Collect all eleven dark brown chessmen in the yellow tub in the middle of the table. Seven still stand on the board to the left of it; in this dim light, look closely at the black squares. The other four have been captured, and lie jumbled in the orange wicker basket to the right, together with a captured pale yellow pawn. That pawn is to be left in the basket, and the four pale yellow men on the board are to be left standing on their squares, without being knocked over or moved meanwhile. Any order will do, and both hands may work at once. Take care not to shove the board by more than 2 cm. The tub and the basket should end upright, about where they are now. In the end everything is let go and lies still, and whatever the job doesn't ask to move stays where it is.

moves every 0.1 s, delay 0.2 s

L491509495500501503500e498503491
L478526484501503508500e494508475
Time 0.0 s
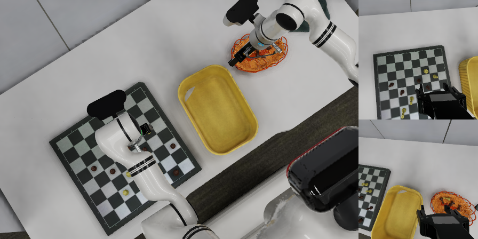C579 R543821360478597505568512572063e604747325 L472825303500599514587493549062e499751245

L477530478501503508500e494510470
L488517484500500503500e497505483
L496503497
hold
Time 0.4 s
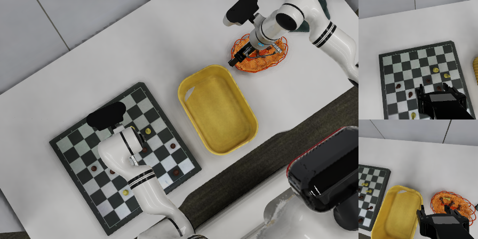C579 R543821360478597505568512572063e604747325 L466834297492599515589500546062e498753239

hold
hold
L500501500500500500467
L500502501500500500467
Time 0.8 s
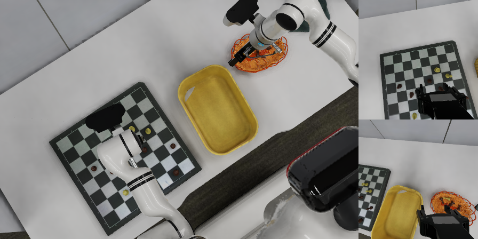C579 R543821360478597505568512572063e604747325 L465834297492599515589500546062e498753238

L500502500500500500480
L500502501
L500504501
L500506501e494497498
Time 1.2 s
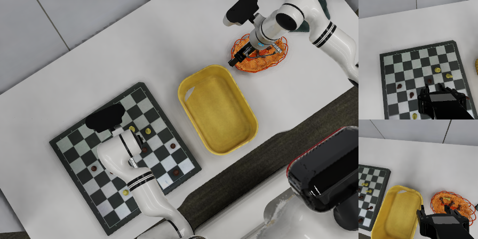C579 R543821360478597505568512572063e604747325 L465835297492598515589500546031e497752238

L501509502e493497499
L498510502
L498511502
L499512503
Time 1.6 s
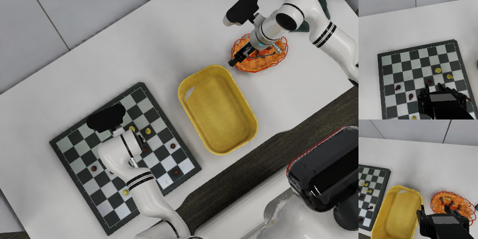C579 R543821360478597505568512572063e604747325 L465838298492599515589500546031e496752238

L500513503
L501512504
L501509504
L501507503
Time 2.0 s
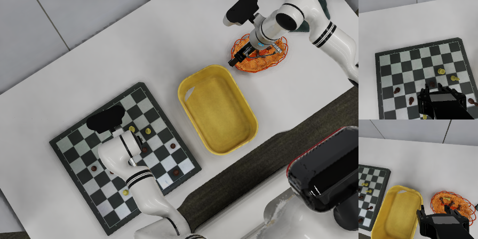C579 R543821360478597505568512572063e604747325 L464843298492599515589500546031e496751240

L501504502500500500469
L502501501500500500469e496498499
L502500501500501500483e496498498
L499499500501500500488
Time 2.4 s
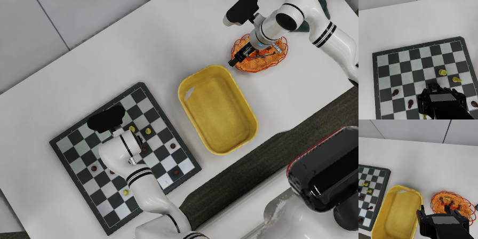C579 R543821360478597505568512572063e604747325 L465845299492599515589500546012e496751241

L499500500500500500488
L500500500500500500488
hold
hold
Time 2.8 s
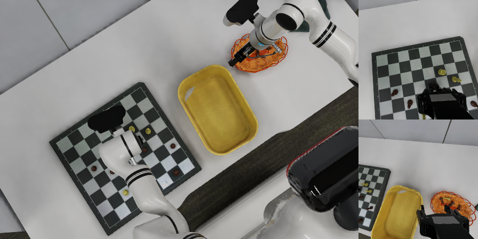C579 R543821360478597505568512572063e604747325 L465845299492598515589500546012e495750241

hold
hold
L500497500
L500493500
L499490500
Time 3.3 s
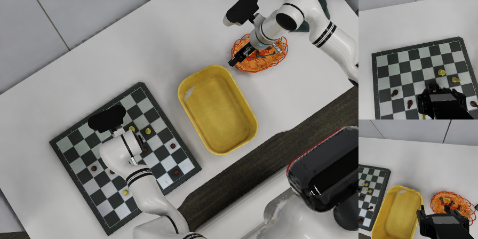C579 R543821360478597505568512572063e604747325 L465845299492598516589500546012e495750240

L499488499
L499488499
L499488499
L499488499
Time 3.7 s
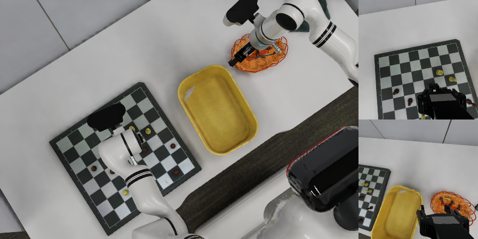C579 R543821360478597505568512572063e604747325 L465840299492598516589500545012e494750239

L499487500e492496496
L499487500e491495496
L498487500
L499488499
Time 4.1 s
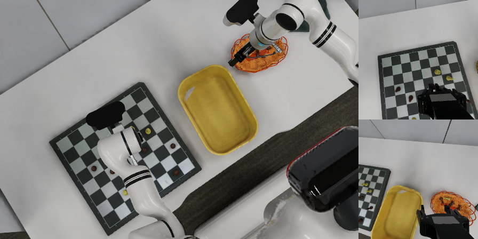C579 R543821360478597505568512572063e604747325 L465835299492598516589500545012e493750238

L500488499
L499492499
L499497500
hold
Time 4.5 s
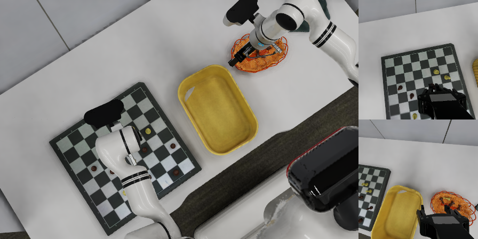C579 R543821360478597505568512572063e604747325 L465830299492598516589500545012e491749237

hold
R505502505501502500500e504501501
R517509516504509499500e516504503
R533517525507515498500e530507504
R545522524507517498500e540508503
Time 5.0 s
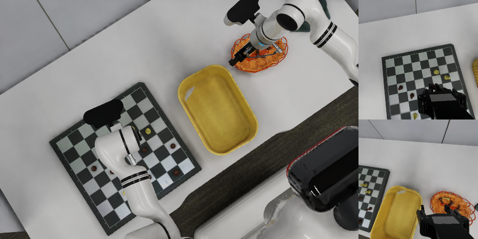C579 R546822362478597508572510568063e608748326 L465830299492598516589500545012e491749237

R548526514505517498500e543507501
R542525504503513498500e537505499
R528516499501507499500e525503498
R512506500e512501498
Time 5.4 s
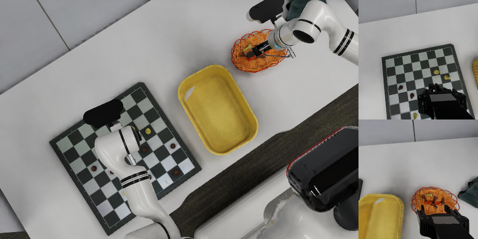C579 R563832368485597520586503550063e620750326 L465830299492598516589500545012e491749237

R503501500
hold
hold
hold
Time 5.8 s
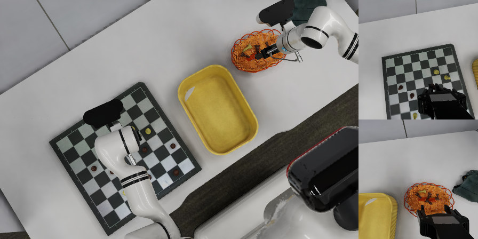C579 R566834368485597520588503548063e625751326 L465830299492598516589500546012e491749238

hold
L507501507500501500490e501500504
L528501524501505500490e506499512
L556501544503510499490e513500522
L580500557505514499490e519499530
L593498556506516499490e524497532
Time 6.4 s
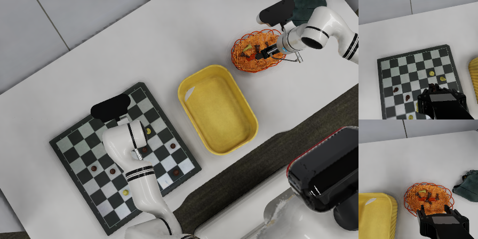C579 R566834368485597520588503548063e625751326 L475831307493598517591500540012e494748242

L598497548505517499490e526496531
L591497535505516500490e526495528
L575497523504514501490e522496521
L547498511502509501490e514497513
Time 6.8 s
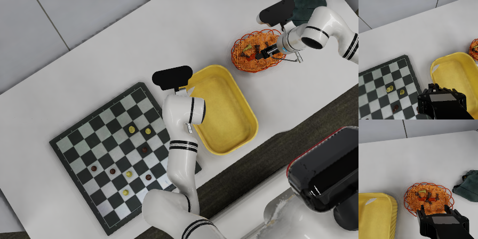C579 R566834368485597521588503548063e625751326 L512830327497597525598497520012e502747253

L520499505501504500490e506499505
L504500501
hold
hold
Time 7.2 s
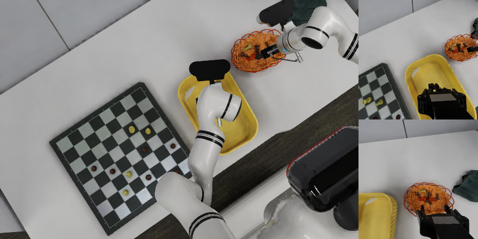C579 R566834368485597521588503548063e625751326 L524830330499596527599498513012e506746258

hold
R502503504501501498462 L501504500
R504506508502502496462 L501509500
R504508508502502495475 L501511499
R503508507501501494493 L500511499e495495503
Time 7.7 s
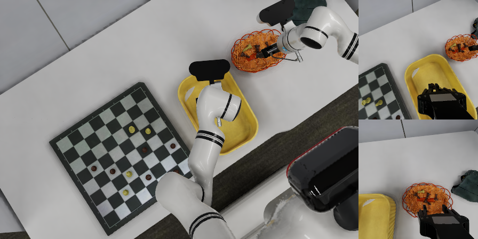C579 R568835370489597522588500547031e623750326 L524831330499596527599497512012e506746258

R503508508501501494500 L500510500e493493504
R502507508502502495500 L497508502
R501509506501501497500 L498509501
R500510504500500498500 L501510500
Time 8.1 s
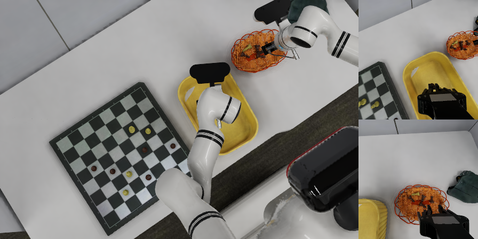C579 R570839374497597525590491544025e618749327 L524836330499596527599498512012e506745259

R500511503 L502510500
R498512502 L501510500e498495505
R498513502 L501510500e497494506
R498512501 L498508502
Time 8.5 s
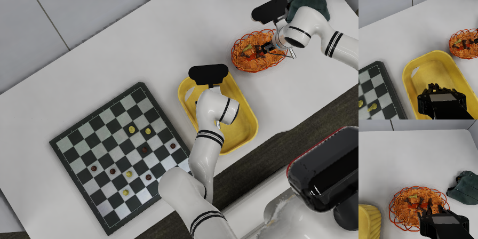C579 R570843376499597525589489543025e614749327 L525840329499596526599497512012e507745259

R497512501 L498509501
R497512501 L501510500
R497510501 L502510500
R498507500 L502510500
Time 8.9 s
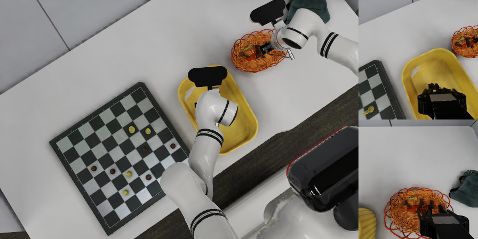C579 R570848377499597525589489544025e611748327 L523844330499596527599498512012e508744261

R498504499500500500494 L502509500e502496505
R498503499500500500495 L502507500e500495506
R498502499500500500478 L500503502501500500514
R499501499500500500481 L498502501501500500511
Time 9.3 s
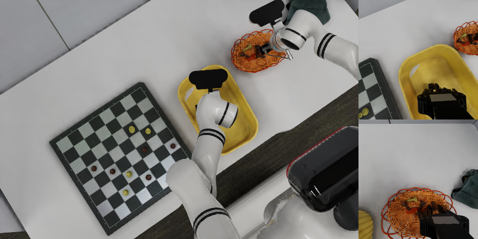C579 R570850377499597525589489543020e609748327 L524848329499596526599497512012e510744262

R498501499500500500488 L499501500500500500508
R498501499500500500488e501496504
R499497498500500500488e504497505 L500497500
R500494499 L501494500e493493504
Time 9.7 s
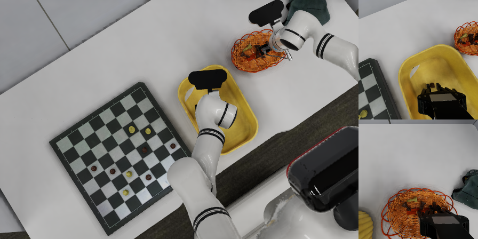C579 R570851377500597526589488544014e609748327 L524848330499596527599498512022e509743263

R501491501 L499492500e490491504
R502489501 L498488503
R501488501 L498488501
R502489501 L498489500
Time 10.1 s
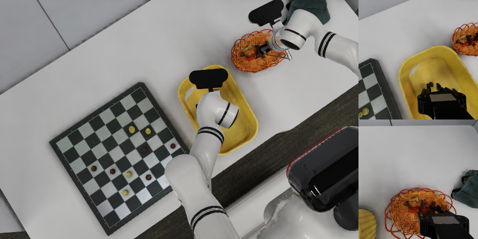C579 R569847377499597525589490543014e611747328 L524845330499596527599497512022e507741263

R502489501 L497490500
R502489501 L497490500
R501488501 L498490501500500501508
R501488501 L498489501500500501508e492489505
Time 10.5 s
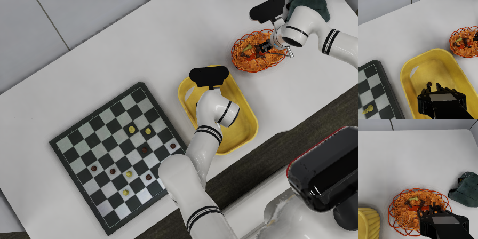C579 R569842377499597525589489544014e614746330 L524841329500596527599497512022e504739264

R501489501 L499489501500500500505e491488505
R501489501 L498488502
R501488500 L498489501
R501488501 L499489500
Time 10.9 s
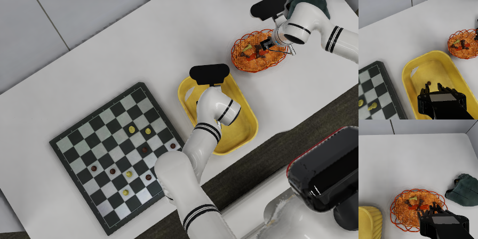C579 R570838377499597526589489544014e615746331 L524837330499596527599497512030e501736265

R501489501 L499489501
R501488501 L499489501
R500493500 L499493501
R500498501 L499497501
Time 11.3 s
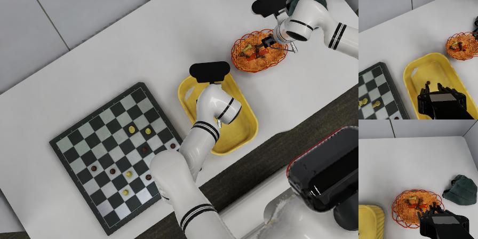C579 R570833377499597526589489544014e617745332 L524832329499596526599497512030e499734265

hold
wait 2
L497500497500499500500e498502497
L487501489497496500500e495506492
L473502478493491499500e491511485
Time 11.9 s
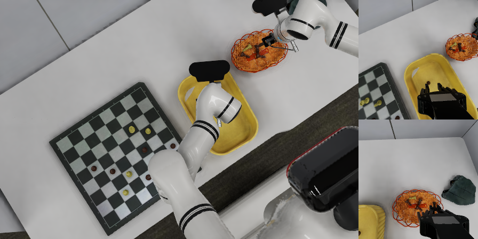C579 R570832377499597526589489543014e617744332 L524831329499596527599497513030e498734264

L461503467490487499500e488515478
L455504456488485499500e487517473
L455504449488484498500e488517471
L459504448488485498500e490515472
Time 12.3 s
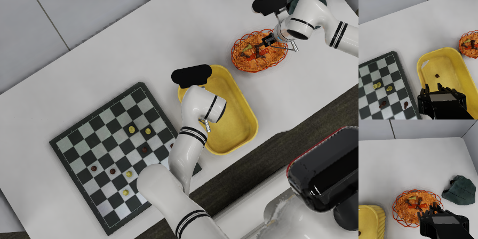C579 R570832377499597526589489543014e617744332 L511831318498599514596498529030e495739257

L468503454490488498500e494512477
L481502470494492498500e496507485
L492502487497497499500e499503494
L498501497
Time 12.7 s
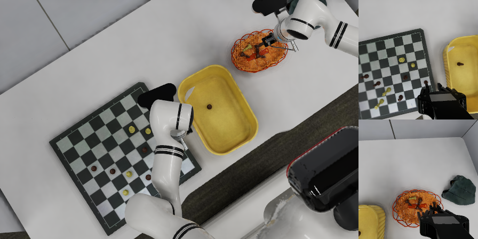C579 R570832377499597526589489543014e617744332 L498832300500600501589499545030e492743248

hold
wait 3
R468501483499493504490e490501497
R400501437498479513490e467504488
R414500443498482511490e472504489
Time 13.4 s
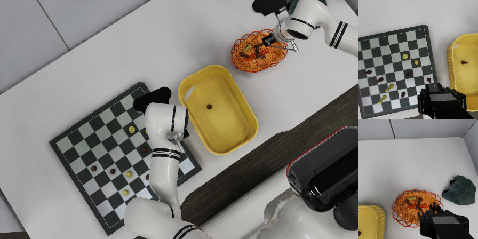C579 R566832376498597525588490546014e614745331 L497832300501600500589500546030e491744247

R404495416497478513490e467503484
R421495419498480511490e470501484
R444494438497485509490e480502488
R491498489500497501490
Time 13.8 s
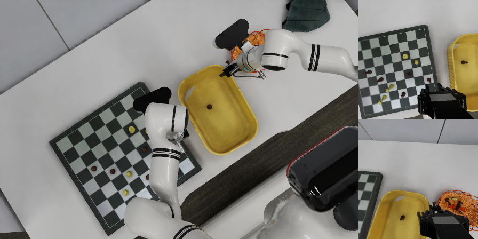C579 R526831342472595516570508571014e605745327 L497832300500600500589500546030e491744247

R502501502
hold
hold
hold
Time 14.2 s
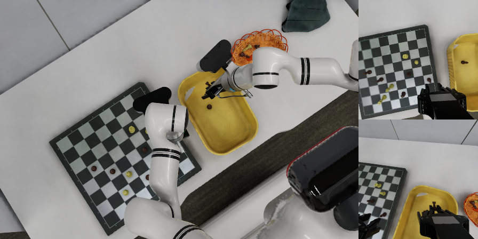C579 R524831340471594516568509573014e601746325 L497832300500600500589500546030e492744247

hold
R500505500 L500503500
R500509500 L500507500
R501512499 L501509500
R501513499 L501509499
R501513499e498497502 L501509499
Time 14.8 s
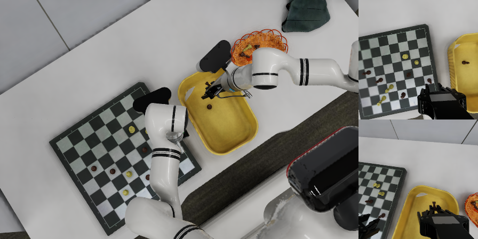C579 R524834340471594516568509573014e600746325 L497835300500600500589500546030e492744248

R501513499e497496503 L500509500
R499510502 L500509500
R500510502 L500508500
R500512498 L501508500
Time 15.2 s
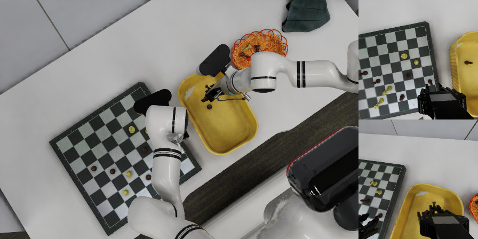C579 R524839340471594516568509573014e599746324 L497838299500600500589500546030e493745248

R500512498 L501509500
R500512498 L501509500
R500512498e495497500 L500509500e499498502
R500512498e494496500 L500508500e498497502
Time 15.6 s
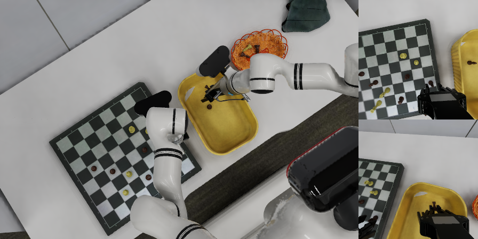C579 R524843340471594516568509573014e598746322 L497842299500600500589500546030e494746248

R499510502 L499506501
R500510501 L499505501
R499509497 L501504501
R499506498500500500514 L502502501500500500470
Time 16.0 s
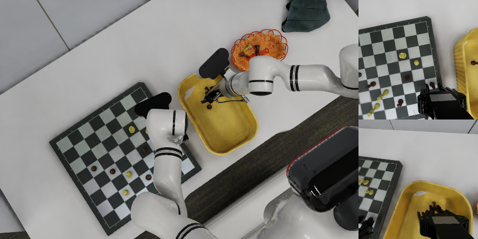C579 R524848340471594516568509573014e596746321 L497844299500600500589500546030e495745249

R499503498500500500511 L501501500500500500470
R499501499499500500508 L501501500500500500484
Re499495505 L500500500500500500489
R500496499e501494509 L500500500500500500489
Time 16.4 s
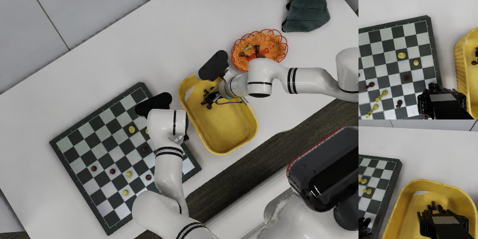C579 R524850340471594516568509573024e595746321 L497845299500600500589500546012e495745249

R500492502 L500500500500500500489
R500489502 L500497500e493495500
R501488501 L500494500e492494499
R501489502 L499491502
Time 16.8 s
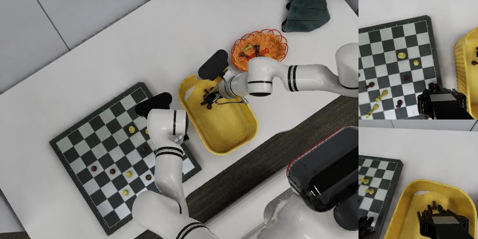C579 R524847339471594515568509573024e595744323 L498845299500600499589500546012e495745249

R502489502 L499489501
R501489501 L499489500
R501489501e502490511 L499489500
R501488502e502489511 L499489500
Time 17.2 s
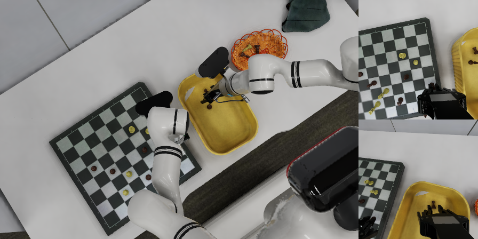C579 R524842339471594515568509573024e596742326 L498841300500600500589500545012e492743249

R499486503 L499489500
R500488502501500501517 L499489500
R500488501500500501517 L500488500
R501489501500500500510 L500488500
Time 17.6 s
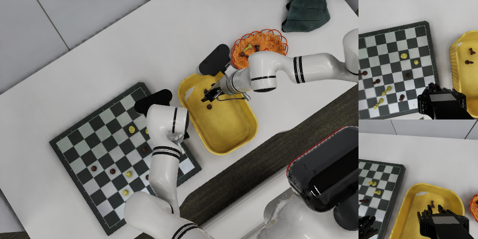C579 R523837339470594516568510573030e597739329 L498837299500600500589500545012e490742249

R501488502 L499488501
R500487500 L499489501
R500487501 L499489501
R500493501 L499493500
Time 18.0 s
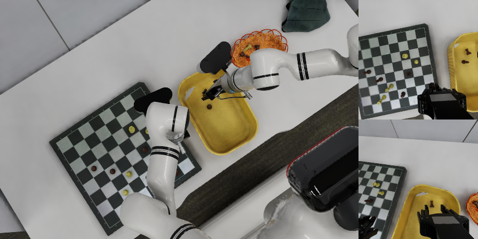C579 R524833340470594516568509573040e599738331 L498832299500600500589500545012e489741248

R499497501 L499497501
hold
hold
hold
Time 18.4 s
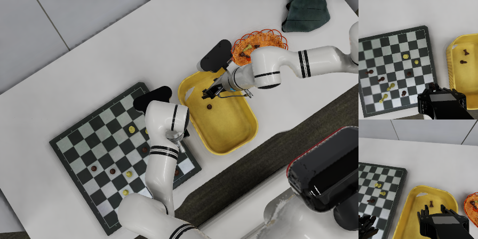C579 R524831340470594516568509573040e600737332 L498831300500600500589500545012e488740248

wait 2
R502500500499501500500e502502500
R505500500496503501500e509506500
R511501502493506502500e519513499
R518501507491510504500e529518497
R525500514490513505500e536522495
R534500524490515505500e541523491
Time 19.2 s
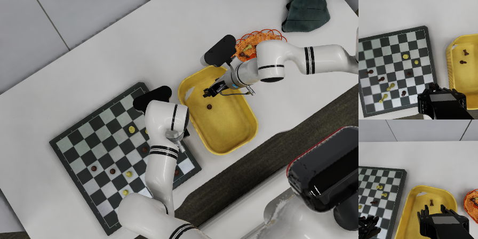C579 R526830340467594509573519566040e606741331 L497831300500600500589500545012e488740248

R544501534492517505500e544522486
R556502540494519504500e545520482
R565504541496519502500e542517480
R569505538497517501500e538514479
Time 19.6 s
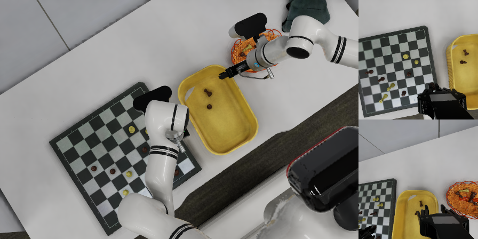C579 R542828354461592507584533544040e623749327 L497831300500600500589500545012e488740248

R566505532499515500500e532510480
R556504523500513499500e525507483
R535503512500507499500e514504489
R515502503e505501496
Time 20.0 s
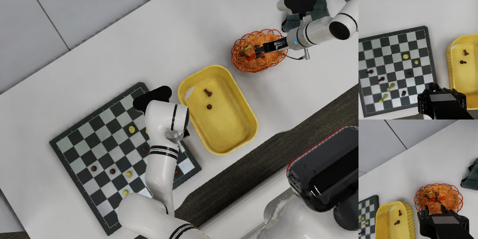C579 R567829368462591514591534524040e635754320 L497831300500600500589500545012e488740248

R503501499
hold
hold
hold
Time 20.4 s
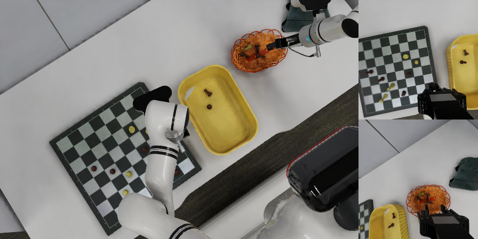C579 R571829370463592515591534523040e638755318 L497831300500600500589500545012e491740251

L524500508501506500490e508501509
L574500521501520499490e530501531
L614498524501531499490e550500545
L598498514501527499490e546499537
L546499504500514500490e523499516
L508500500
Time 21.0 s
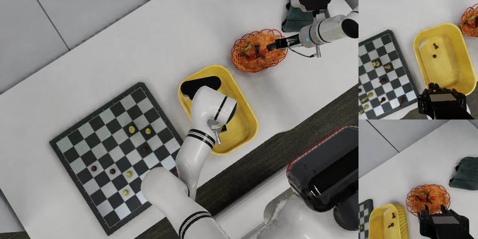C579 R571830369463592515591534523040e638755318 L531830306501600500599499515012e500740260

hold
hold
hold
hold
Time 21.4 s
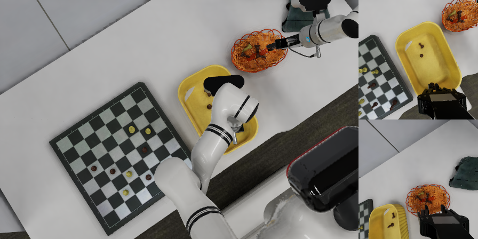C579 R571830369463592515591533523040e638755318 L533830306500600500599500512012e504740263

R497504503500500500489 L501504500
R495508505500500500489 L500508500
R493510505500500500493 L500510500
R492510505 L500509500
R492510505 L500509500e498495504
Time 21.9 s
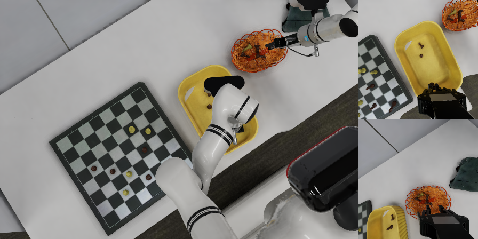C579 R570832371463592515592533522030e636755319 L533833307500600500599500512012e505740263

R492509505 L500510500e497494504
R491509505 L499508502
R491510505 L499508501
R492510503 L501509500
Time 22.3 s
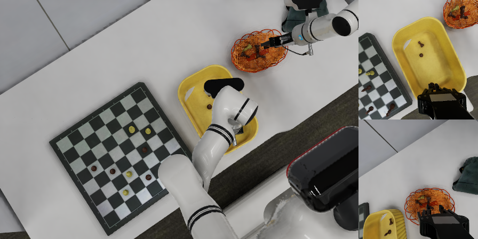C579 R567836374463592515592533523030e632754321 L533836307500600500599500512012e505740264

R493511502 L500510499
R493511502 L500510499e500497503
R493511502 L500509500e500495504
R493511501 L500507503
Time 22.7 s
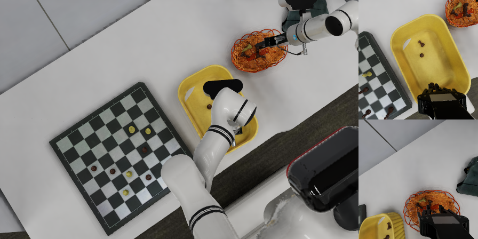C579 R565841375463592515592533523030e629754322 L533841306500600500599500512012e507740264

R493511501 L499508501
R493512501 L501509499
R492511501 L501510499
R493509500 L500510500
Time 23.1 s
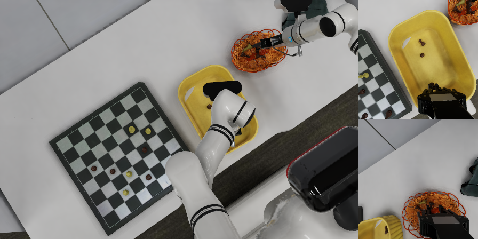C579 R563846376463592515592533523030e625753323 L533844307500600500599500512012e508740265

R494507501 L500510500e503497504
R496504503 L501508500e502496505
R496500504 L501504502
R498500504 L500504501500500500514
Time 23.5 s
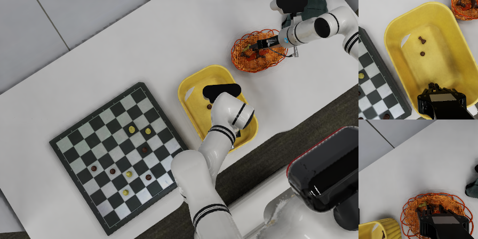C579 R561849377463592515592533523029e621752324 L533847306500600500599500512012e510740265

R499500505 L501503500500500499511
R500502504500500500492 L501501500500500499508
R500503502500500500492
R500503500499501500475 L500498500
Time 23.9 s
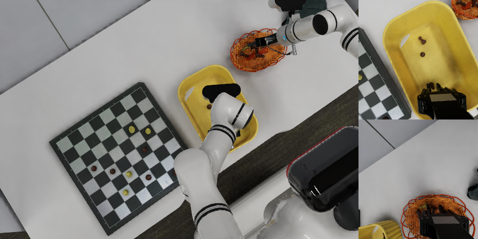C579 R561849378463592515591534523026e619751325 L533849306500600500599500512022e510740266

R500502499499500500479 L500496500e495492505
R499500500500500500486 L499493500e494490506
R500500500500500500486 L499490503
R500497499500500500486 L499491502
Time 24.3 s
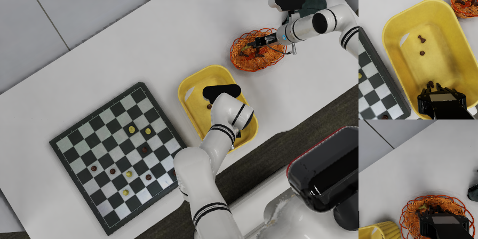C579 R561850379463592515592534522015e619751326 L534847306500600500599500512022e509738266

R500494499 L499492501
R500491500 L499492501
R501489501 L499491501
R501489501 L499491501
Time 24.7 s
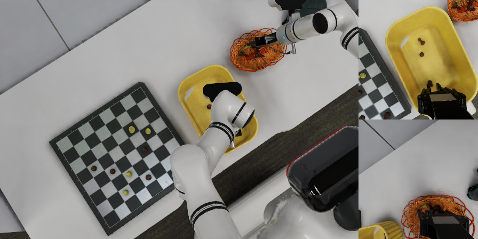C579 R560847378462592515592534522015e620751325 L533844306500600500599500512022e507736267

R502489501 L499491501e495490505
R502489500e510498504 L499491501e495489505
R502489501e509497504 L499491502
R502488502 L499492501500500500508
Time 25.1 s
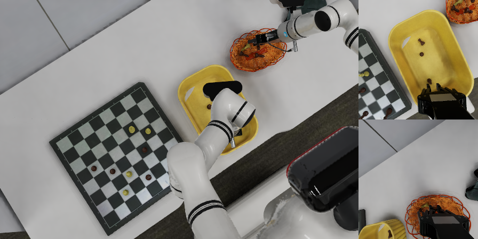C579 R560843378463592515592534522015e623751326 L533840306500600500599500512022e505734268

R501488501 L499492500500500500508
R501488501 L499491501501499500505
R501488501 L499491501
R501489501 L498491502
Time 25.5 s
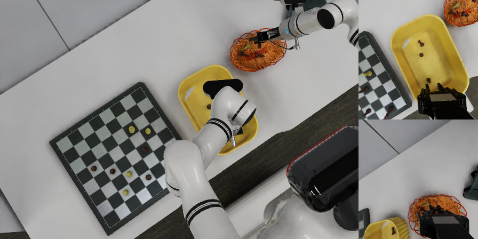C579 R560838378462591515591534522015e625751326 L534837306501600500599499513029e503731269

R501489501 L499491502e498490505
R502489501 L499491501e498490505
R502488501 L500491502
R501493501 L499495501
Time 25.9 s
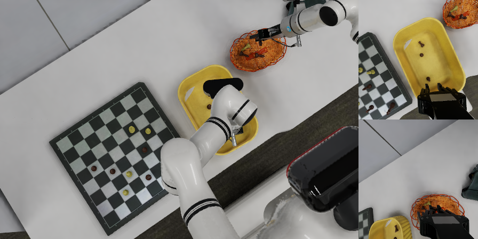C579 R560833378462592515591534522015e627750327 L533834306500600500599500512029e501729270

R501498502 L500498500
hold
hold
hold
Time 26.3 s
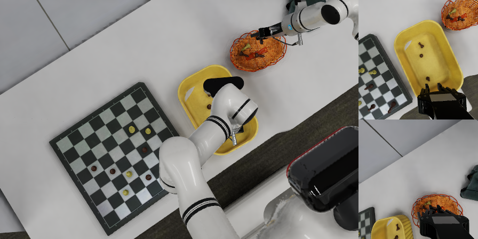C579 R560831378463592515591534522015e628750327 L533833306500600500599500512029e500728270

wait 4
L499500498e499502499
L498501491498499498500e494508492
L495501484497498496500e487516482
L489501478498496496500e481522472
L481501475499493496500e478526463
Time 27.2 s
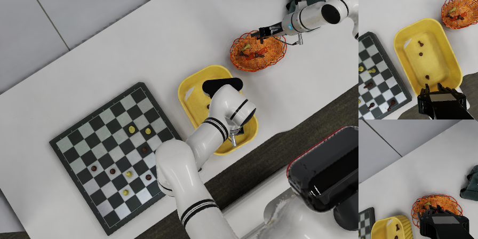C579 R561831378463592515592534522015e628750327 L533832303504600499599497514029e498731265

L470500475499491498500e479528455
L459500474500488500500e483527450
L452500471500486502500e487525447
L447500467500485504500e492521448
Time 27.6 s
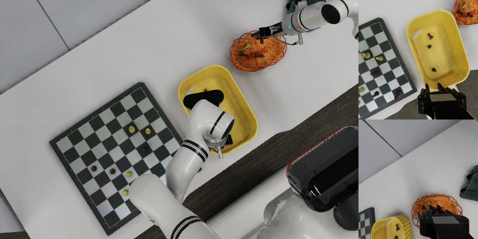C579 R561831378463592515592534522015e628750327 L523831295508600500596493525029e491741250

L450500466499486505500e496516454
L459501469499489505500e499511464
L474501480499493503500e500506478
L490501491499497501500e500502491
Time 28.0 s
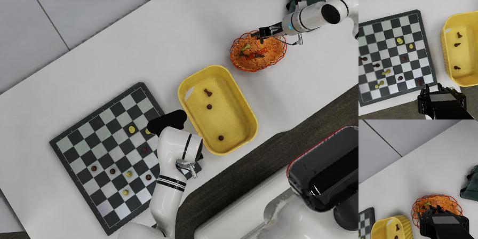C579 R561831378463592515592534522015e628750327 L503830283501600501590499543029e488747233

L498500498
hold
hold
hold
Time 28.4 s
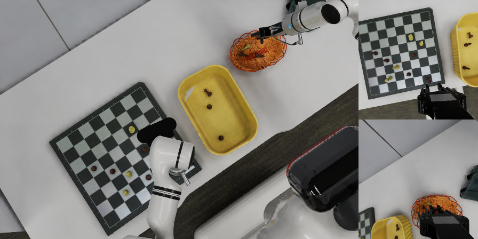C579 R561831378463592515592534522015e627750327 L500830280500600500589500545029e488748229

R492500492500497499490e495500501
R471501471499489497490e483499502
R447501444498479494490e466497502
R436499424499472492490e454495500
R441497417502468490490e449493496
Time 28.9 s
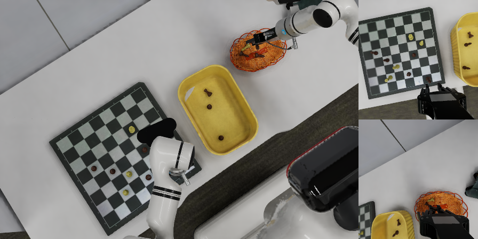C579 R551832367466594508589529535015e620749328 L500830280500600500589500545029e488748229

R453495420506468488490e449491492
R466494432509471489490e454489490
R479494450509476491490e465491489
R489496471506485495490e478494492
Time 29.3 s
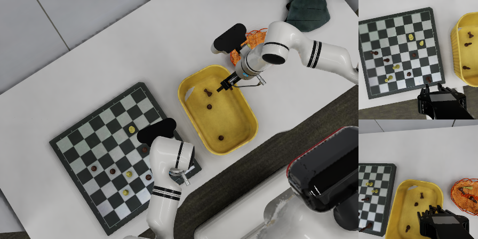C579 R533831336481598504569511572015e603746326 L500830280500600500589500545029e488748229

R495498488502494498490e492498496
R499499497
hold
R500501498
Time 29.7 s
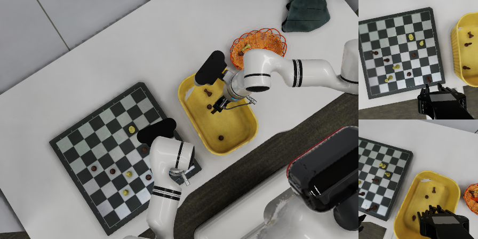C579 R530830329485599507559503581015e595744324 L500830280500600500589500545029e488748229

R500501498
R500501498
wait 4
R500505499 L499505501
R500510500 L499509501
R500512500 L500511500
R500512500 L501511500
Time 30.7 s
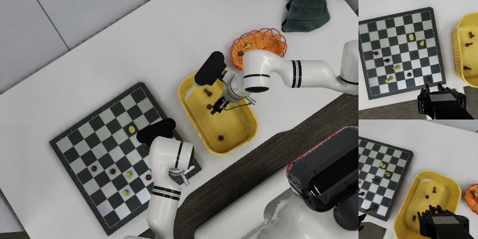C579 R530832329485599507559504581015e595744323 L500832280500600500589500546029e488749229

R500511499e499496503 L501511500
R500512500e499495505 L501512501
R499510503 L502512501
R500510503 L502511501
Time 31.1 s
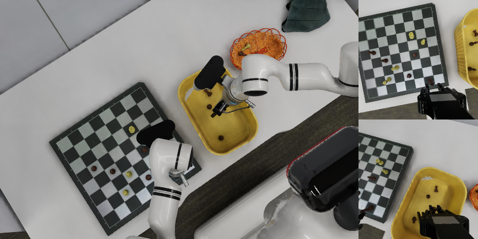C579 R530837328485599506559504581015e594744322 L499837280500600500589500545029e489750229

R499511500 L502511500
R500512499 L501511500
R499511499 L501511500
R499511499e496496501 L501511501
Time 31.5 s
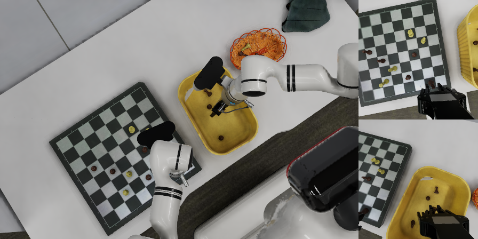C579 R530842329485599507559504580015e593744321 L499841280500600500589500546029e491751229

R499511500e495495501 L502509501
R498510502 L502507501
R499509501 L502504500500500500470
R499508498 L501501500500500500470
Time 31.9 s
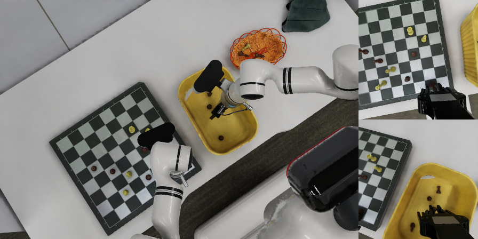C579 R530847330485599507559503581015e591744320 L499845280500600500589500546029e492751229

R499505500500500501514 L501500501500500500484
R499502499500500501511 L501500501500500500485
R500501499500500500508e497495503 L502500501500500500485
R499500500e496494504 L502500501500500500485
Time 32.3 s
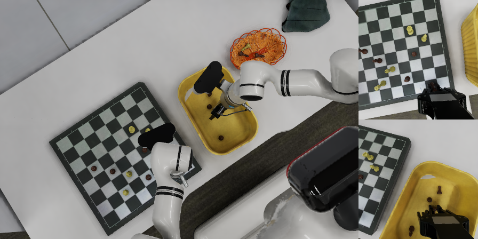C579 R530849329485599507559504581025e590744319 L499845280500600500589500546016e492752229

R497493504 L501497501
R499490503 L500494500
R500488502 L500491501
R500488502 L499490500
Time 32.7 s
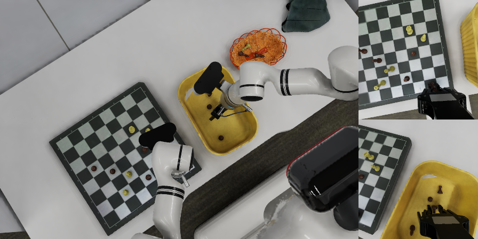C579 R530848328485599506559504581025e590742321 L500844280500600500589501545016e492752229

R501487503 L500489501
R500487502 L499489500
R500487503e501489512 L500489501
R500486503e500487512 L499489500
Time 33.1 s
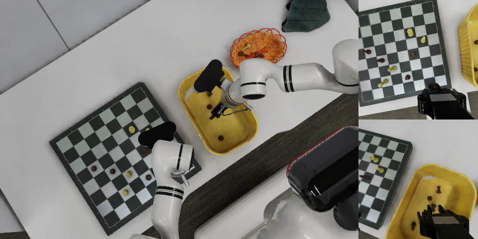C579 R530843328485599506559504581025e592740324 L500840280500600500589501545016e491751229

R498485503 L500489501
R499486502 L500489500
R500486501501500500515 L500489500
R499486502501500500515 L499489500
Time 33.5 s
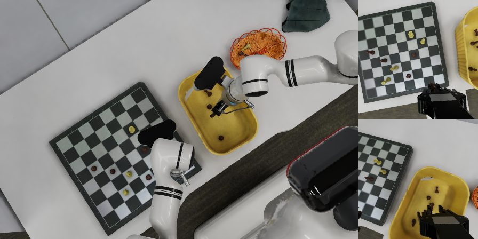C579 R530838328485599506559504581025e592737328 L500835280500600500589501546016e489750229

R499486502500499500509 L499489501
R499486502 L500489501
R499491502 L500493500
R499496501 L500498500
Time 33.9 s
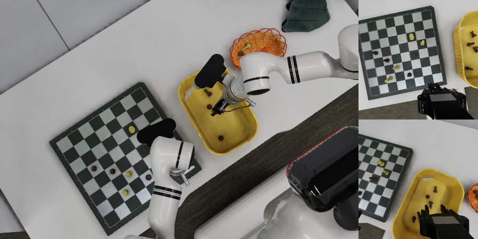C579 R530833329485599507559503581040e593735330 L500831280500600500589501546016e488749229

R499498500
R499498500
R499498501
R499498501
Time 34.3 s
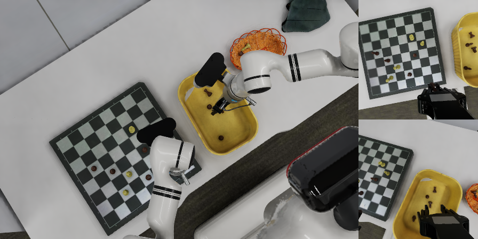C579 R530832329485599507559503581040e593734330 L500831280499600500589501545016e488748229

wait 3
Re502502500
R501500501499499501500e507505501
R503501502497497503500e513509502
R505500507496496504500e520513502
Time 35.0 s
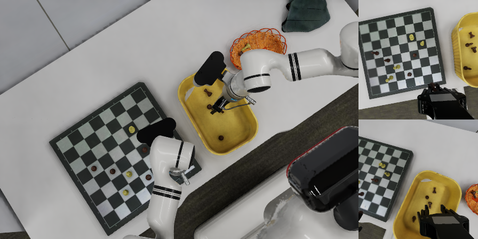C579 R530831329484599506558504581040e595736330 L500831280500600500589501546016e488748229

R508500515497497504500e524515501
R513501520498497504500e527517499
R518501526499497505500e532518498
R525501534500499505500e535519496
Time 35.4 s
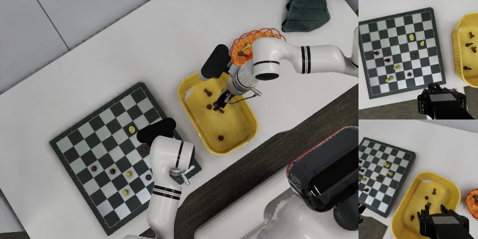C579 R531830333477597500551512585040e603741331 L500831280500600500589501546016e488748229

R533503540502500504500e536518493
R541505543503501503500e535517491
R548506543504501501500e534515489
R553507541505502500500e531512488
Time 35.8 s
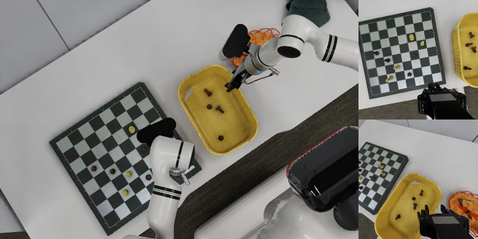C579 R542830349469595502546513588040e617748328 L500831280500600500589501546016e488748229

R552507535505502499500e528510488
R549506528504502497500e522507489
R539504520503502498500e516505491
R524503512e510503494
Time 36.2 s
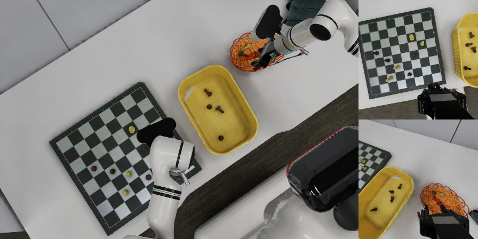C579 R562832365470595509547506588040e628752324 L500831280500600500589501546016e488748229

R512503504e504501498
R504502501
R502501500
R502501500
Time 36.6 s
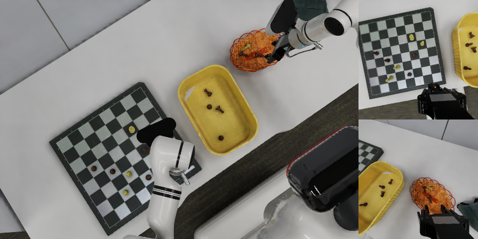C579 R568833368471595511548505587040e631753323 L500831280500600500589501546016e488748230

R502501500
R502501500
hold
L503500507501501499490e501500504
L512500523502504499490e506500518
L526500543503509499490e514500537
L540499556503513499490e523498550
L550498557503515499490e531495554
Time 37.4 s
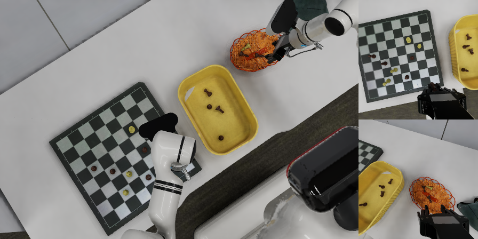C579 R568833368471595511548505587040e631753323 L504831288501600501591499541016e491748237

L555497550502517500490e536492550
L553498538501517501490e537491543
L544498526500514502490e532491531
L528499514500509501490e522494519
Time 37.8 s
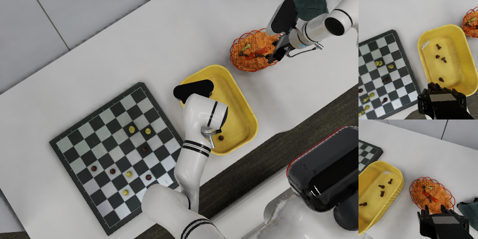C579 R568833368471595511548505587040e631753323 L524830308501600503598498520016e502746255

L511500505500504501490e509498507
L501500501
hold
hold
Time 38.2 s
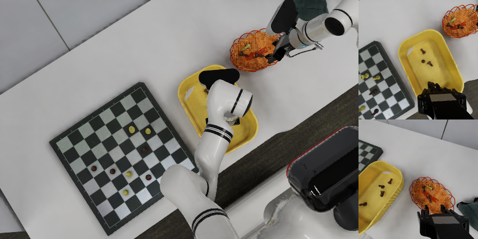C579 R568833368471595511548505587040e631753323 L530830312500600503599500513016e509744261

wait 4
R496504501500500499491 L500505500
R493508502500500499491 L500509500
R488508502500499501494 L501510500
R488508502 L501510499e495495502
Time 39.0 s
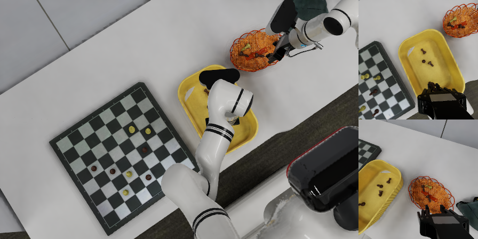C579 R568835368472595511549504587032e630753323 L530832312500600503599500512016e509744262

R489509502 L500510499e493494503
R488508501 L498508502
R489509501 L499509502
R490510501 L501510500
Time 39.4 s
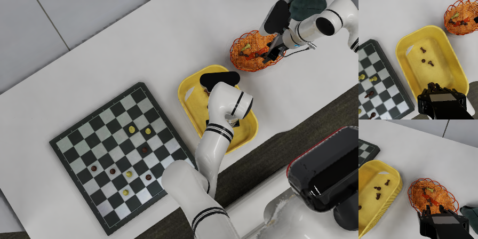C579 R565839369472595511548505587031e626753324 L530836312499600503599500512016e509743262

R492511500 L502510500e498496503
R492511500 L501511500e498495504
R492511500 L499509503
R492510500 L499509501
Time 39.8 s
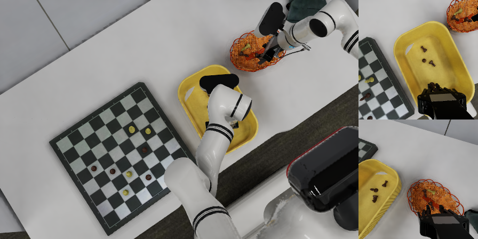C579 R563844370472595511548504588031e622752324 L531840311500600503599500512016e510743263

R492510501 L502509500
R492511501 L502510500
R493508500 L502510500e501497504
R493506499 L502510500e501496505
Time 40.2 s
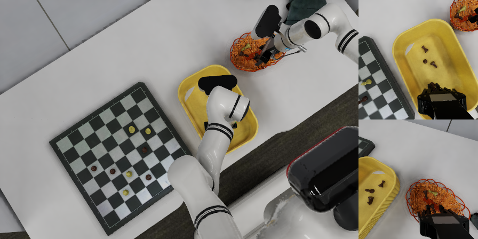C579 R561849371472595511548504588031e619752325 L530844312499600503599500512016e511742264

R494503500500500501489 L500507502
R495502499500501501489 L500506501
R497502498500501500474 L503505500500500499514
R497501498500500500479 L502503500500500499509
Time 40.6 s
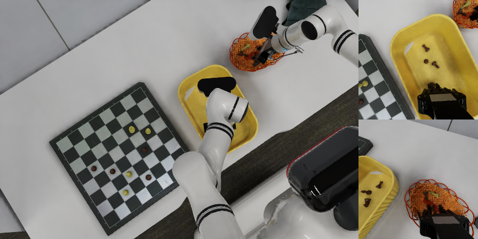C579 R560850371472595511548504587021e616751325 L530848312499600503599500512016e512742265

R498500498500499500484 L502501500500500499506
R498500498500499500484e502498504
R498497498500500500484e505498504 L502497501e494493504
R498494499 L501494501e491491505
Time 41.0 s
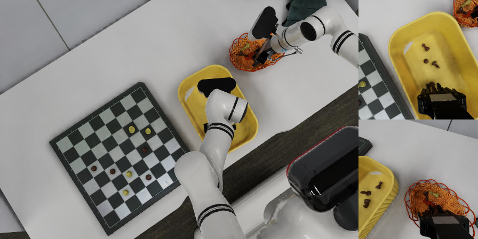C579 R560851371472595512548503588017e617751325 L530848312500600503599500512024e512741265

R498490500 L499490503
R499488500 L499489502
R500488500 L500489500
R500488501 L499490500
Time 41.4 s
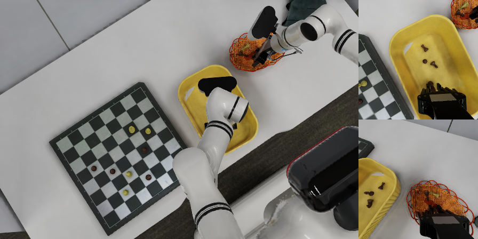C579 R560847370472595511549504587017e619751326 L531845312500600503599499512024e510739266

R499488501 L498490501
R499488501 L498490501
R499488500 L499489501e491489504
R499488500 L500489500e491488505
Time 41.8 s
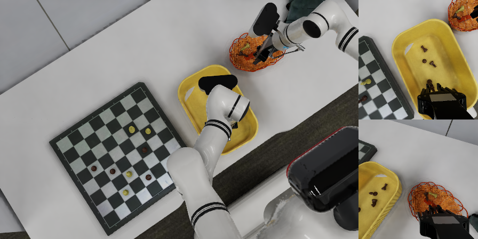C579 R560842371472595511549504587017e621751326 L530841312500600502599499512024e507737267

R499488500 L499488502501500500506
R499488501 L500489502501500500506
R499488501 L499490500
R499487501 L499489500
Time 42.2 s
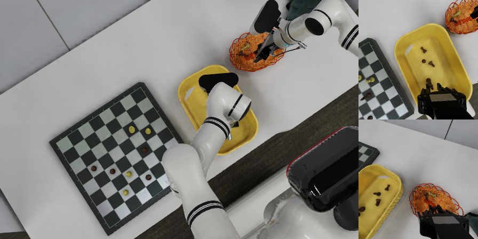C579 R560838370472595511548504587017e623750327 L531837312500600503599499512029e504734268

R499487501 L499489501
R499487501 L500489501
R498492500 L500494500
R498497500 L500498500e499494503
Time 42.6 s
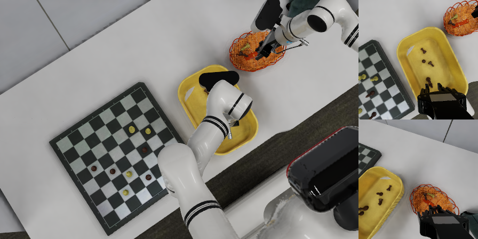C579 R560833371472595511548504587017e624749328 L530833312500600503599500512030e502732268

Le500495503
R498499500 L501498502
R498499500
R498499500
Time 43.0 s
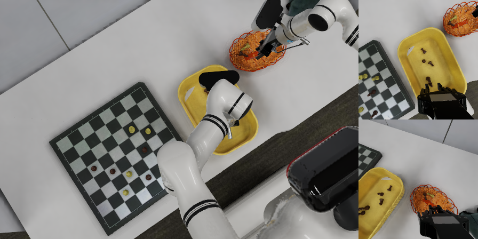C579 R560833371472595511548504587017e624749328 L530832312500600503599500512030e501731269

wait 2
L495500501500499500500e497501498
L480499503501496498500e489505490
L457500503501491498500e478511479
L432502496501486499500e471514468
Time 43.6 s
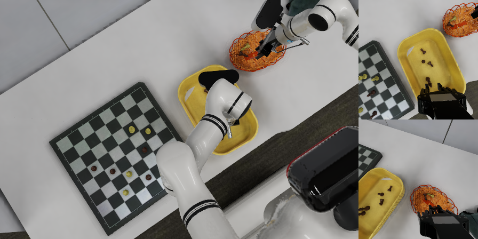C579 R560832371472595511549504587017e624749328 L529832313502600504599497514030e499732266

L416505484500483500500e469515460
L406507470499482502500e470515455
L410509458498484503500e476512455
L427508456497487503500e482509462
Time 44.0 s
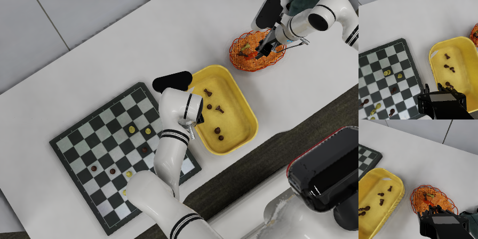C579 R560832371472595511549504587017e624749328 L497832309502600507594496534030e489737253

L455505468498491502500e490505476
L482502486499496501500e497502490
L496501496
L500500500
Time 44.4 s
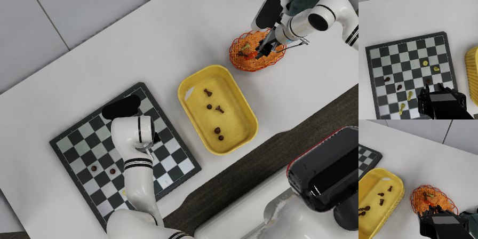C579 R560832371472595511549504587017e624749328 L477834296498600504589500546030e483739242

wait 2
R489500491501494499490e494500500
R463501471504480496490e476500499
R437500447509465493490e457499495
R426497434513458493490e448497490
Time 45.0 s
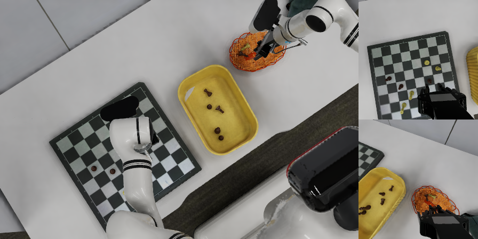C579 R554833366473596511537500593017e619749327 L477834296498600504589500546030e483740241

R436493438514460494490e453495487
R459494458510472496490e468496490
R484497483504489498490e486498495
hold
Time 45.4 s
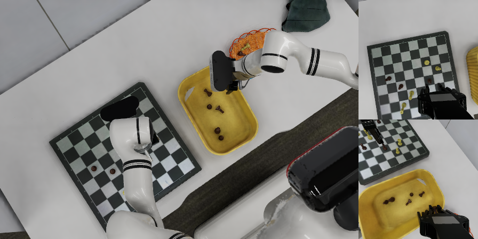C579 R529831343475596514485482597017e604748325 L477834296498600504589500546030e483740241

R503502502
R501501501
hold
hold
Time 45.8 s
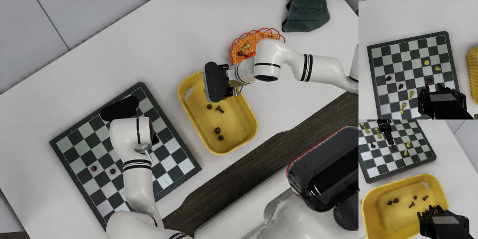C579 R529831342475596514483481597017e601747323 L477834296498600504589500546030e483740241

hold
R501505500 L500504500
R501510500 L500507500
R501512500 L500508500
R501512499 L500509500
R501512499e500496504 L499509501
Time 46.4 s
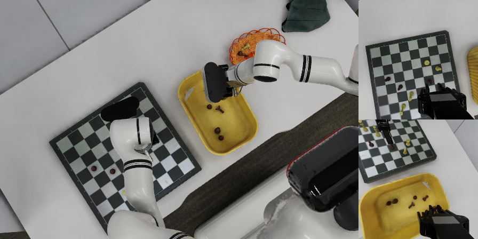C579 R529834343475596514484481597017e601747323 L477836296498600504589500546030e484740242

R501513499e499495505 L499508501
R500510504 L500508501
R500511502 L500509501
R500512499 L500508501
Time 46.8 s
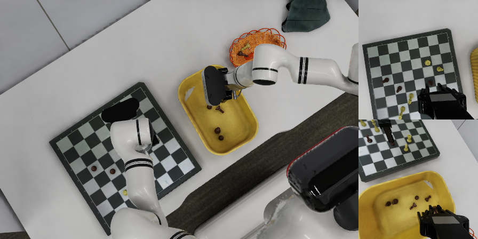C579 R529839343476596514484481597017e600747323 L477840296498600504589500546030e486741243

R500512498 L500508501
R500511499e497497502 L499508501
R500511499e496496502 L499507501
R499510503 L500505501
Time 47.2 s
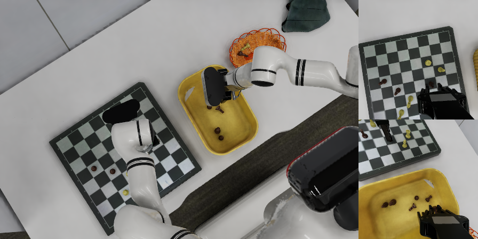C579 R529844342476596514483482597017e599747322 L477843296498600504589500546030e487742244

R500511502 L501504501
R499510498 L500502501500500500470
R499509498 L499501500500500500470
R500506499500500500514 L499500501500500500483
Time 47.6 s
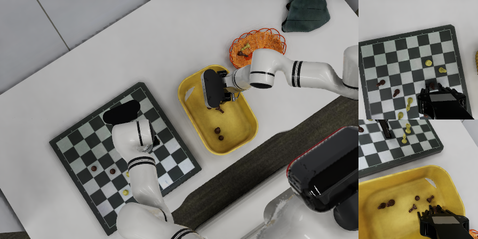C579 R529848343476596515484481597017e597747321 L477845296498600504589500546017e488742245

R499503499500500500509e499496504 L500500501500500500489
R499501499500499501506e499495506 L500499501500500500489
R499498502 L500499501500500500489
R500495503 L500497501
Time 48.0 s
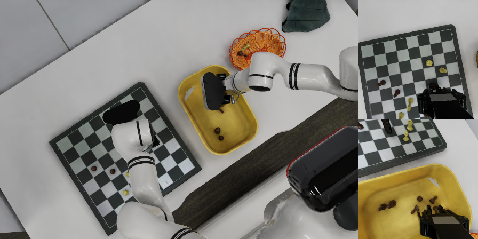C579 R529850342475596514483481597025e596746321 L477845296498600504589500546012e488742245

R501493501 L500496500
R502490501 L499493499
R502489501 L499491498
R501488502 L498491499
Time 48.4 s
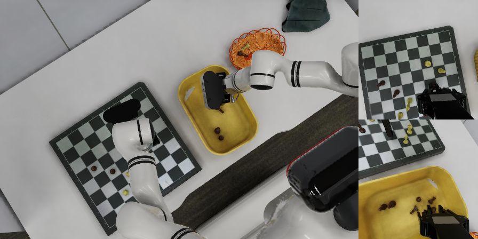C579 R528847342475596514483481597025e597745323 L477843297499600504589499545012e487742245

R502488502e502491511 L498491499
R502488502e502490512 L498491499
R500487503 L499491499
R500488502 L499490498
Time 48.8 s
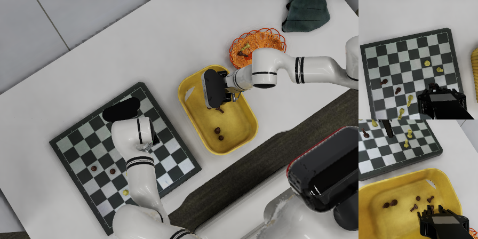C579 R529842342475596514483481597025e599743327 L477840297498600504589500545012e486741244

R501488501 L499490499
R500487502500500500528 L498491499
R500487502500500500528 L498491499
R500487501500500500517 L498490499
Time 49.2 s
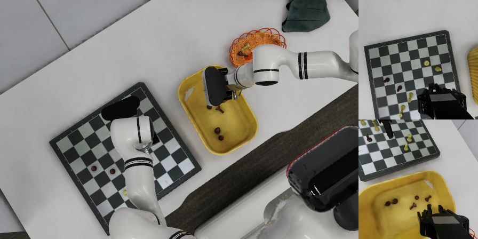C579 R529837342475596514483481597036e600741330 L477836297498600504589500545012e484740243

R500487501 L499490499
R500487501 L499491499
R500488501 L499491499
R500493501 L498494499
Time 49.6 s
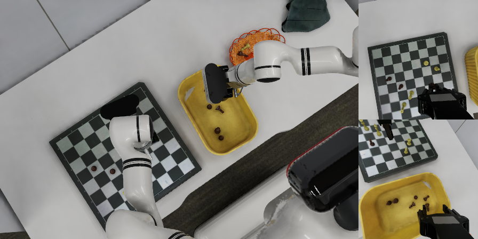C579 R529832342475596514483481597053e601739331 L477832297498600504589500545012e483739242

R500497501 L499498499
hold
hold
hold
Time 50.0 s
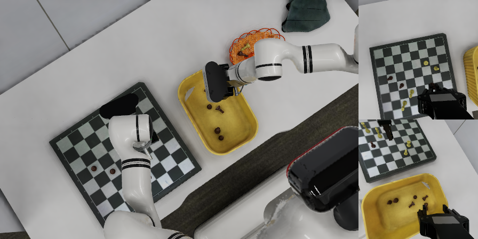C579 R529830342475596514483481597053e601738332 L477830297498600504589500545012e482738242

hold
R501500501500502500500e500500500
R502500502499506501500e502502499
R504500504498511502500e505504499
R507502506496517503500e508507498
R510503508495521503500e511509498
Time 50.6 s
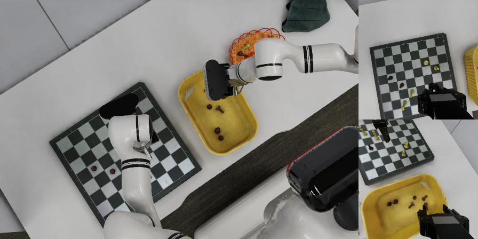C579 R529830343475596515492483598053e602739332 L477830297498600504589500545012e482738241

R513503510494525504500e513510497
R514503511493528504500e515511496
R517504514493530504500e515511496
R519504515493532505500e517511495
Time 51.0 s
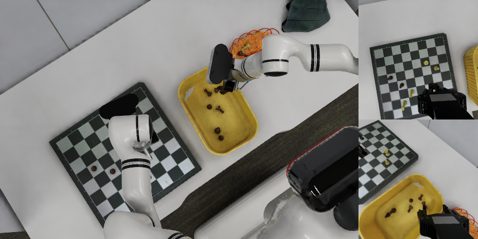C579 R533830348474595516529492595053e607742331 L477830297498600504589500546012e482738241

R522504516493533505500e518512494
R524504518494533505500e518511493
R526505517494532504500e517510493
R526504517495530504500e516509493
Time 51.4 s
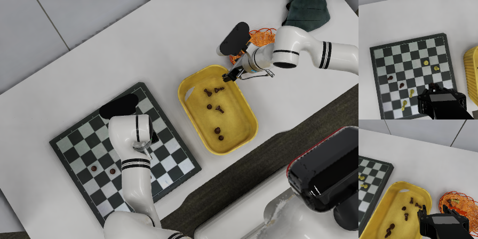C579 R541831355475595519572505570053e613747329 L477830297498600504589500546012e482738241

R525504516496528504500e515508493
R523504514497524503500e513507494
R521503512497520502500e510506494
R516502509498515502500e508504495
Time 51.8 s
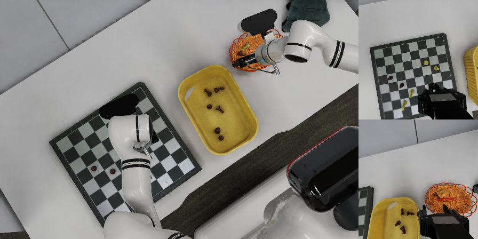C579 R551832362478595522593514534053e619750327 L477830297498600504589500546012e482738241

R510502504499509501500e505503497
R504502500499503500500e502501499
hold
hold
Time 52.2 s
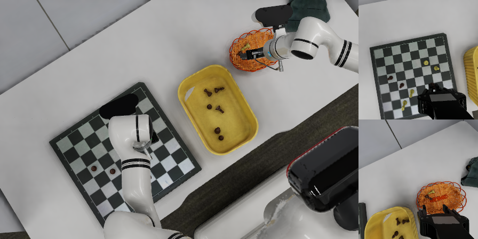C579 R555833364479595524597516521053e621751326 L477830297498600504589500546012e482738242

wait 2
L513500511501506500490e505501507
L548501534503520500490e517503525
L591499555505536501490e534504543
L617496559506545502490e546503550
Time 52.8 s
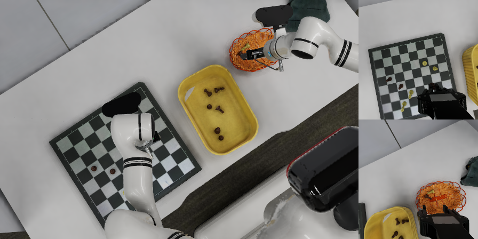C579 R555833364480595523597516521053e621751326 L483831301498600505594500535012e486739247

L613494545506543502490e547500543
L578495524504529502490e534499527
L532497509502512501490e516500511
L506499503
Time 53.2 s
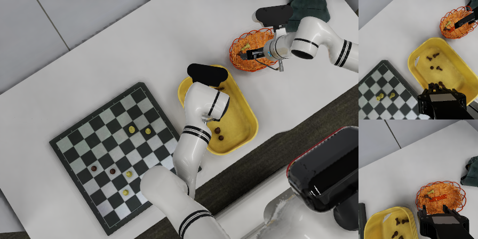C579 R555833364480595523597516520053e621751326 L524829319500599513598502480012e499739260

hold
hold
hold
R499503503501500500492 L500504500
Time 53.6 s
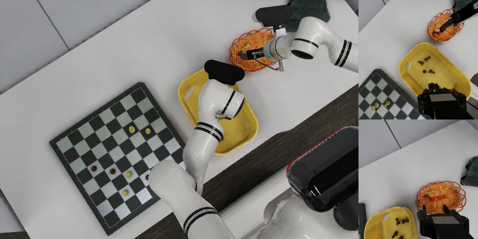C579 R555833364480595523597516520053e621751326 L526829320500599513597503478012e502739262

R498507506501499500492 L501508500
R497509506500499500494 L501510500
R497509506 L501510500
R496509506500499500500 L501510500e500496503
R497509506 L501510500e500495504
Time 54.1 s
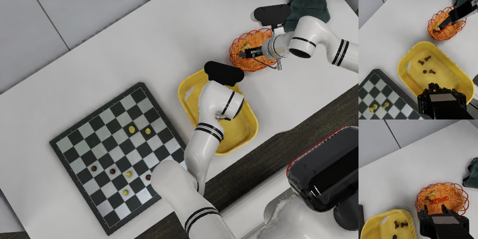C579 R554836367479595524596516521044e619751326 L526832320500599513598503478012e503740262

R497510504 L500508502
R497510503 L499508501
R497511502 L502509500
R497511502 L501510500
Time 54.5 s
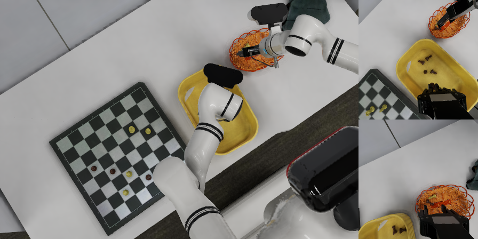C579 R553840369479595524596516522044e616750326 L526836320500599513597503478012e504740263

R497510502 L501510500
R497510502e493496503 L501510500e502496505
R497510502e492495504 L501510500e502495505
R498510505 L500507503
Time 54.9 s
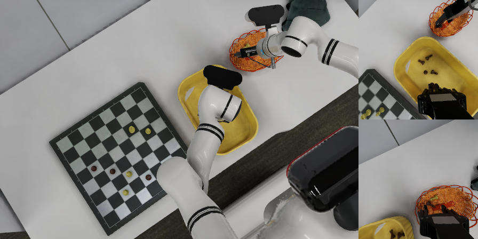C579 R552845369479595523596516522044e613750326 L526841319500599513597503478012e505740263

R499508505 L500508501
R498506501 L503510500
R500503501 L502510500
R503501502 L502509500
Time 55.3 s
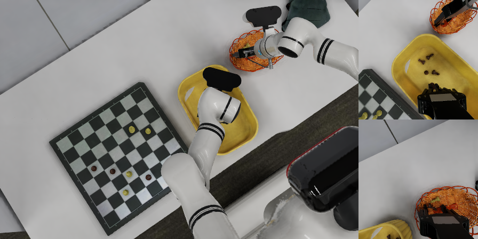C579 R551849371479595524596516522044e611749326 L525844320500599513597503478012e507740264

R506500503 L502508500
R509500504 L502506500e504496505
R509500504 L502504500500500500514e502495505
R509500503 L500501503500500500511
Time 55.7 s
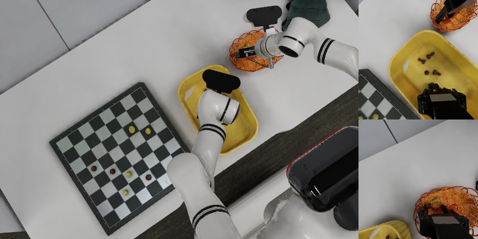C579 R552849372479595524596516522044e612749326 L526848319500599513597503478012e509741265

R509500503 L500500502500500500508
R509500503 L503500501
R509500503e508497505 L502497501
R509500503e507497506 L502494501
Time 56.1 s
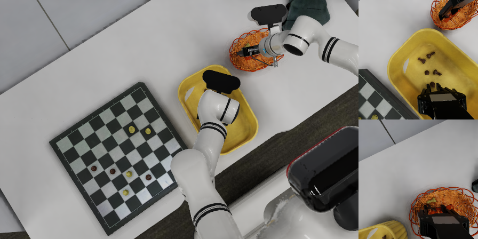C579 R555849373479595524596516522044e614749327 L525848320499599513597504478022e509740266

R509499505 L500492501
R509500504 L498491501
R506495501 L498491501e490490504
R504490499 L498491501e490489504
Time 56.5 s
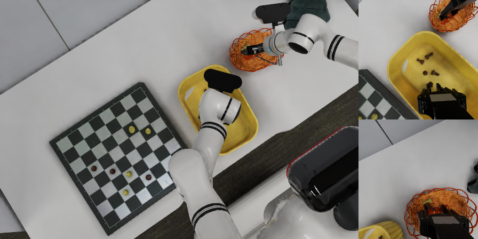C579 R558849374479595523596516522044e617749328 L526846320500599513597503478022e508738266

R504488499 L500489503
R506489498 L500489502
R505488499 L499490500
R504488500 L499490501
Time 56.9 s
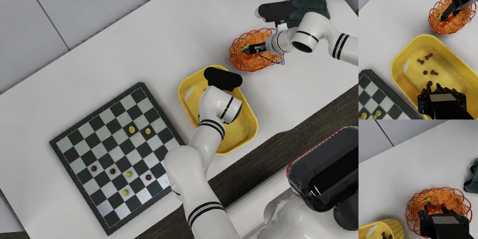C579 R559844372479595523596516521044e621748329 L526842320500599513597503478022e505736267

R505489498 L499490501500500500508
R506490495 L500490501501500500508
R507491494 L500490501501500500505
R507491494 L499491500e494490504
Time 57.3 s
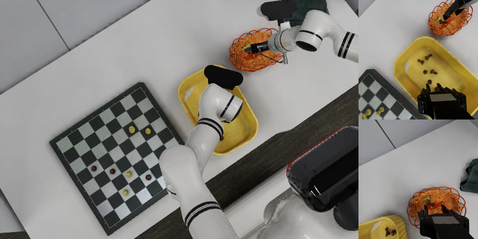C579 R560839371479595523596516521044e624748329 L526838320500599513597503478029e502733267

R507491494 L498491501e495489504
R506491494 L500489503
R506490494 L500489502
R506490494 L500490501
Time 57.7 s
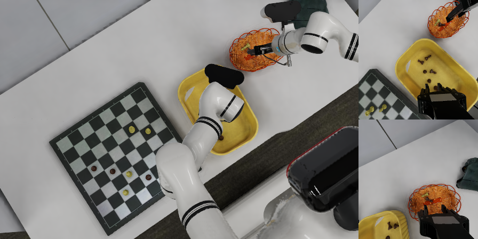C579 R561835368479595523596516521044e627748329 L526835320499599513597504477029e500731268

R505495497 L500494501
R504499499 L500498500
R503501500
R503501500
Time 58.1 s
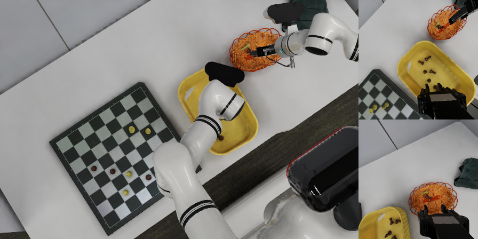C579 R562833366479595523596516522044e629748329 L526832320499599514597504477029e499729268

R503501501
R502500501
hold
hold
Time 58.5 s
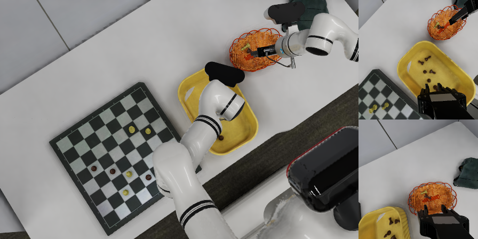C579 R563833366479595523596516522044e630748329 L526832320499599514597504477029e499729268

hold
L500500498499499499500e499502498
L497500493498496497500e494507492
L491502486497493496500e488514483
L482502479497490496500e484520474
L472502474497486495500e481524465
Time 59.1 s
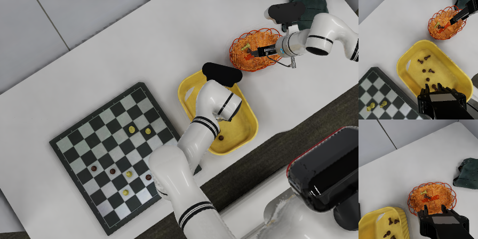C579 R563833367479595524596516522044e630748329 L525832317503599512598499483029e496732263

L460502469496482496500e482526458
L448503462496480498500e486526453
L441504455496478500500e489524450
L436505447494477501500e494521450
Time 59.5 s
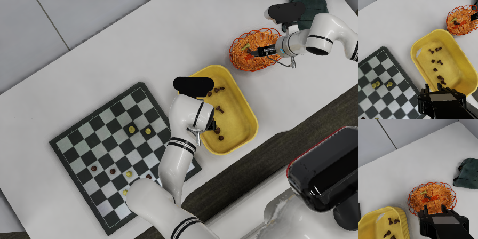C579 R563833367479595524596516522044e630748329 L511831307507599509600492506029e491741249

L438504441493478502500e498517453
L447504441494480503500e501513459
L460503450495484503500e502509467
L476502467496490502500e502504481
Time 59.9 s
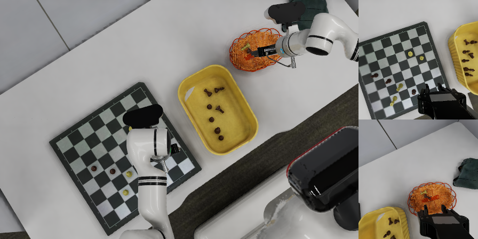C579 R563833367479595524596516522044e630748329 L486832285502600504593497538029e489748232

L491501487498497501500e501501494
L498500498
hold
hold
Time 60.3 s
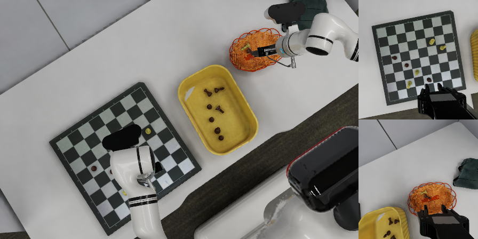C579 R563833367479595524596516522044e630748329 L480833277501600500589500546029e489750225

hold
L500504500
L500509500
L501512500
L502512500
L502512500
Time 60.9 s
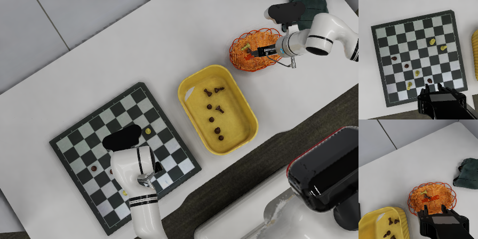C579 R563833367479595524596516522044e630748329 L480835277500600500589500545029e490751225

L502512499
L501513499
L501513499
L501512500
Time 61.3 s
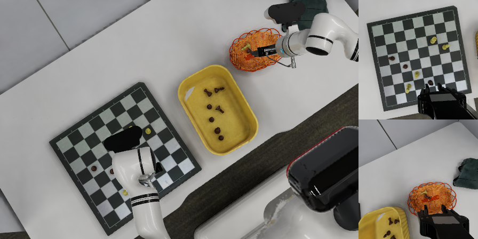C579 R563833367479595524596516522044e630748329 L480840277500600500589500545029e491751226

L501511500
L501509500
L501507500
L501504500500500500471
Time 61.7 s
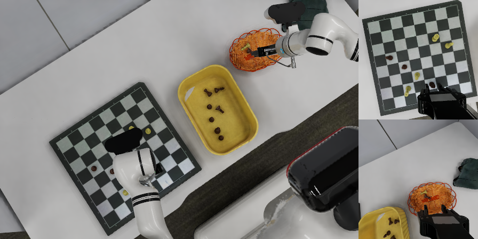C579 R563833367479595524596516522044e630748329 L480844277500600500589500545029e492752226

L501502500500500500471
L501501500500500500484
L501501500500500500488
L501501500500500500488
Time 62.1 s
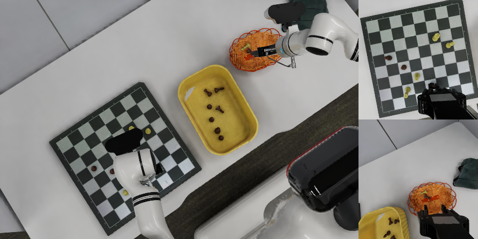C579 R563833367479595524596516522044e630748329 L480845277500600500589500545012e492752226

L501501500500500500488
hold
L501500500
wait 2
L501496500
L501493500
L500489500
L498487499
L497487500
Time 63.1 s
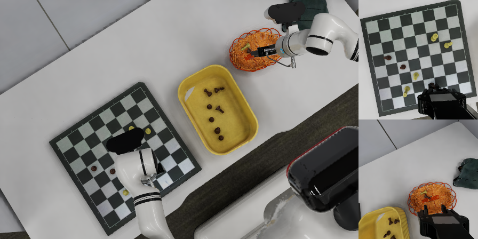C579 R563833367479595524596516522044e630748329 L481843277500600500589500545012e492752226

L498487500
L498486500
L498486501
L497486500
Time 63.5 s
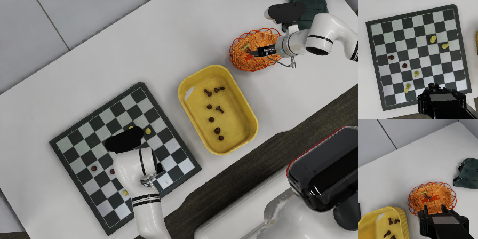C579 R563833367479595524596516522044e630748329 L481838277500600500589500545012e491751225

L498486501
L498486501
L498486501
L498491501
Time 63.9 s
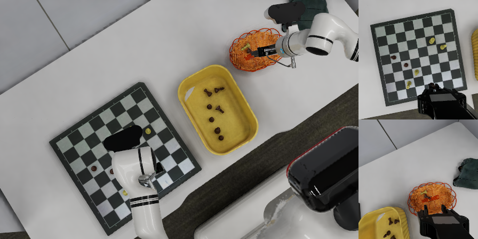C579 R563833367479595524596516522044e630748329 L481833276500600500589500545012e490751225

L498496501
L499498501
L498498501
L498498501
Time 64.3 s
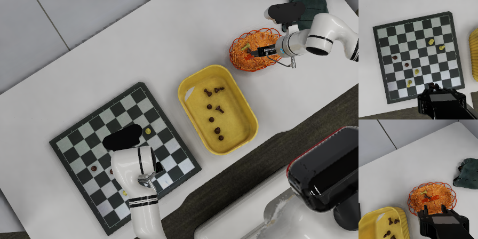C579 R563833367479595524596516522044e630748329 L480831276500600500589500545012e489750225

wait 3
L506500508500502500490e501500506
L521501526502508499490e504500519
L542502548504515497490e511500535
L561500563505521497490e518498549
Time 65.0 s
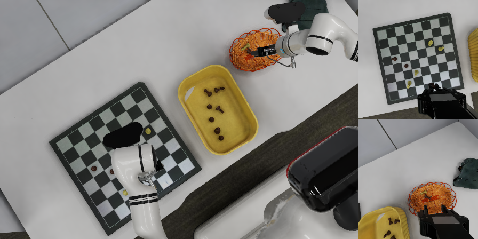C579 R563833367479595524596516522044e630748329 L483831281500600501591500541012e490749230

L576498568505526499490e525495556
L582496562505529501490e531492555
L580495551505529502490e534490549
L570495537504525503490e534489540
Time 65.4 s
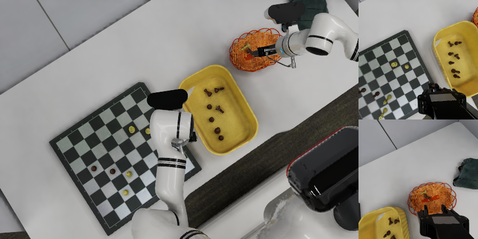C579 R563833367479595524596516522044e630748329 L511830306503600506600496507012e498748247

L555496524503520504490e529490529
L534498512501513503490e520494517
L514500504500505501490e509497507
L502501501
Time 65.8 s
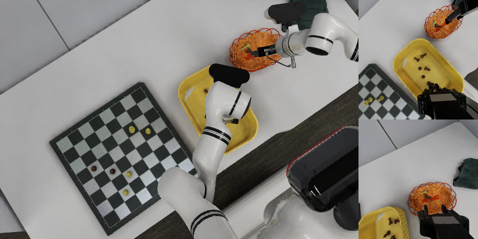C579 R563833367479595524596516522044e630748329 L533829317501600510598501478012e508744260

hold
hold
hold
R498504501501492497491 L499504500
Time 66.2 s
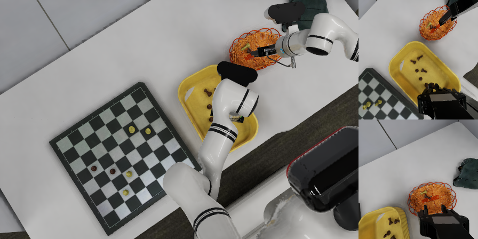C579 R563833367479595524596516522044e629747330 L534829317501600510597501478012e510744262

R496507503502485495491 L500508500
R494507505502485495495 L501510499
R494507506503485495500 L501511499e495495503
R493507506503484495500 L500511499e493493504
R493508504502484495500 L498508502
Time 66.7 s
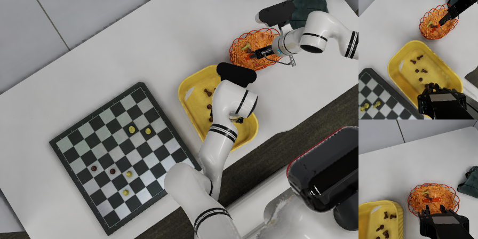C579 R561836368482596523589507544036e625745332 L534833317501600509597501478012e510744262

R492508504501485495500 L499508501
R492508503502485495500 L501509500
R494509503501491498500 L501510500e499496504
R496511501 L500510499e498494504
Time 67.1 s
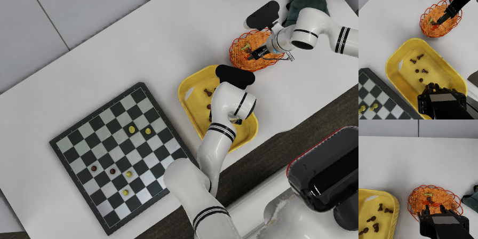C579 R559839371484596522576498565036e620744333 L534836317501600510598501478012e509742263

R498512501 L499508502
R496512500 L499509501
R496512500 L501510499
R497512501 L502510499
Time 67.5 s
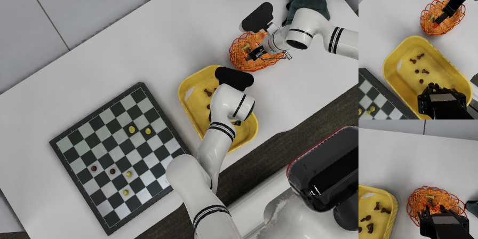C579 R558844372484596521575498567036e616744333 L533840317500600510598502478012e510742264

R496511501 L501510499e502496504
R496511501 L501510499e501495505
R496509500 L500508502
R497507499 L500509501
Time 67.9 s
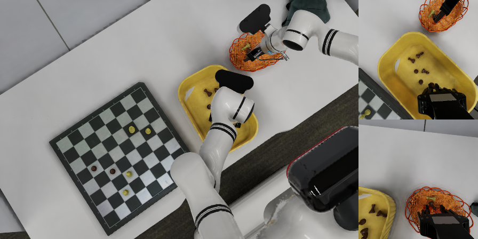C579 R557848373484596521574498567036e612744331 L534844317501600509597501478012e512742265

R498505499500501500483 L502508500
R498505499500501500483 L503507500
R498503499500500501472 L502505500500500500514
R499502499500500501480 L502503499500500500511e499496503
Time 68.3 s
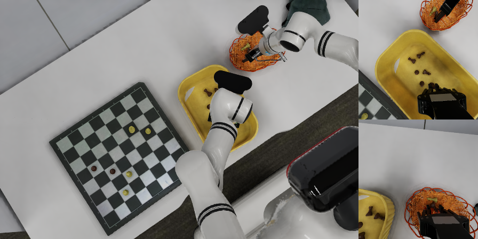C579 R557851373484596522575498566021e610745330 L533848317500600510598502478012e513741266

R501501499499500500488 L502501500500500500508e497494504
R501501499499500500488 L500499502
R501498499500501500488 L499496501
R501495499 L499494500
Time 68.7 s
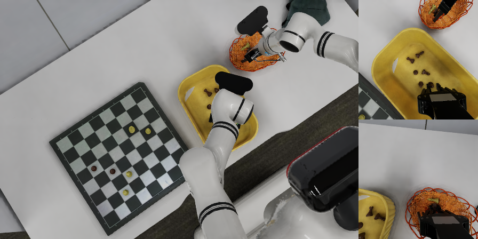C579 R556851373483596521574498567013e610745330 L534848317500600510597502478022e513740267

R501491500 L499492500
R502489501 L499491500
R502489502 L499490500
R502489502 L499490499e489489505
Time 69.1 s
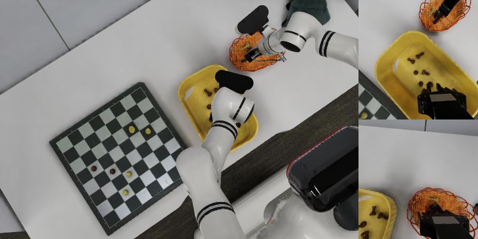C579 R556847372483596521575499566013e612744331 L534845317501600510598502478022e511739267

R501489501 L499490500e489487506
R501489501 L499489502
R502489501 L499490500500501500508
R502488501 L499490498500500500508
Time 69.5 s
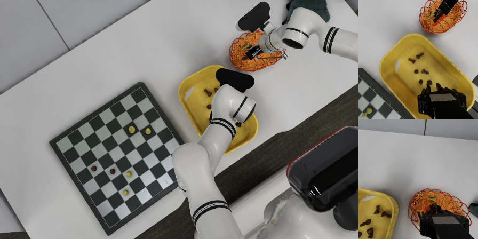C579 R556843372483596521575499566013e614743333 L534841318500599510598502478022e508736268

R501488501 L500490499500500500505
R500488501 L499490499
R501489501 L499490500
R501489501 L500490499e494488505
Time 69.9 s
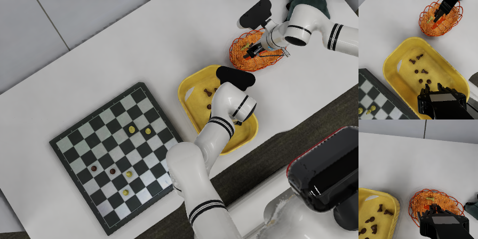C579 R556838372483596521575498566013e616742335 L534837317501599510597502478029e505733269

R501488501 L500490499e494487505
R500488501 L500490500
R500493501 L499494499
R499498500 L500499498
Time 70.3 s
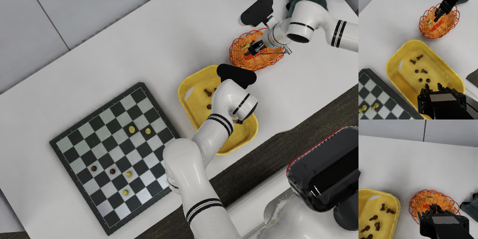C579 R556833372484596521575498566013e618740336 L534833318501599510597502478029e504730270

R499499500
hold
hold
hold
hold
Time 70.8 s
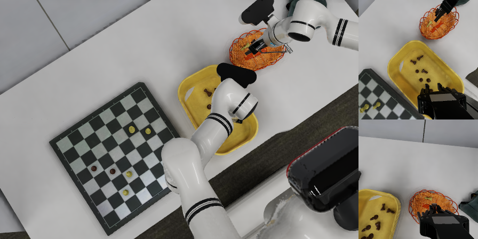C579 R556833373484596521575498566013e618740336 L534832317501599510597502477029e503730270

hold
hold
L496499501500498499500e497501498
L484498503501494497500e489505491
L465498504501489496500e478509481
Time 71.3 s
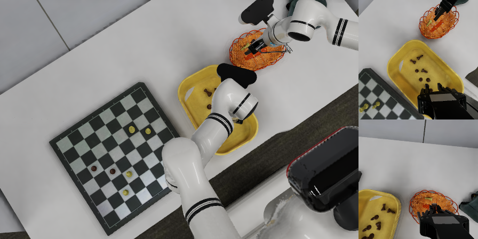C579 R556833373483596521575498566013e618740336 L534832317501599510598501478029e501730268

L442500500500484496500e472513472
L422502491500479496500e468516462
L404506476500476498500e466516452
L393509457498475500500e469515446
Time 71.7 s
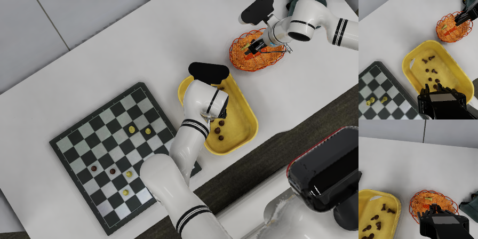C579 R556833373483596521575498566013e618740336 L514831319507599513600493499029e493734258

L393509441497476502500e474513444
L399509428495477504500e480509445
L416507425495480504500e486506451
L437504435496485503500e492503461
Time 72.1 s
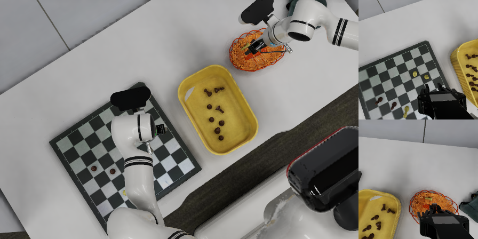C579 R556833373483596521575498566013e618740336 L472833299500599512595496532029e483739239

L463502456497491502500e496502476
L486501481498496501500e499500491
L498500496
hold
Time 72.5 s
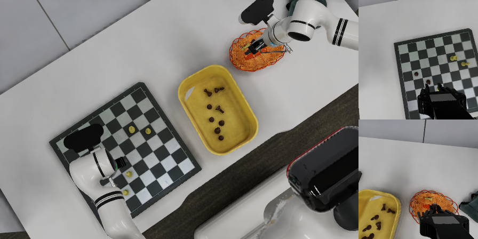C579 R556833373483596521575498566013e618740336 L455834280496600508589500546029e480741227

hold
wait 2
R489501482497497499490e491501498
R467501436492491496490e471502492
R450499385487483492490e450504483
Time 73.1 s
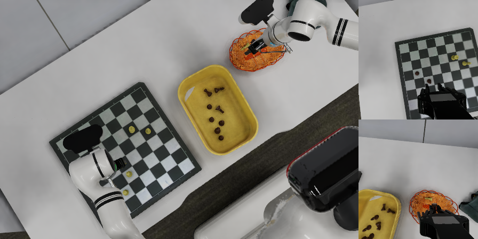C579 R556833371484597520574498567013e614740335 L455834281496600508589500546029e480741227

R454493361486476489490e440503474
R476490376491476488490e448501471
R494492418496482491490e466500478
R500496466499492496490e487500490
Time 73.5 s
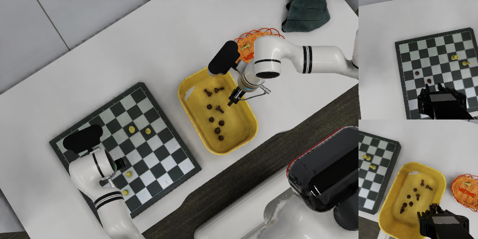C579 R541831323497600501554501584013e599741329 L455834280496600508589500546029e480741227

R501499494
hold
hold
hold
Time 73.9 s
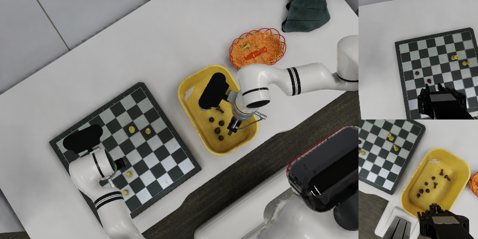C579 R541830315500600500548500588013e592741324 L455834280496600508589500546029e480741227

R500505499 L499504500
R500511499 L499507500
R500513500 L501509501
R501513500 L501509502
R501513499e498497501 L500509502
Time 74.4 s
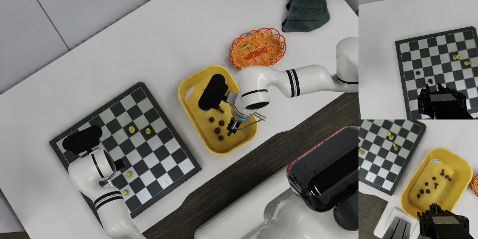C579 R541833315500600500548500588013e592741324 L454836280496600507589500546029e480741228

R501514499e497496502 L501508502
R499512502 L501508502
R500512502 L501509502
R500513499 L501509502
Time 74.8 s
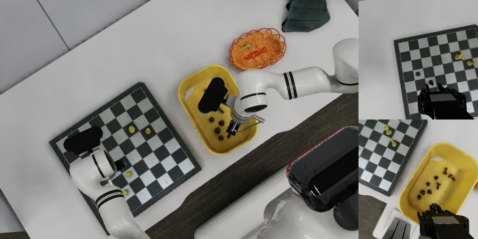C579 R541838315500600501548499588013e591741323 L454840280496600507589500546029e481742229

R501513499 L501509502
R501513499 L500508502
R501513499e496498499 L501507502
R501513499e495497499 L502506502
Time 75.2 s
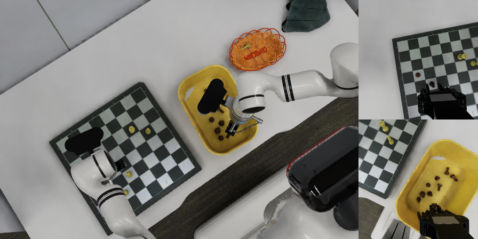C579 R541843315500600500548500588013e590742321 L454843280496600507589501546029e482743231

R498511501 L502505502
R499511501 L501503502501500500470
R500510498 L501501502501500500470
R500507498499500500514 L501500501500500499483
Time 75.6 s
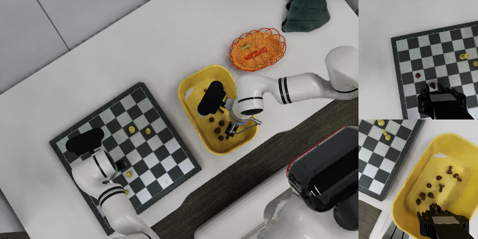C579 R541848315500600501548499588013e589742320 L454845281496600508589500546017e483743232

R500504499499500500511 L501500501500500499488
R500501500500501500508e497495503 L501500502500500500488
Re497494504 L501500501500500500488
R498495501 L501497500
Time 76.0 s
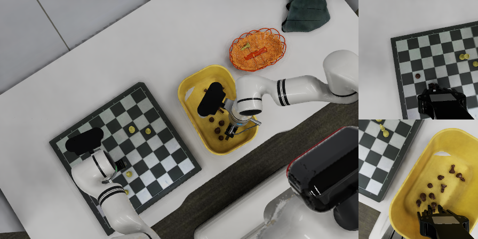C579 R542850314501600500548500588023e588742319 L454845281496600508589500546012e483743232

R499491501 L500495499
R500489501 L498492499
R500488503 L498490499
R500487502 L498489499
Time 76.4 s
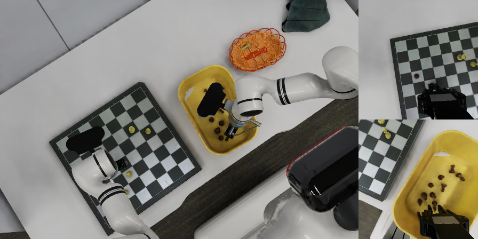C579 R541847314500600500548500588023e588740321 L455843281496600508589500546012e482743231

R500487502 L498489498
R499487501e499488511 L498489499
R499487502e499486511 L498489499
R498486502 L499489499
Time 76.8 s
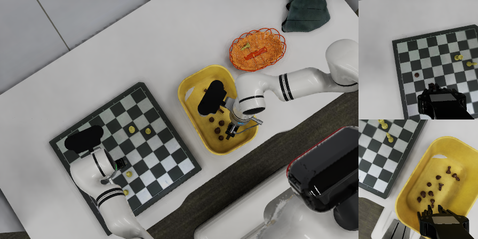C579 R542842314501600500548500587023e589738324 L454839281496600508589500546012e481742229

R500487502 L499489499
R500487501500500500522 L499489500
R499487502500500501522 L499489500
R499487502500500501513 L499489499
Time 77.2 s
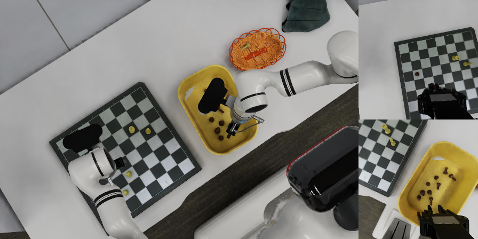C579 R541837314500600500548500588032e588734327 L454834281496600508589500546013e480740228

R500487502 L499489499
R500492501 L499493500
R500497501 L499498500
Re497495501
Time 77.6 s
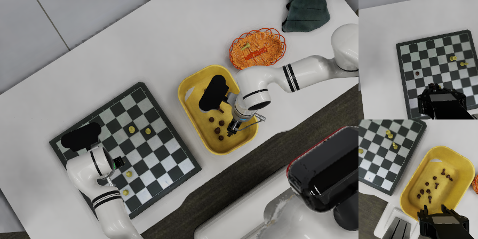C579 R541833314500600500548500588045e589732329 L454831281496600508589500546013e479739227

Re497496501
R498499501
hold
hold
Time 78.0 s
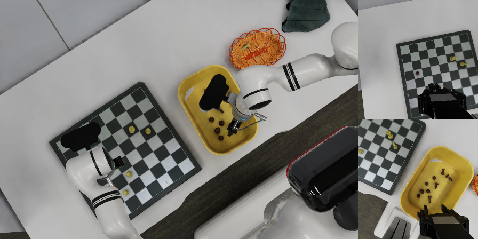C579 R541832314499600500548500588045e589731330 L454831281496600508589500546013e479739227

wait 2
R502499500e502501501
R506498503498503500500e510505504
R511496508496507500500e521511508
R519495518495510501500e532516510
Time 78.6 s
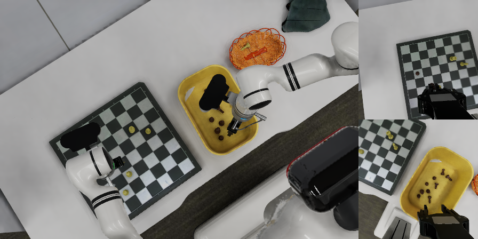C579 R542832314499600499549502587045e592732331 L454831281496600507589500546013e478739227

R526494527496512501500e542520510
R536494539498516500500e548521507
R545495545500518500500e552520503
R555496550502519499500e553518499
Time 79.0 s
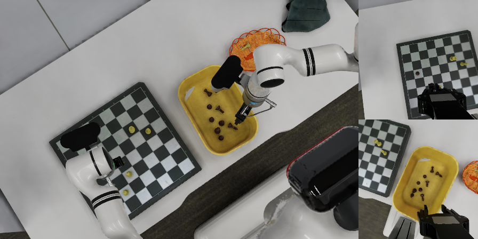C579 R550829325496600493563507577045e606739333 L454831281496600507589500546013e478739227

R561496549503519497500e549515495
R560497542503517496500e541511492
R551498531503514496500e532507493
R534499518502509497500e520504495
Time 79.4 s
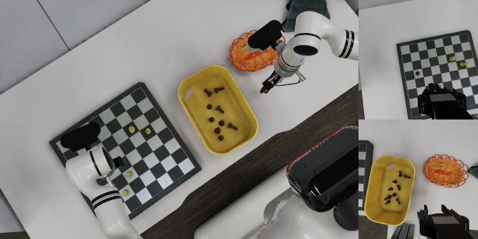C579 R572826344497600498581503558045e623745332 L454831281496600507589500546013e478739227

R514499506501503499500e509502498
R503499501
hold
hold
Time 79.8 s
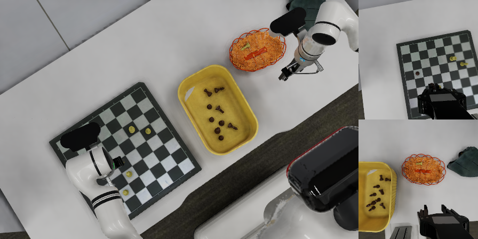C579 R581826349500600500585500552045e630746331 L454831281496600507589500546013e478739227

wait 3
L505501508501501500490e501501503
L520502530503503501490e504502515
L542504559505507503490e510503531
L565502582508511504490e516502543
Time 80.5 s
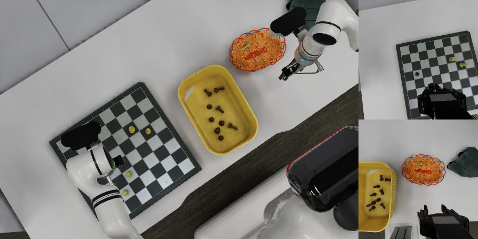C579 R581826349500600500585500552045e630746331 L457831285495600508589500546013e480739231

L586498591511514503490e522500549
L599494586513517502490e527499549
L605492573513518501490e531497545
L600492554511516501490e531495539
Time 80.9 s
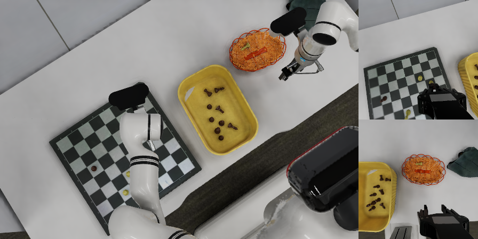C579 R581826349500600500585500552045e630746331 L488831319493597523595500530013e487739247

L583493535508514500490e527495530
L553495519505510500490e517497518
L520498507502504500490e507499507
L504499501
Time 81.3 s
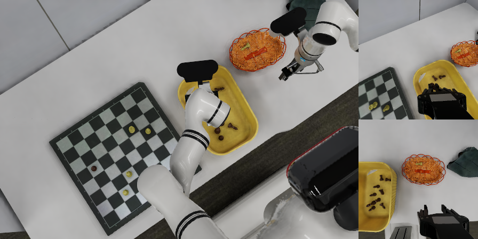C579 R581826349500600500585500552045e630746331 L520829335498594535599497513012e496738259

hold
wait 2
L501505500
L500510500
L501513499
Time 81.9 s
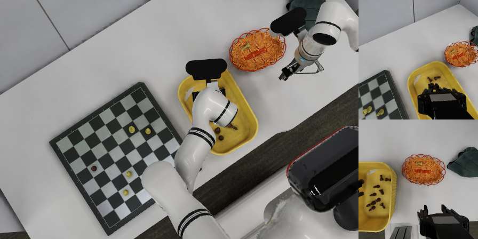C579 R581826349500600500585500552045e630746331 L521829335498593536599497512012e498738260

L501513499
L502513500
L502513499
L502513499e504499504
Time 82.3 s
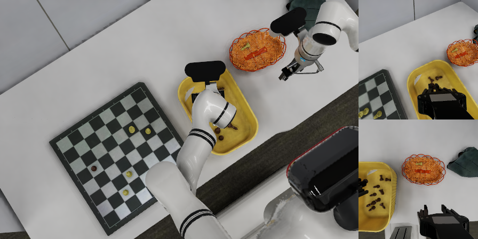C579 R581826349500600500585500552045e630746331 L521834335498593536599498512012e499739261

L501513499e504498505
L501510502
L502511501
L504512500
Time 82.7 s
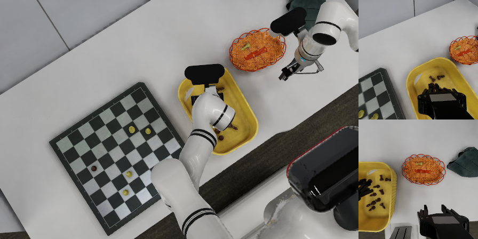C579 R581826349500600500585500552045e630746331 L520839335498593536599498512012e501740261

L503512499
L503513499
L502513499
L503511499e507499505
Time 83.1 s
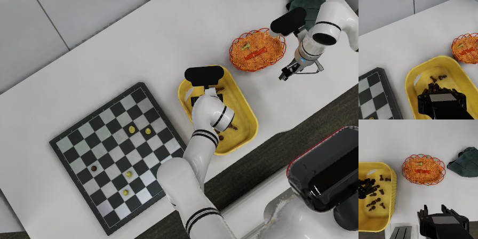C579 R581826349500600500585500552045e630746331 L520844335498593536599498512012e504741262

L503509499e506498505
L503505502500500500514
L502504501500500500511
L503501500500500500508
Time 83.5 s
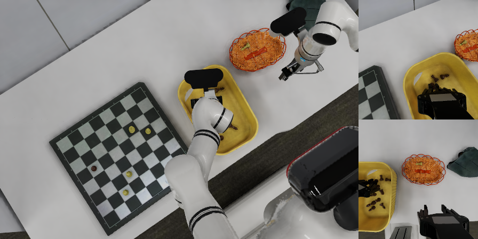C579 R581826349500600500585500552045e630746331 L520848335497594535599498512014e507741263

L502500500
L502496500
L501493500
L499490500
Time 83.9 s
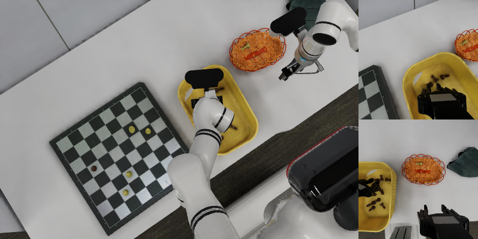C579 R581826349500600500585500552045e630746331 L521848335498594535599498513022e507741263

L498488500e488489503
L499488500e488488504
L499487502
L499488501
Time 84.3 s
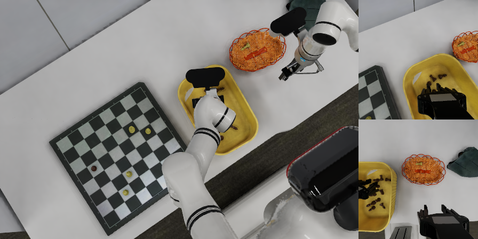C579 R581826349500600500585500552045e630746331 L521843335498594535599498512022e504738264

L499488500
L499488501501500500508
L499488501501501500508
L499488500500501500505
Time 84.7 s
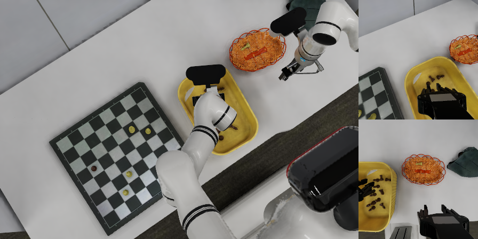C579 R581826349500600500585500552045e630746331 L522838335498593536599497512025e500735264

L499488500
L500487501
L500487501e494488504
L500493500e497491504
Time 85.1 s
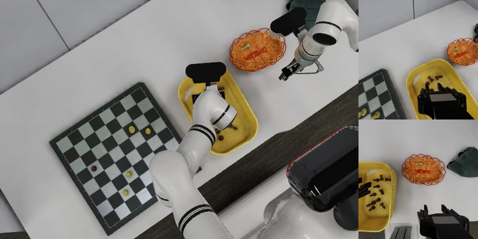C579 R581826349500600500585500552045e630746331 L521833335498593536599497512030e497733264

L499497501
hold
hold
hold
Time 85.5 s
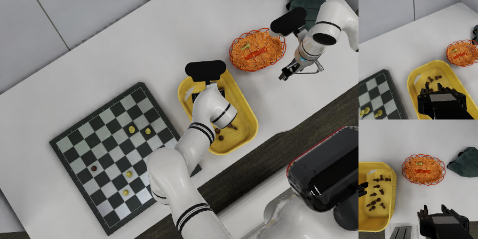C579 R581826349500600500585500552045e630746331 L521831335498593536599498512030e496731265

hold
L497500499500499500500e499501498
L486500498500495498500e493505492
L467500495499489497500e486510482
L446501487498484497500e481514472
L429504477498481497500e477516463
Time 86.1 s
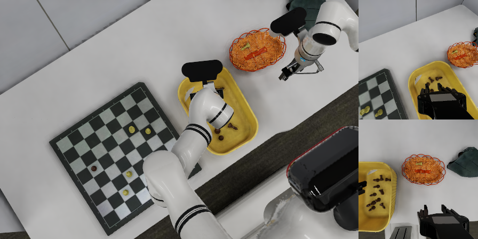C579 R581826349500600500585500552045e630746331 L516831335499593536598494518030e493733261

L415507464497478498500e477516456
L405508449496476499500e479516450
L403509434495475500500e483514447
L407510422494476501500e487511447
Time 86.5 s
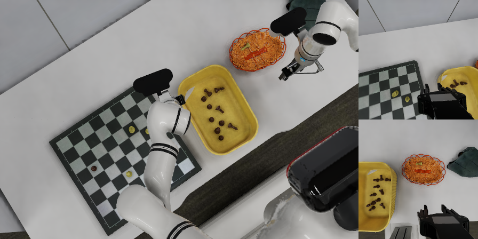C579 R581826349500600500585500552045e630746331 L484831323492594532588491546030e485739245

L417508416493479501500e492508450
L432505420494482501500e496506457
L451504433495485502500e498503466
L473503456496491501500e500502480
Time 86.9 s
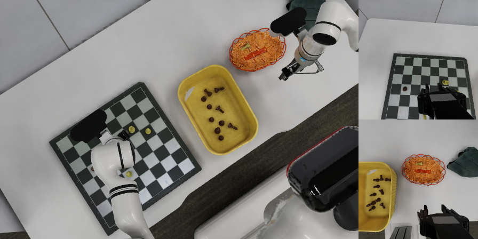C579 R581826349500600500585500552045e630746331 L449833292483596521570497571030e481742227

L490501483498497500500e500501493
L498500496
hold
hold
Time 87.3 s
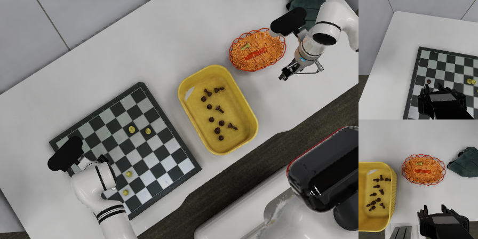C579 R581826349500600500585500552045e630746331 L443834282480597517565500576030e481743221

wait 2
L499506500
L498510501
L499513502
L499513504
L499512504
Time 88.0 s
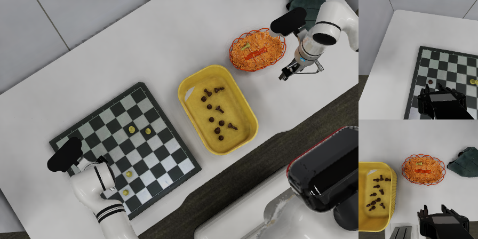C579 R581826349500600500585500552045e630746331 L441837281480597516565500576030e482743222

L499512504
L499512503
L499513503
L500510503
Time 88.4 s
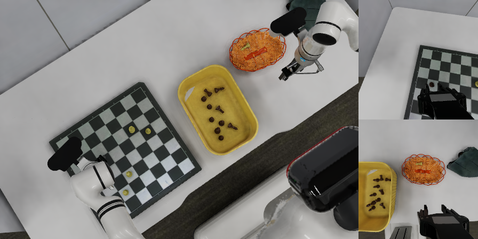C579 R581826349500600500585500552045e630746331 L440842282480597516565500576030e483744225

L501507503
L501504503501500500470
L501502502501500500470
L501501500500500500483
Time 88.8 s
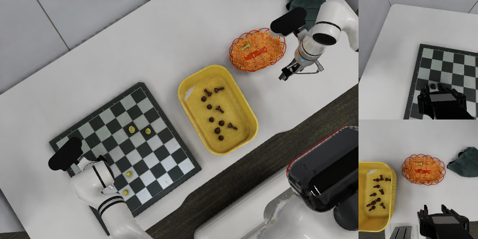C579 R581826349500600500585500552045e630746331 L440845283480597517565500576017e483745228

L501501500500500500488
L501501500500500500488
L501501500500500500488
hold
L500500500
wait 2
L500497500
L500493500
L499489500
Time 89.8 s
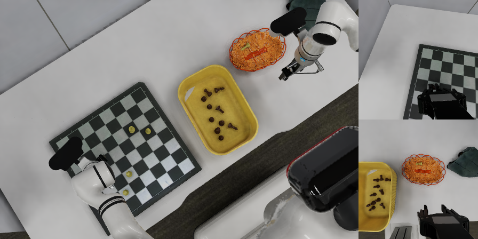C579 R581826349500600500585500552045e630746331 L440845283480597517565500576012e483745227

L497487499
L497486498
L496486498
L496486498
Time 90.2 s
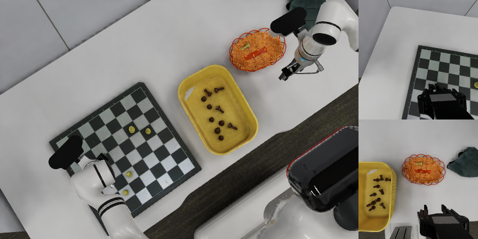C579 R581826349500600500585500552045e630746331 L441840284481597517565499576012e482744225

L497486499
L497486499
L498486499
L498486499
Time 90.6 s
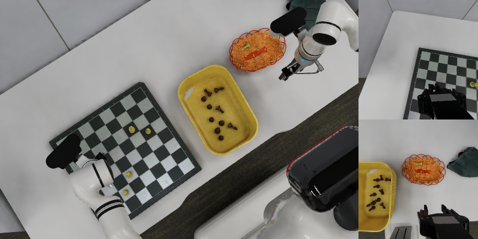C579 R581826349500600500585500552045e630746331 L441835283480597517565500576012e481743223

L498487499
L497492499
L498497499
L499498500
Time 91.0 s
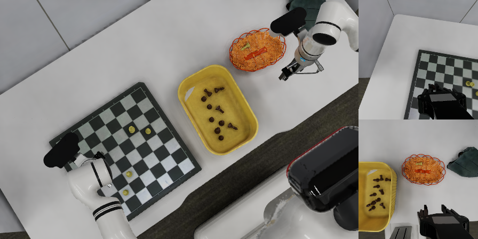C579 R581826349500600500585500552045e630746331 L440831283480597517565500576012e480741222

L499498500
L498498500
L498498500
hold
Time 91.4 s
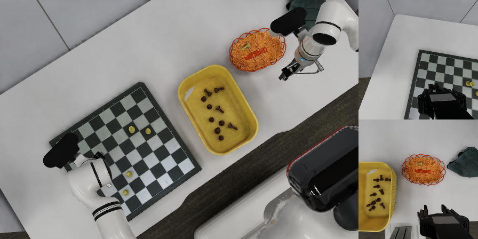C579 R581826349500600500585500552045e630746331 L440831283480597517565500576012e480741222

hold
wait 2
L510501513500504499490e501501507
L539504544501514499490e505502524
L579505580503527499490e512504543
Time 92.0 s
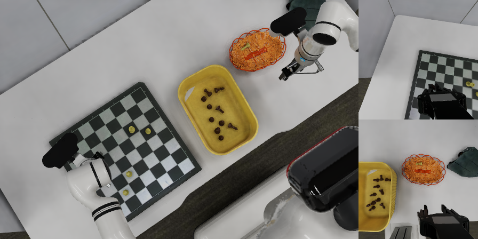C579 R581826349500600500585500552045e630746331 L441830284480597517566500575012e480741226

L615501602505538500490e521503558
L577497565504525500490e515501538
L588494557504528501490e521499539
L613496554502538506490e530495550
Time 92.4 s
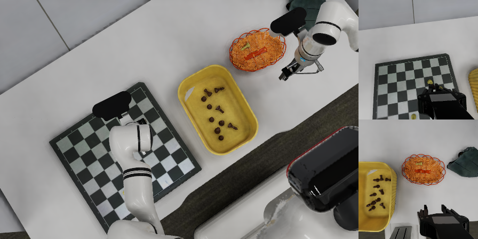C579 R581826349500600500585500552045e630746331 L476831316491595528590496542012e486742241

L594494545504528502490e525497537
L579494527503524503490e524495529
L575498515502527507490e526494529
L574495515503523503490e524496523
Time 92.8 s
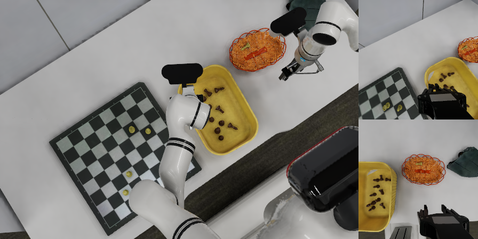C579 R581826349500600500585500552045e630746331 L509830331495595532600504503012e495740255

L529498505501509501490e511498509
L503500501
L498501499
hold
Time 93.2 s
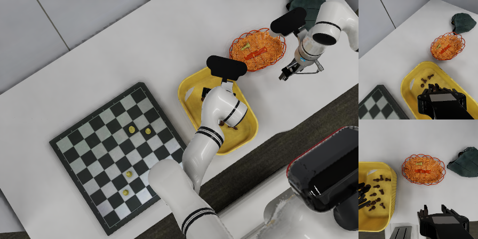C579 R581826349500600500585500552045e630746331 L528829335500594535598506483012e500739262

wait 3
L500505500
L500510500
L501513499
L501513500
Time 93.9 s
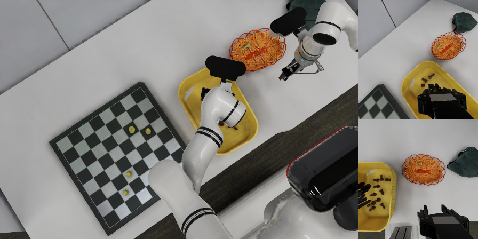C579 R581826349500600500585500552045e630746331 L527831335500594535598506483012e501739261

L501512500e504498504
L501512500e503497505
L500510502
L501511501
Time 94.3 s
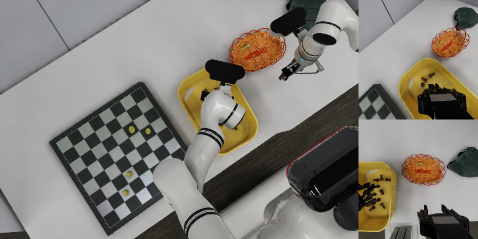C579 R581826349500600500585500552045e630746331 L527836335500594535598506483012e503740262

L503512499
L502513499
L501513499
L502513499e507499505
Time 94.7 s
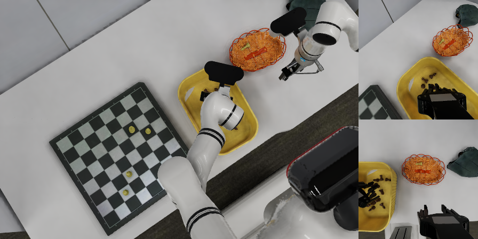C579 R581826349500600500585500552045e630746331 L527840335500594535598507483012e505741263

L503513499e507498506
L502510502
L502509501
L502509500
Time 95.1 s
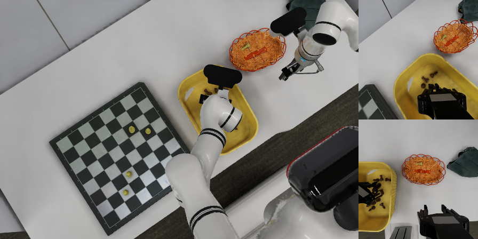C579 R581826349500600500585500552045e630746331 L527846335500594535598507483012e508741263

L502506500500500500514
L503503500500500500511
L502501501500500500508
hold
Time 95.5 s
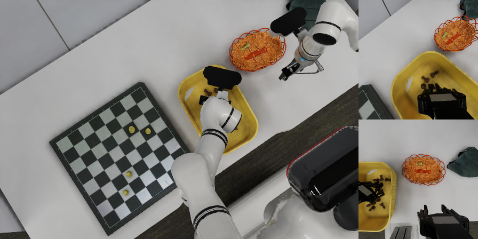C579 R581826349500600500585500552045e630746331 L527848335500594535598507483022e510742264

L502495501e495493505
L502492501e491490505
L500487503
L498487501
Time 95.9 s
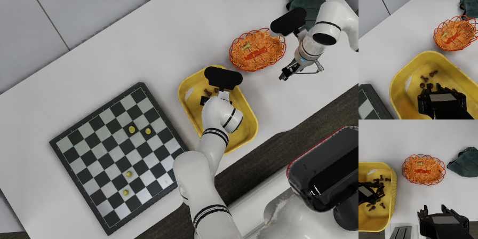C579 R581826349500600500585500552045e630746331 L528847335500594535598506483022e509740265

L498487501
L498487501
L499487501
L498487501
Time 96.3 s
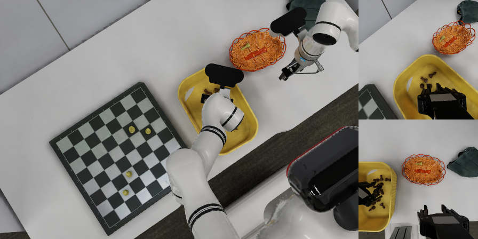C579 R581826349500600500585500552045e630746331 L528842334500594535598506483022e505738265

L498486502
L498486502e492487505
L499487502501500500523e492487505
L499487502501500500523
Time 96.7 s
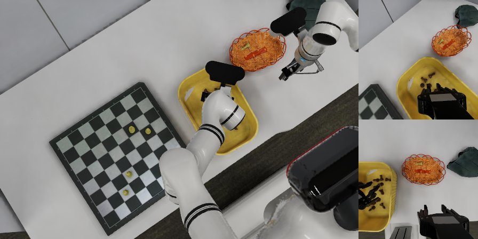C579 R581826349500600500585500552045e630746331 L528837334500594535598506483022e502735266

L499487501500500500513
L499488501
L500492501
L500497500
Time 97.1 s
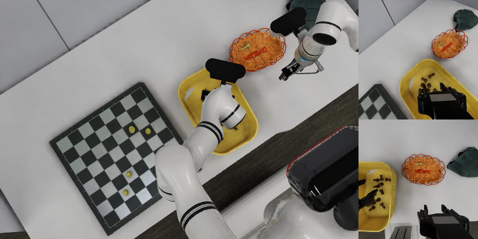C579 R581826349500600500585500552045e630746331 L527832335500594535598506483044e499731267

hold
hold
hold
hold
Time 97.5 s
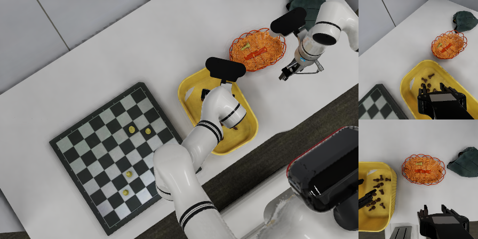C579 R581826349500600500585500552045e630746331 L527831335500594535598506483044e498730266

L493499499499498500500e498500499
L474498493496492501500e492502494
L449497482492483500500e485504487
L432497468488478499500e479505481
L428497454485475498500e477506477
L436496444483476496500e479506475
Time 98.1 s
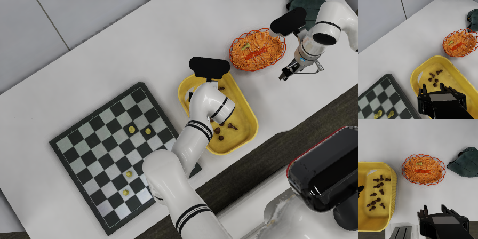C579 R581826349500600500585500552045e630746331 L511829329495597525600505502044e493731262

L449495442484479494500e481505476
L464495449487483494500e485504479
L480497466492490495500e490503486
L493499486497496498500e496501493
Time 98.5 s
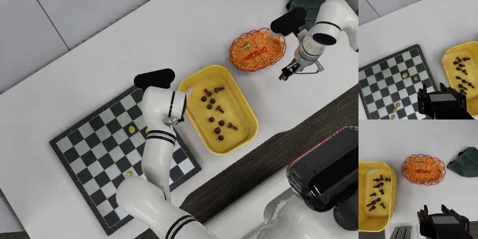C579 R581826349500600500585500552045e630746331 L489826307498600503595501531044e486733254

L499500497
hold
hold
hold
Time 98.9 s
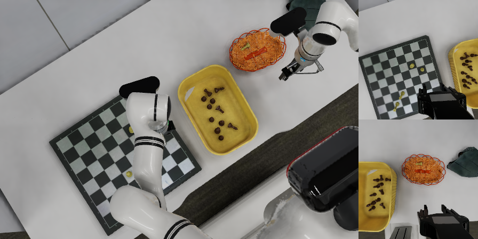C579 R581826349500600500585500552045e630746331 L488826304500600500594500535044e485734252

hold
hold
hold
hold
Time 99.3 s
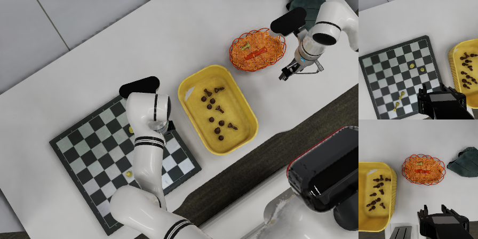C579 R581826349500600500585500552045e630746331 L488826304500600500594500535044e485734252

hold
hold
hold
hold
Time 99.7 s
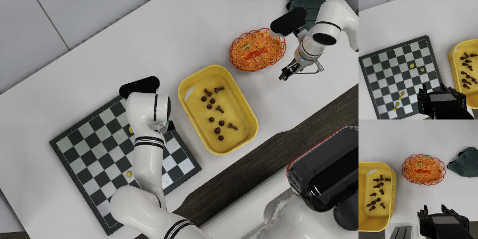C579 R581826349500600500585500552045e630746331 L488826304500600500594500535044e485734252

hold
hold
hold
hold
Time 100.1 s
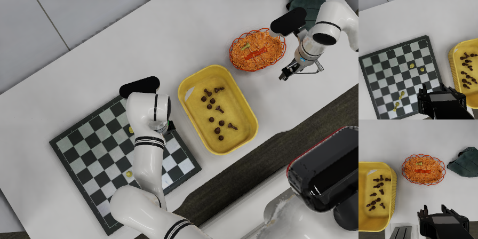C579 R581826349500600500585500552045e630746331 L488826304500600500594500535044e485734252

done
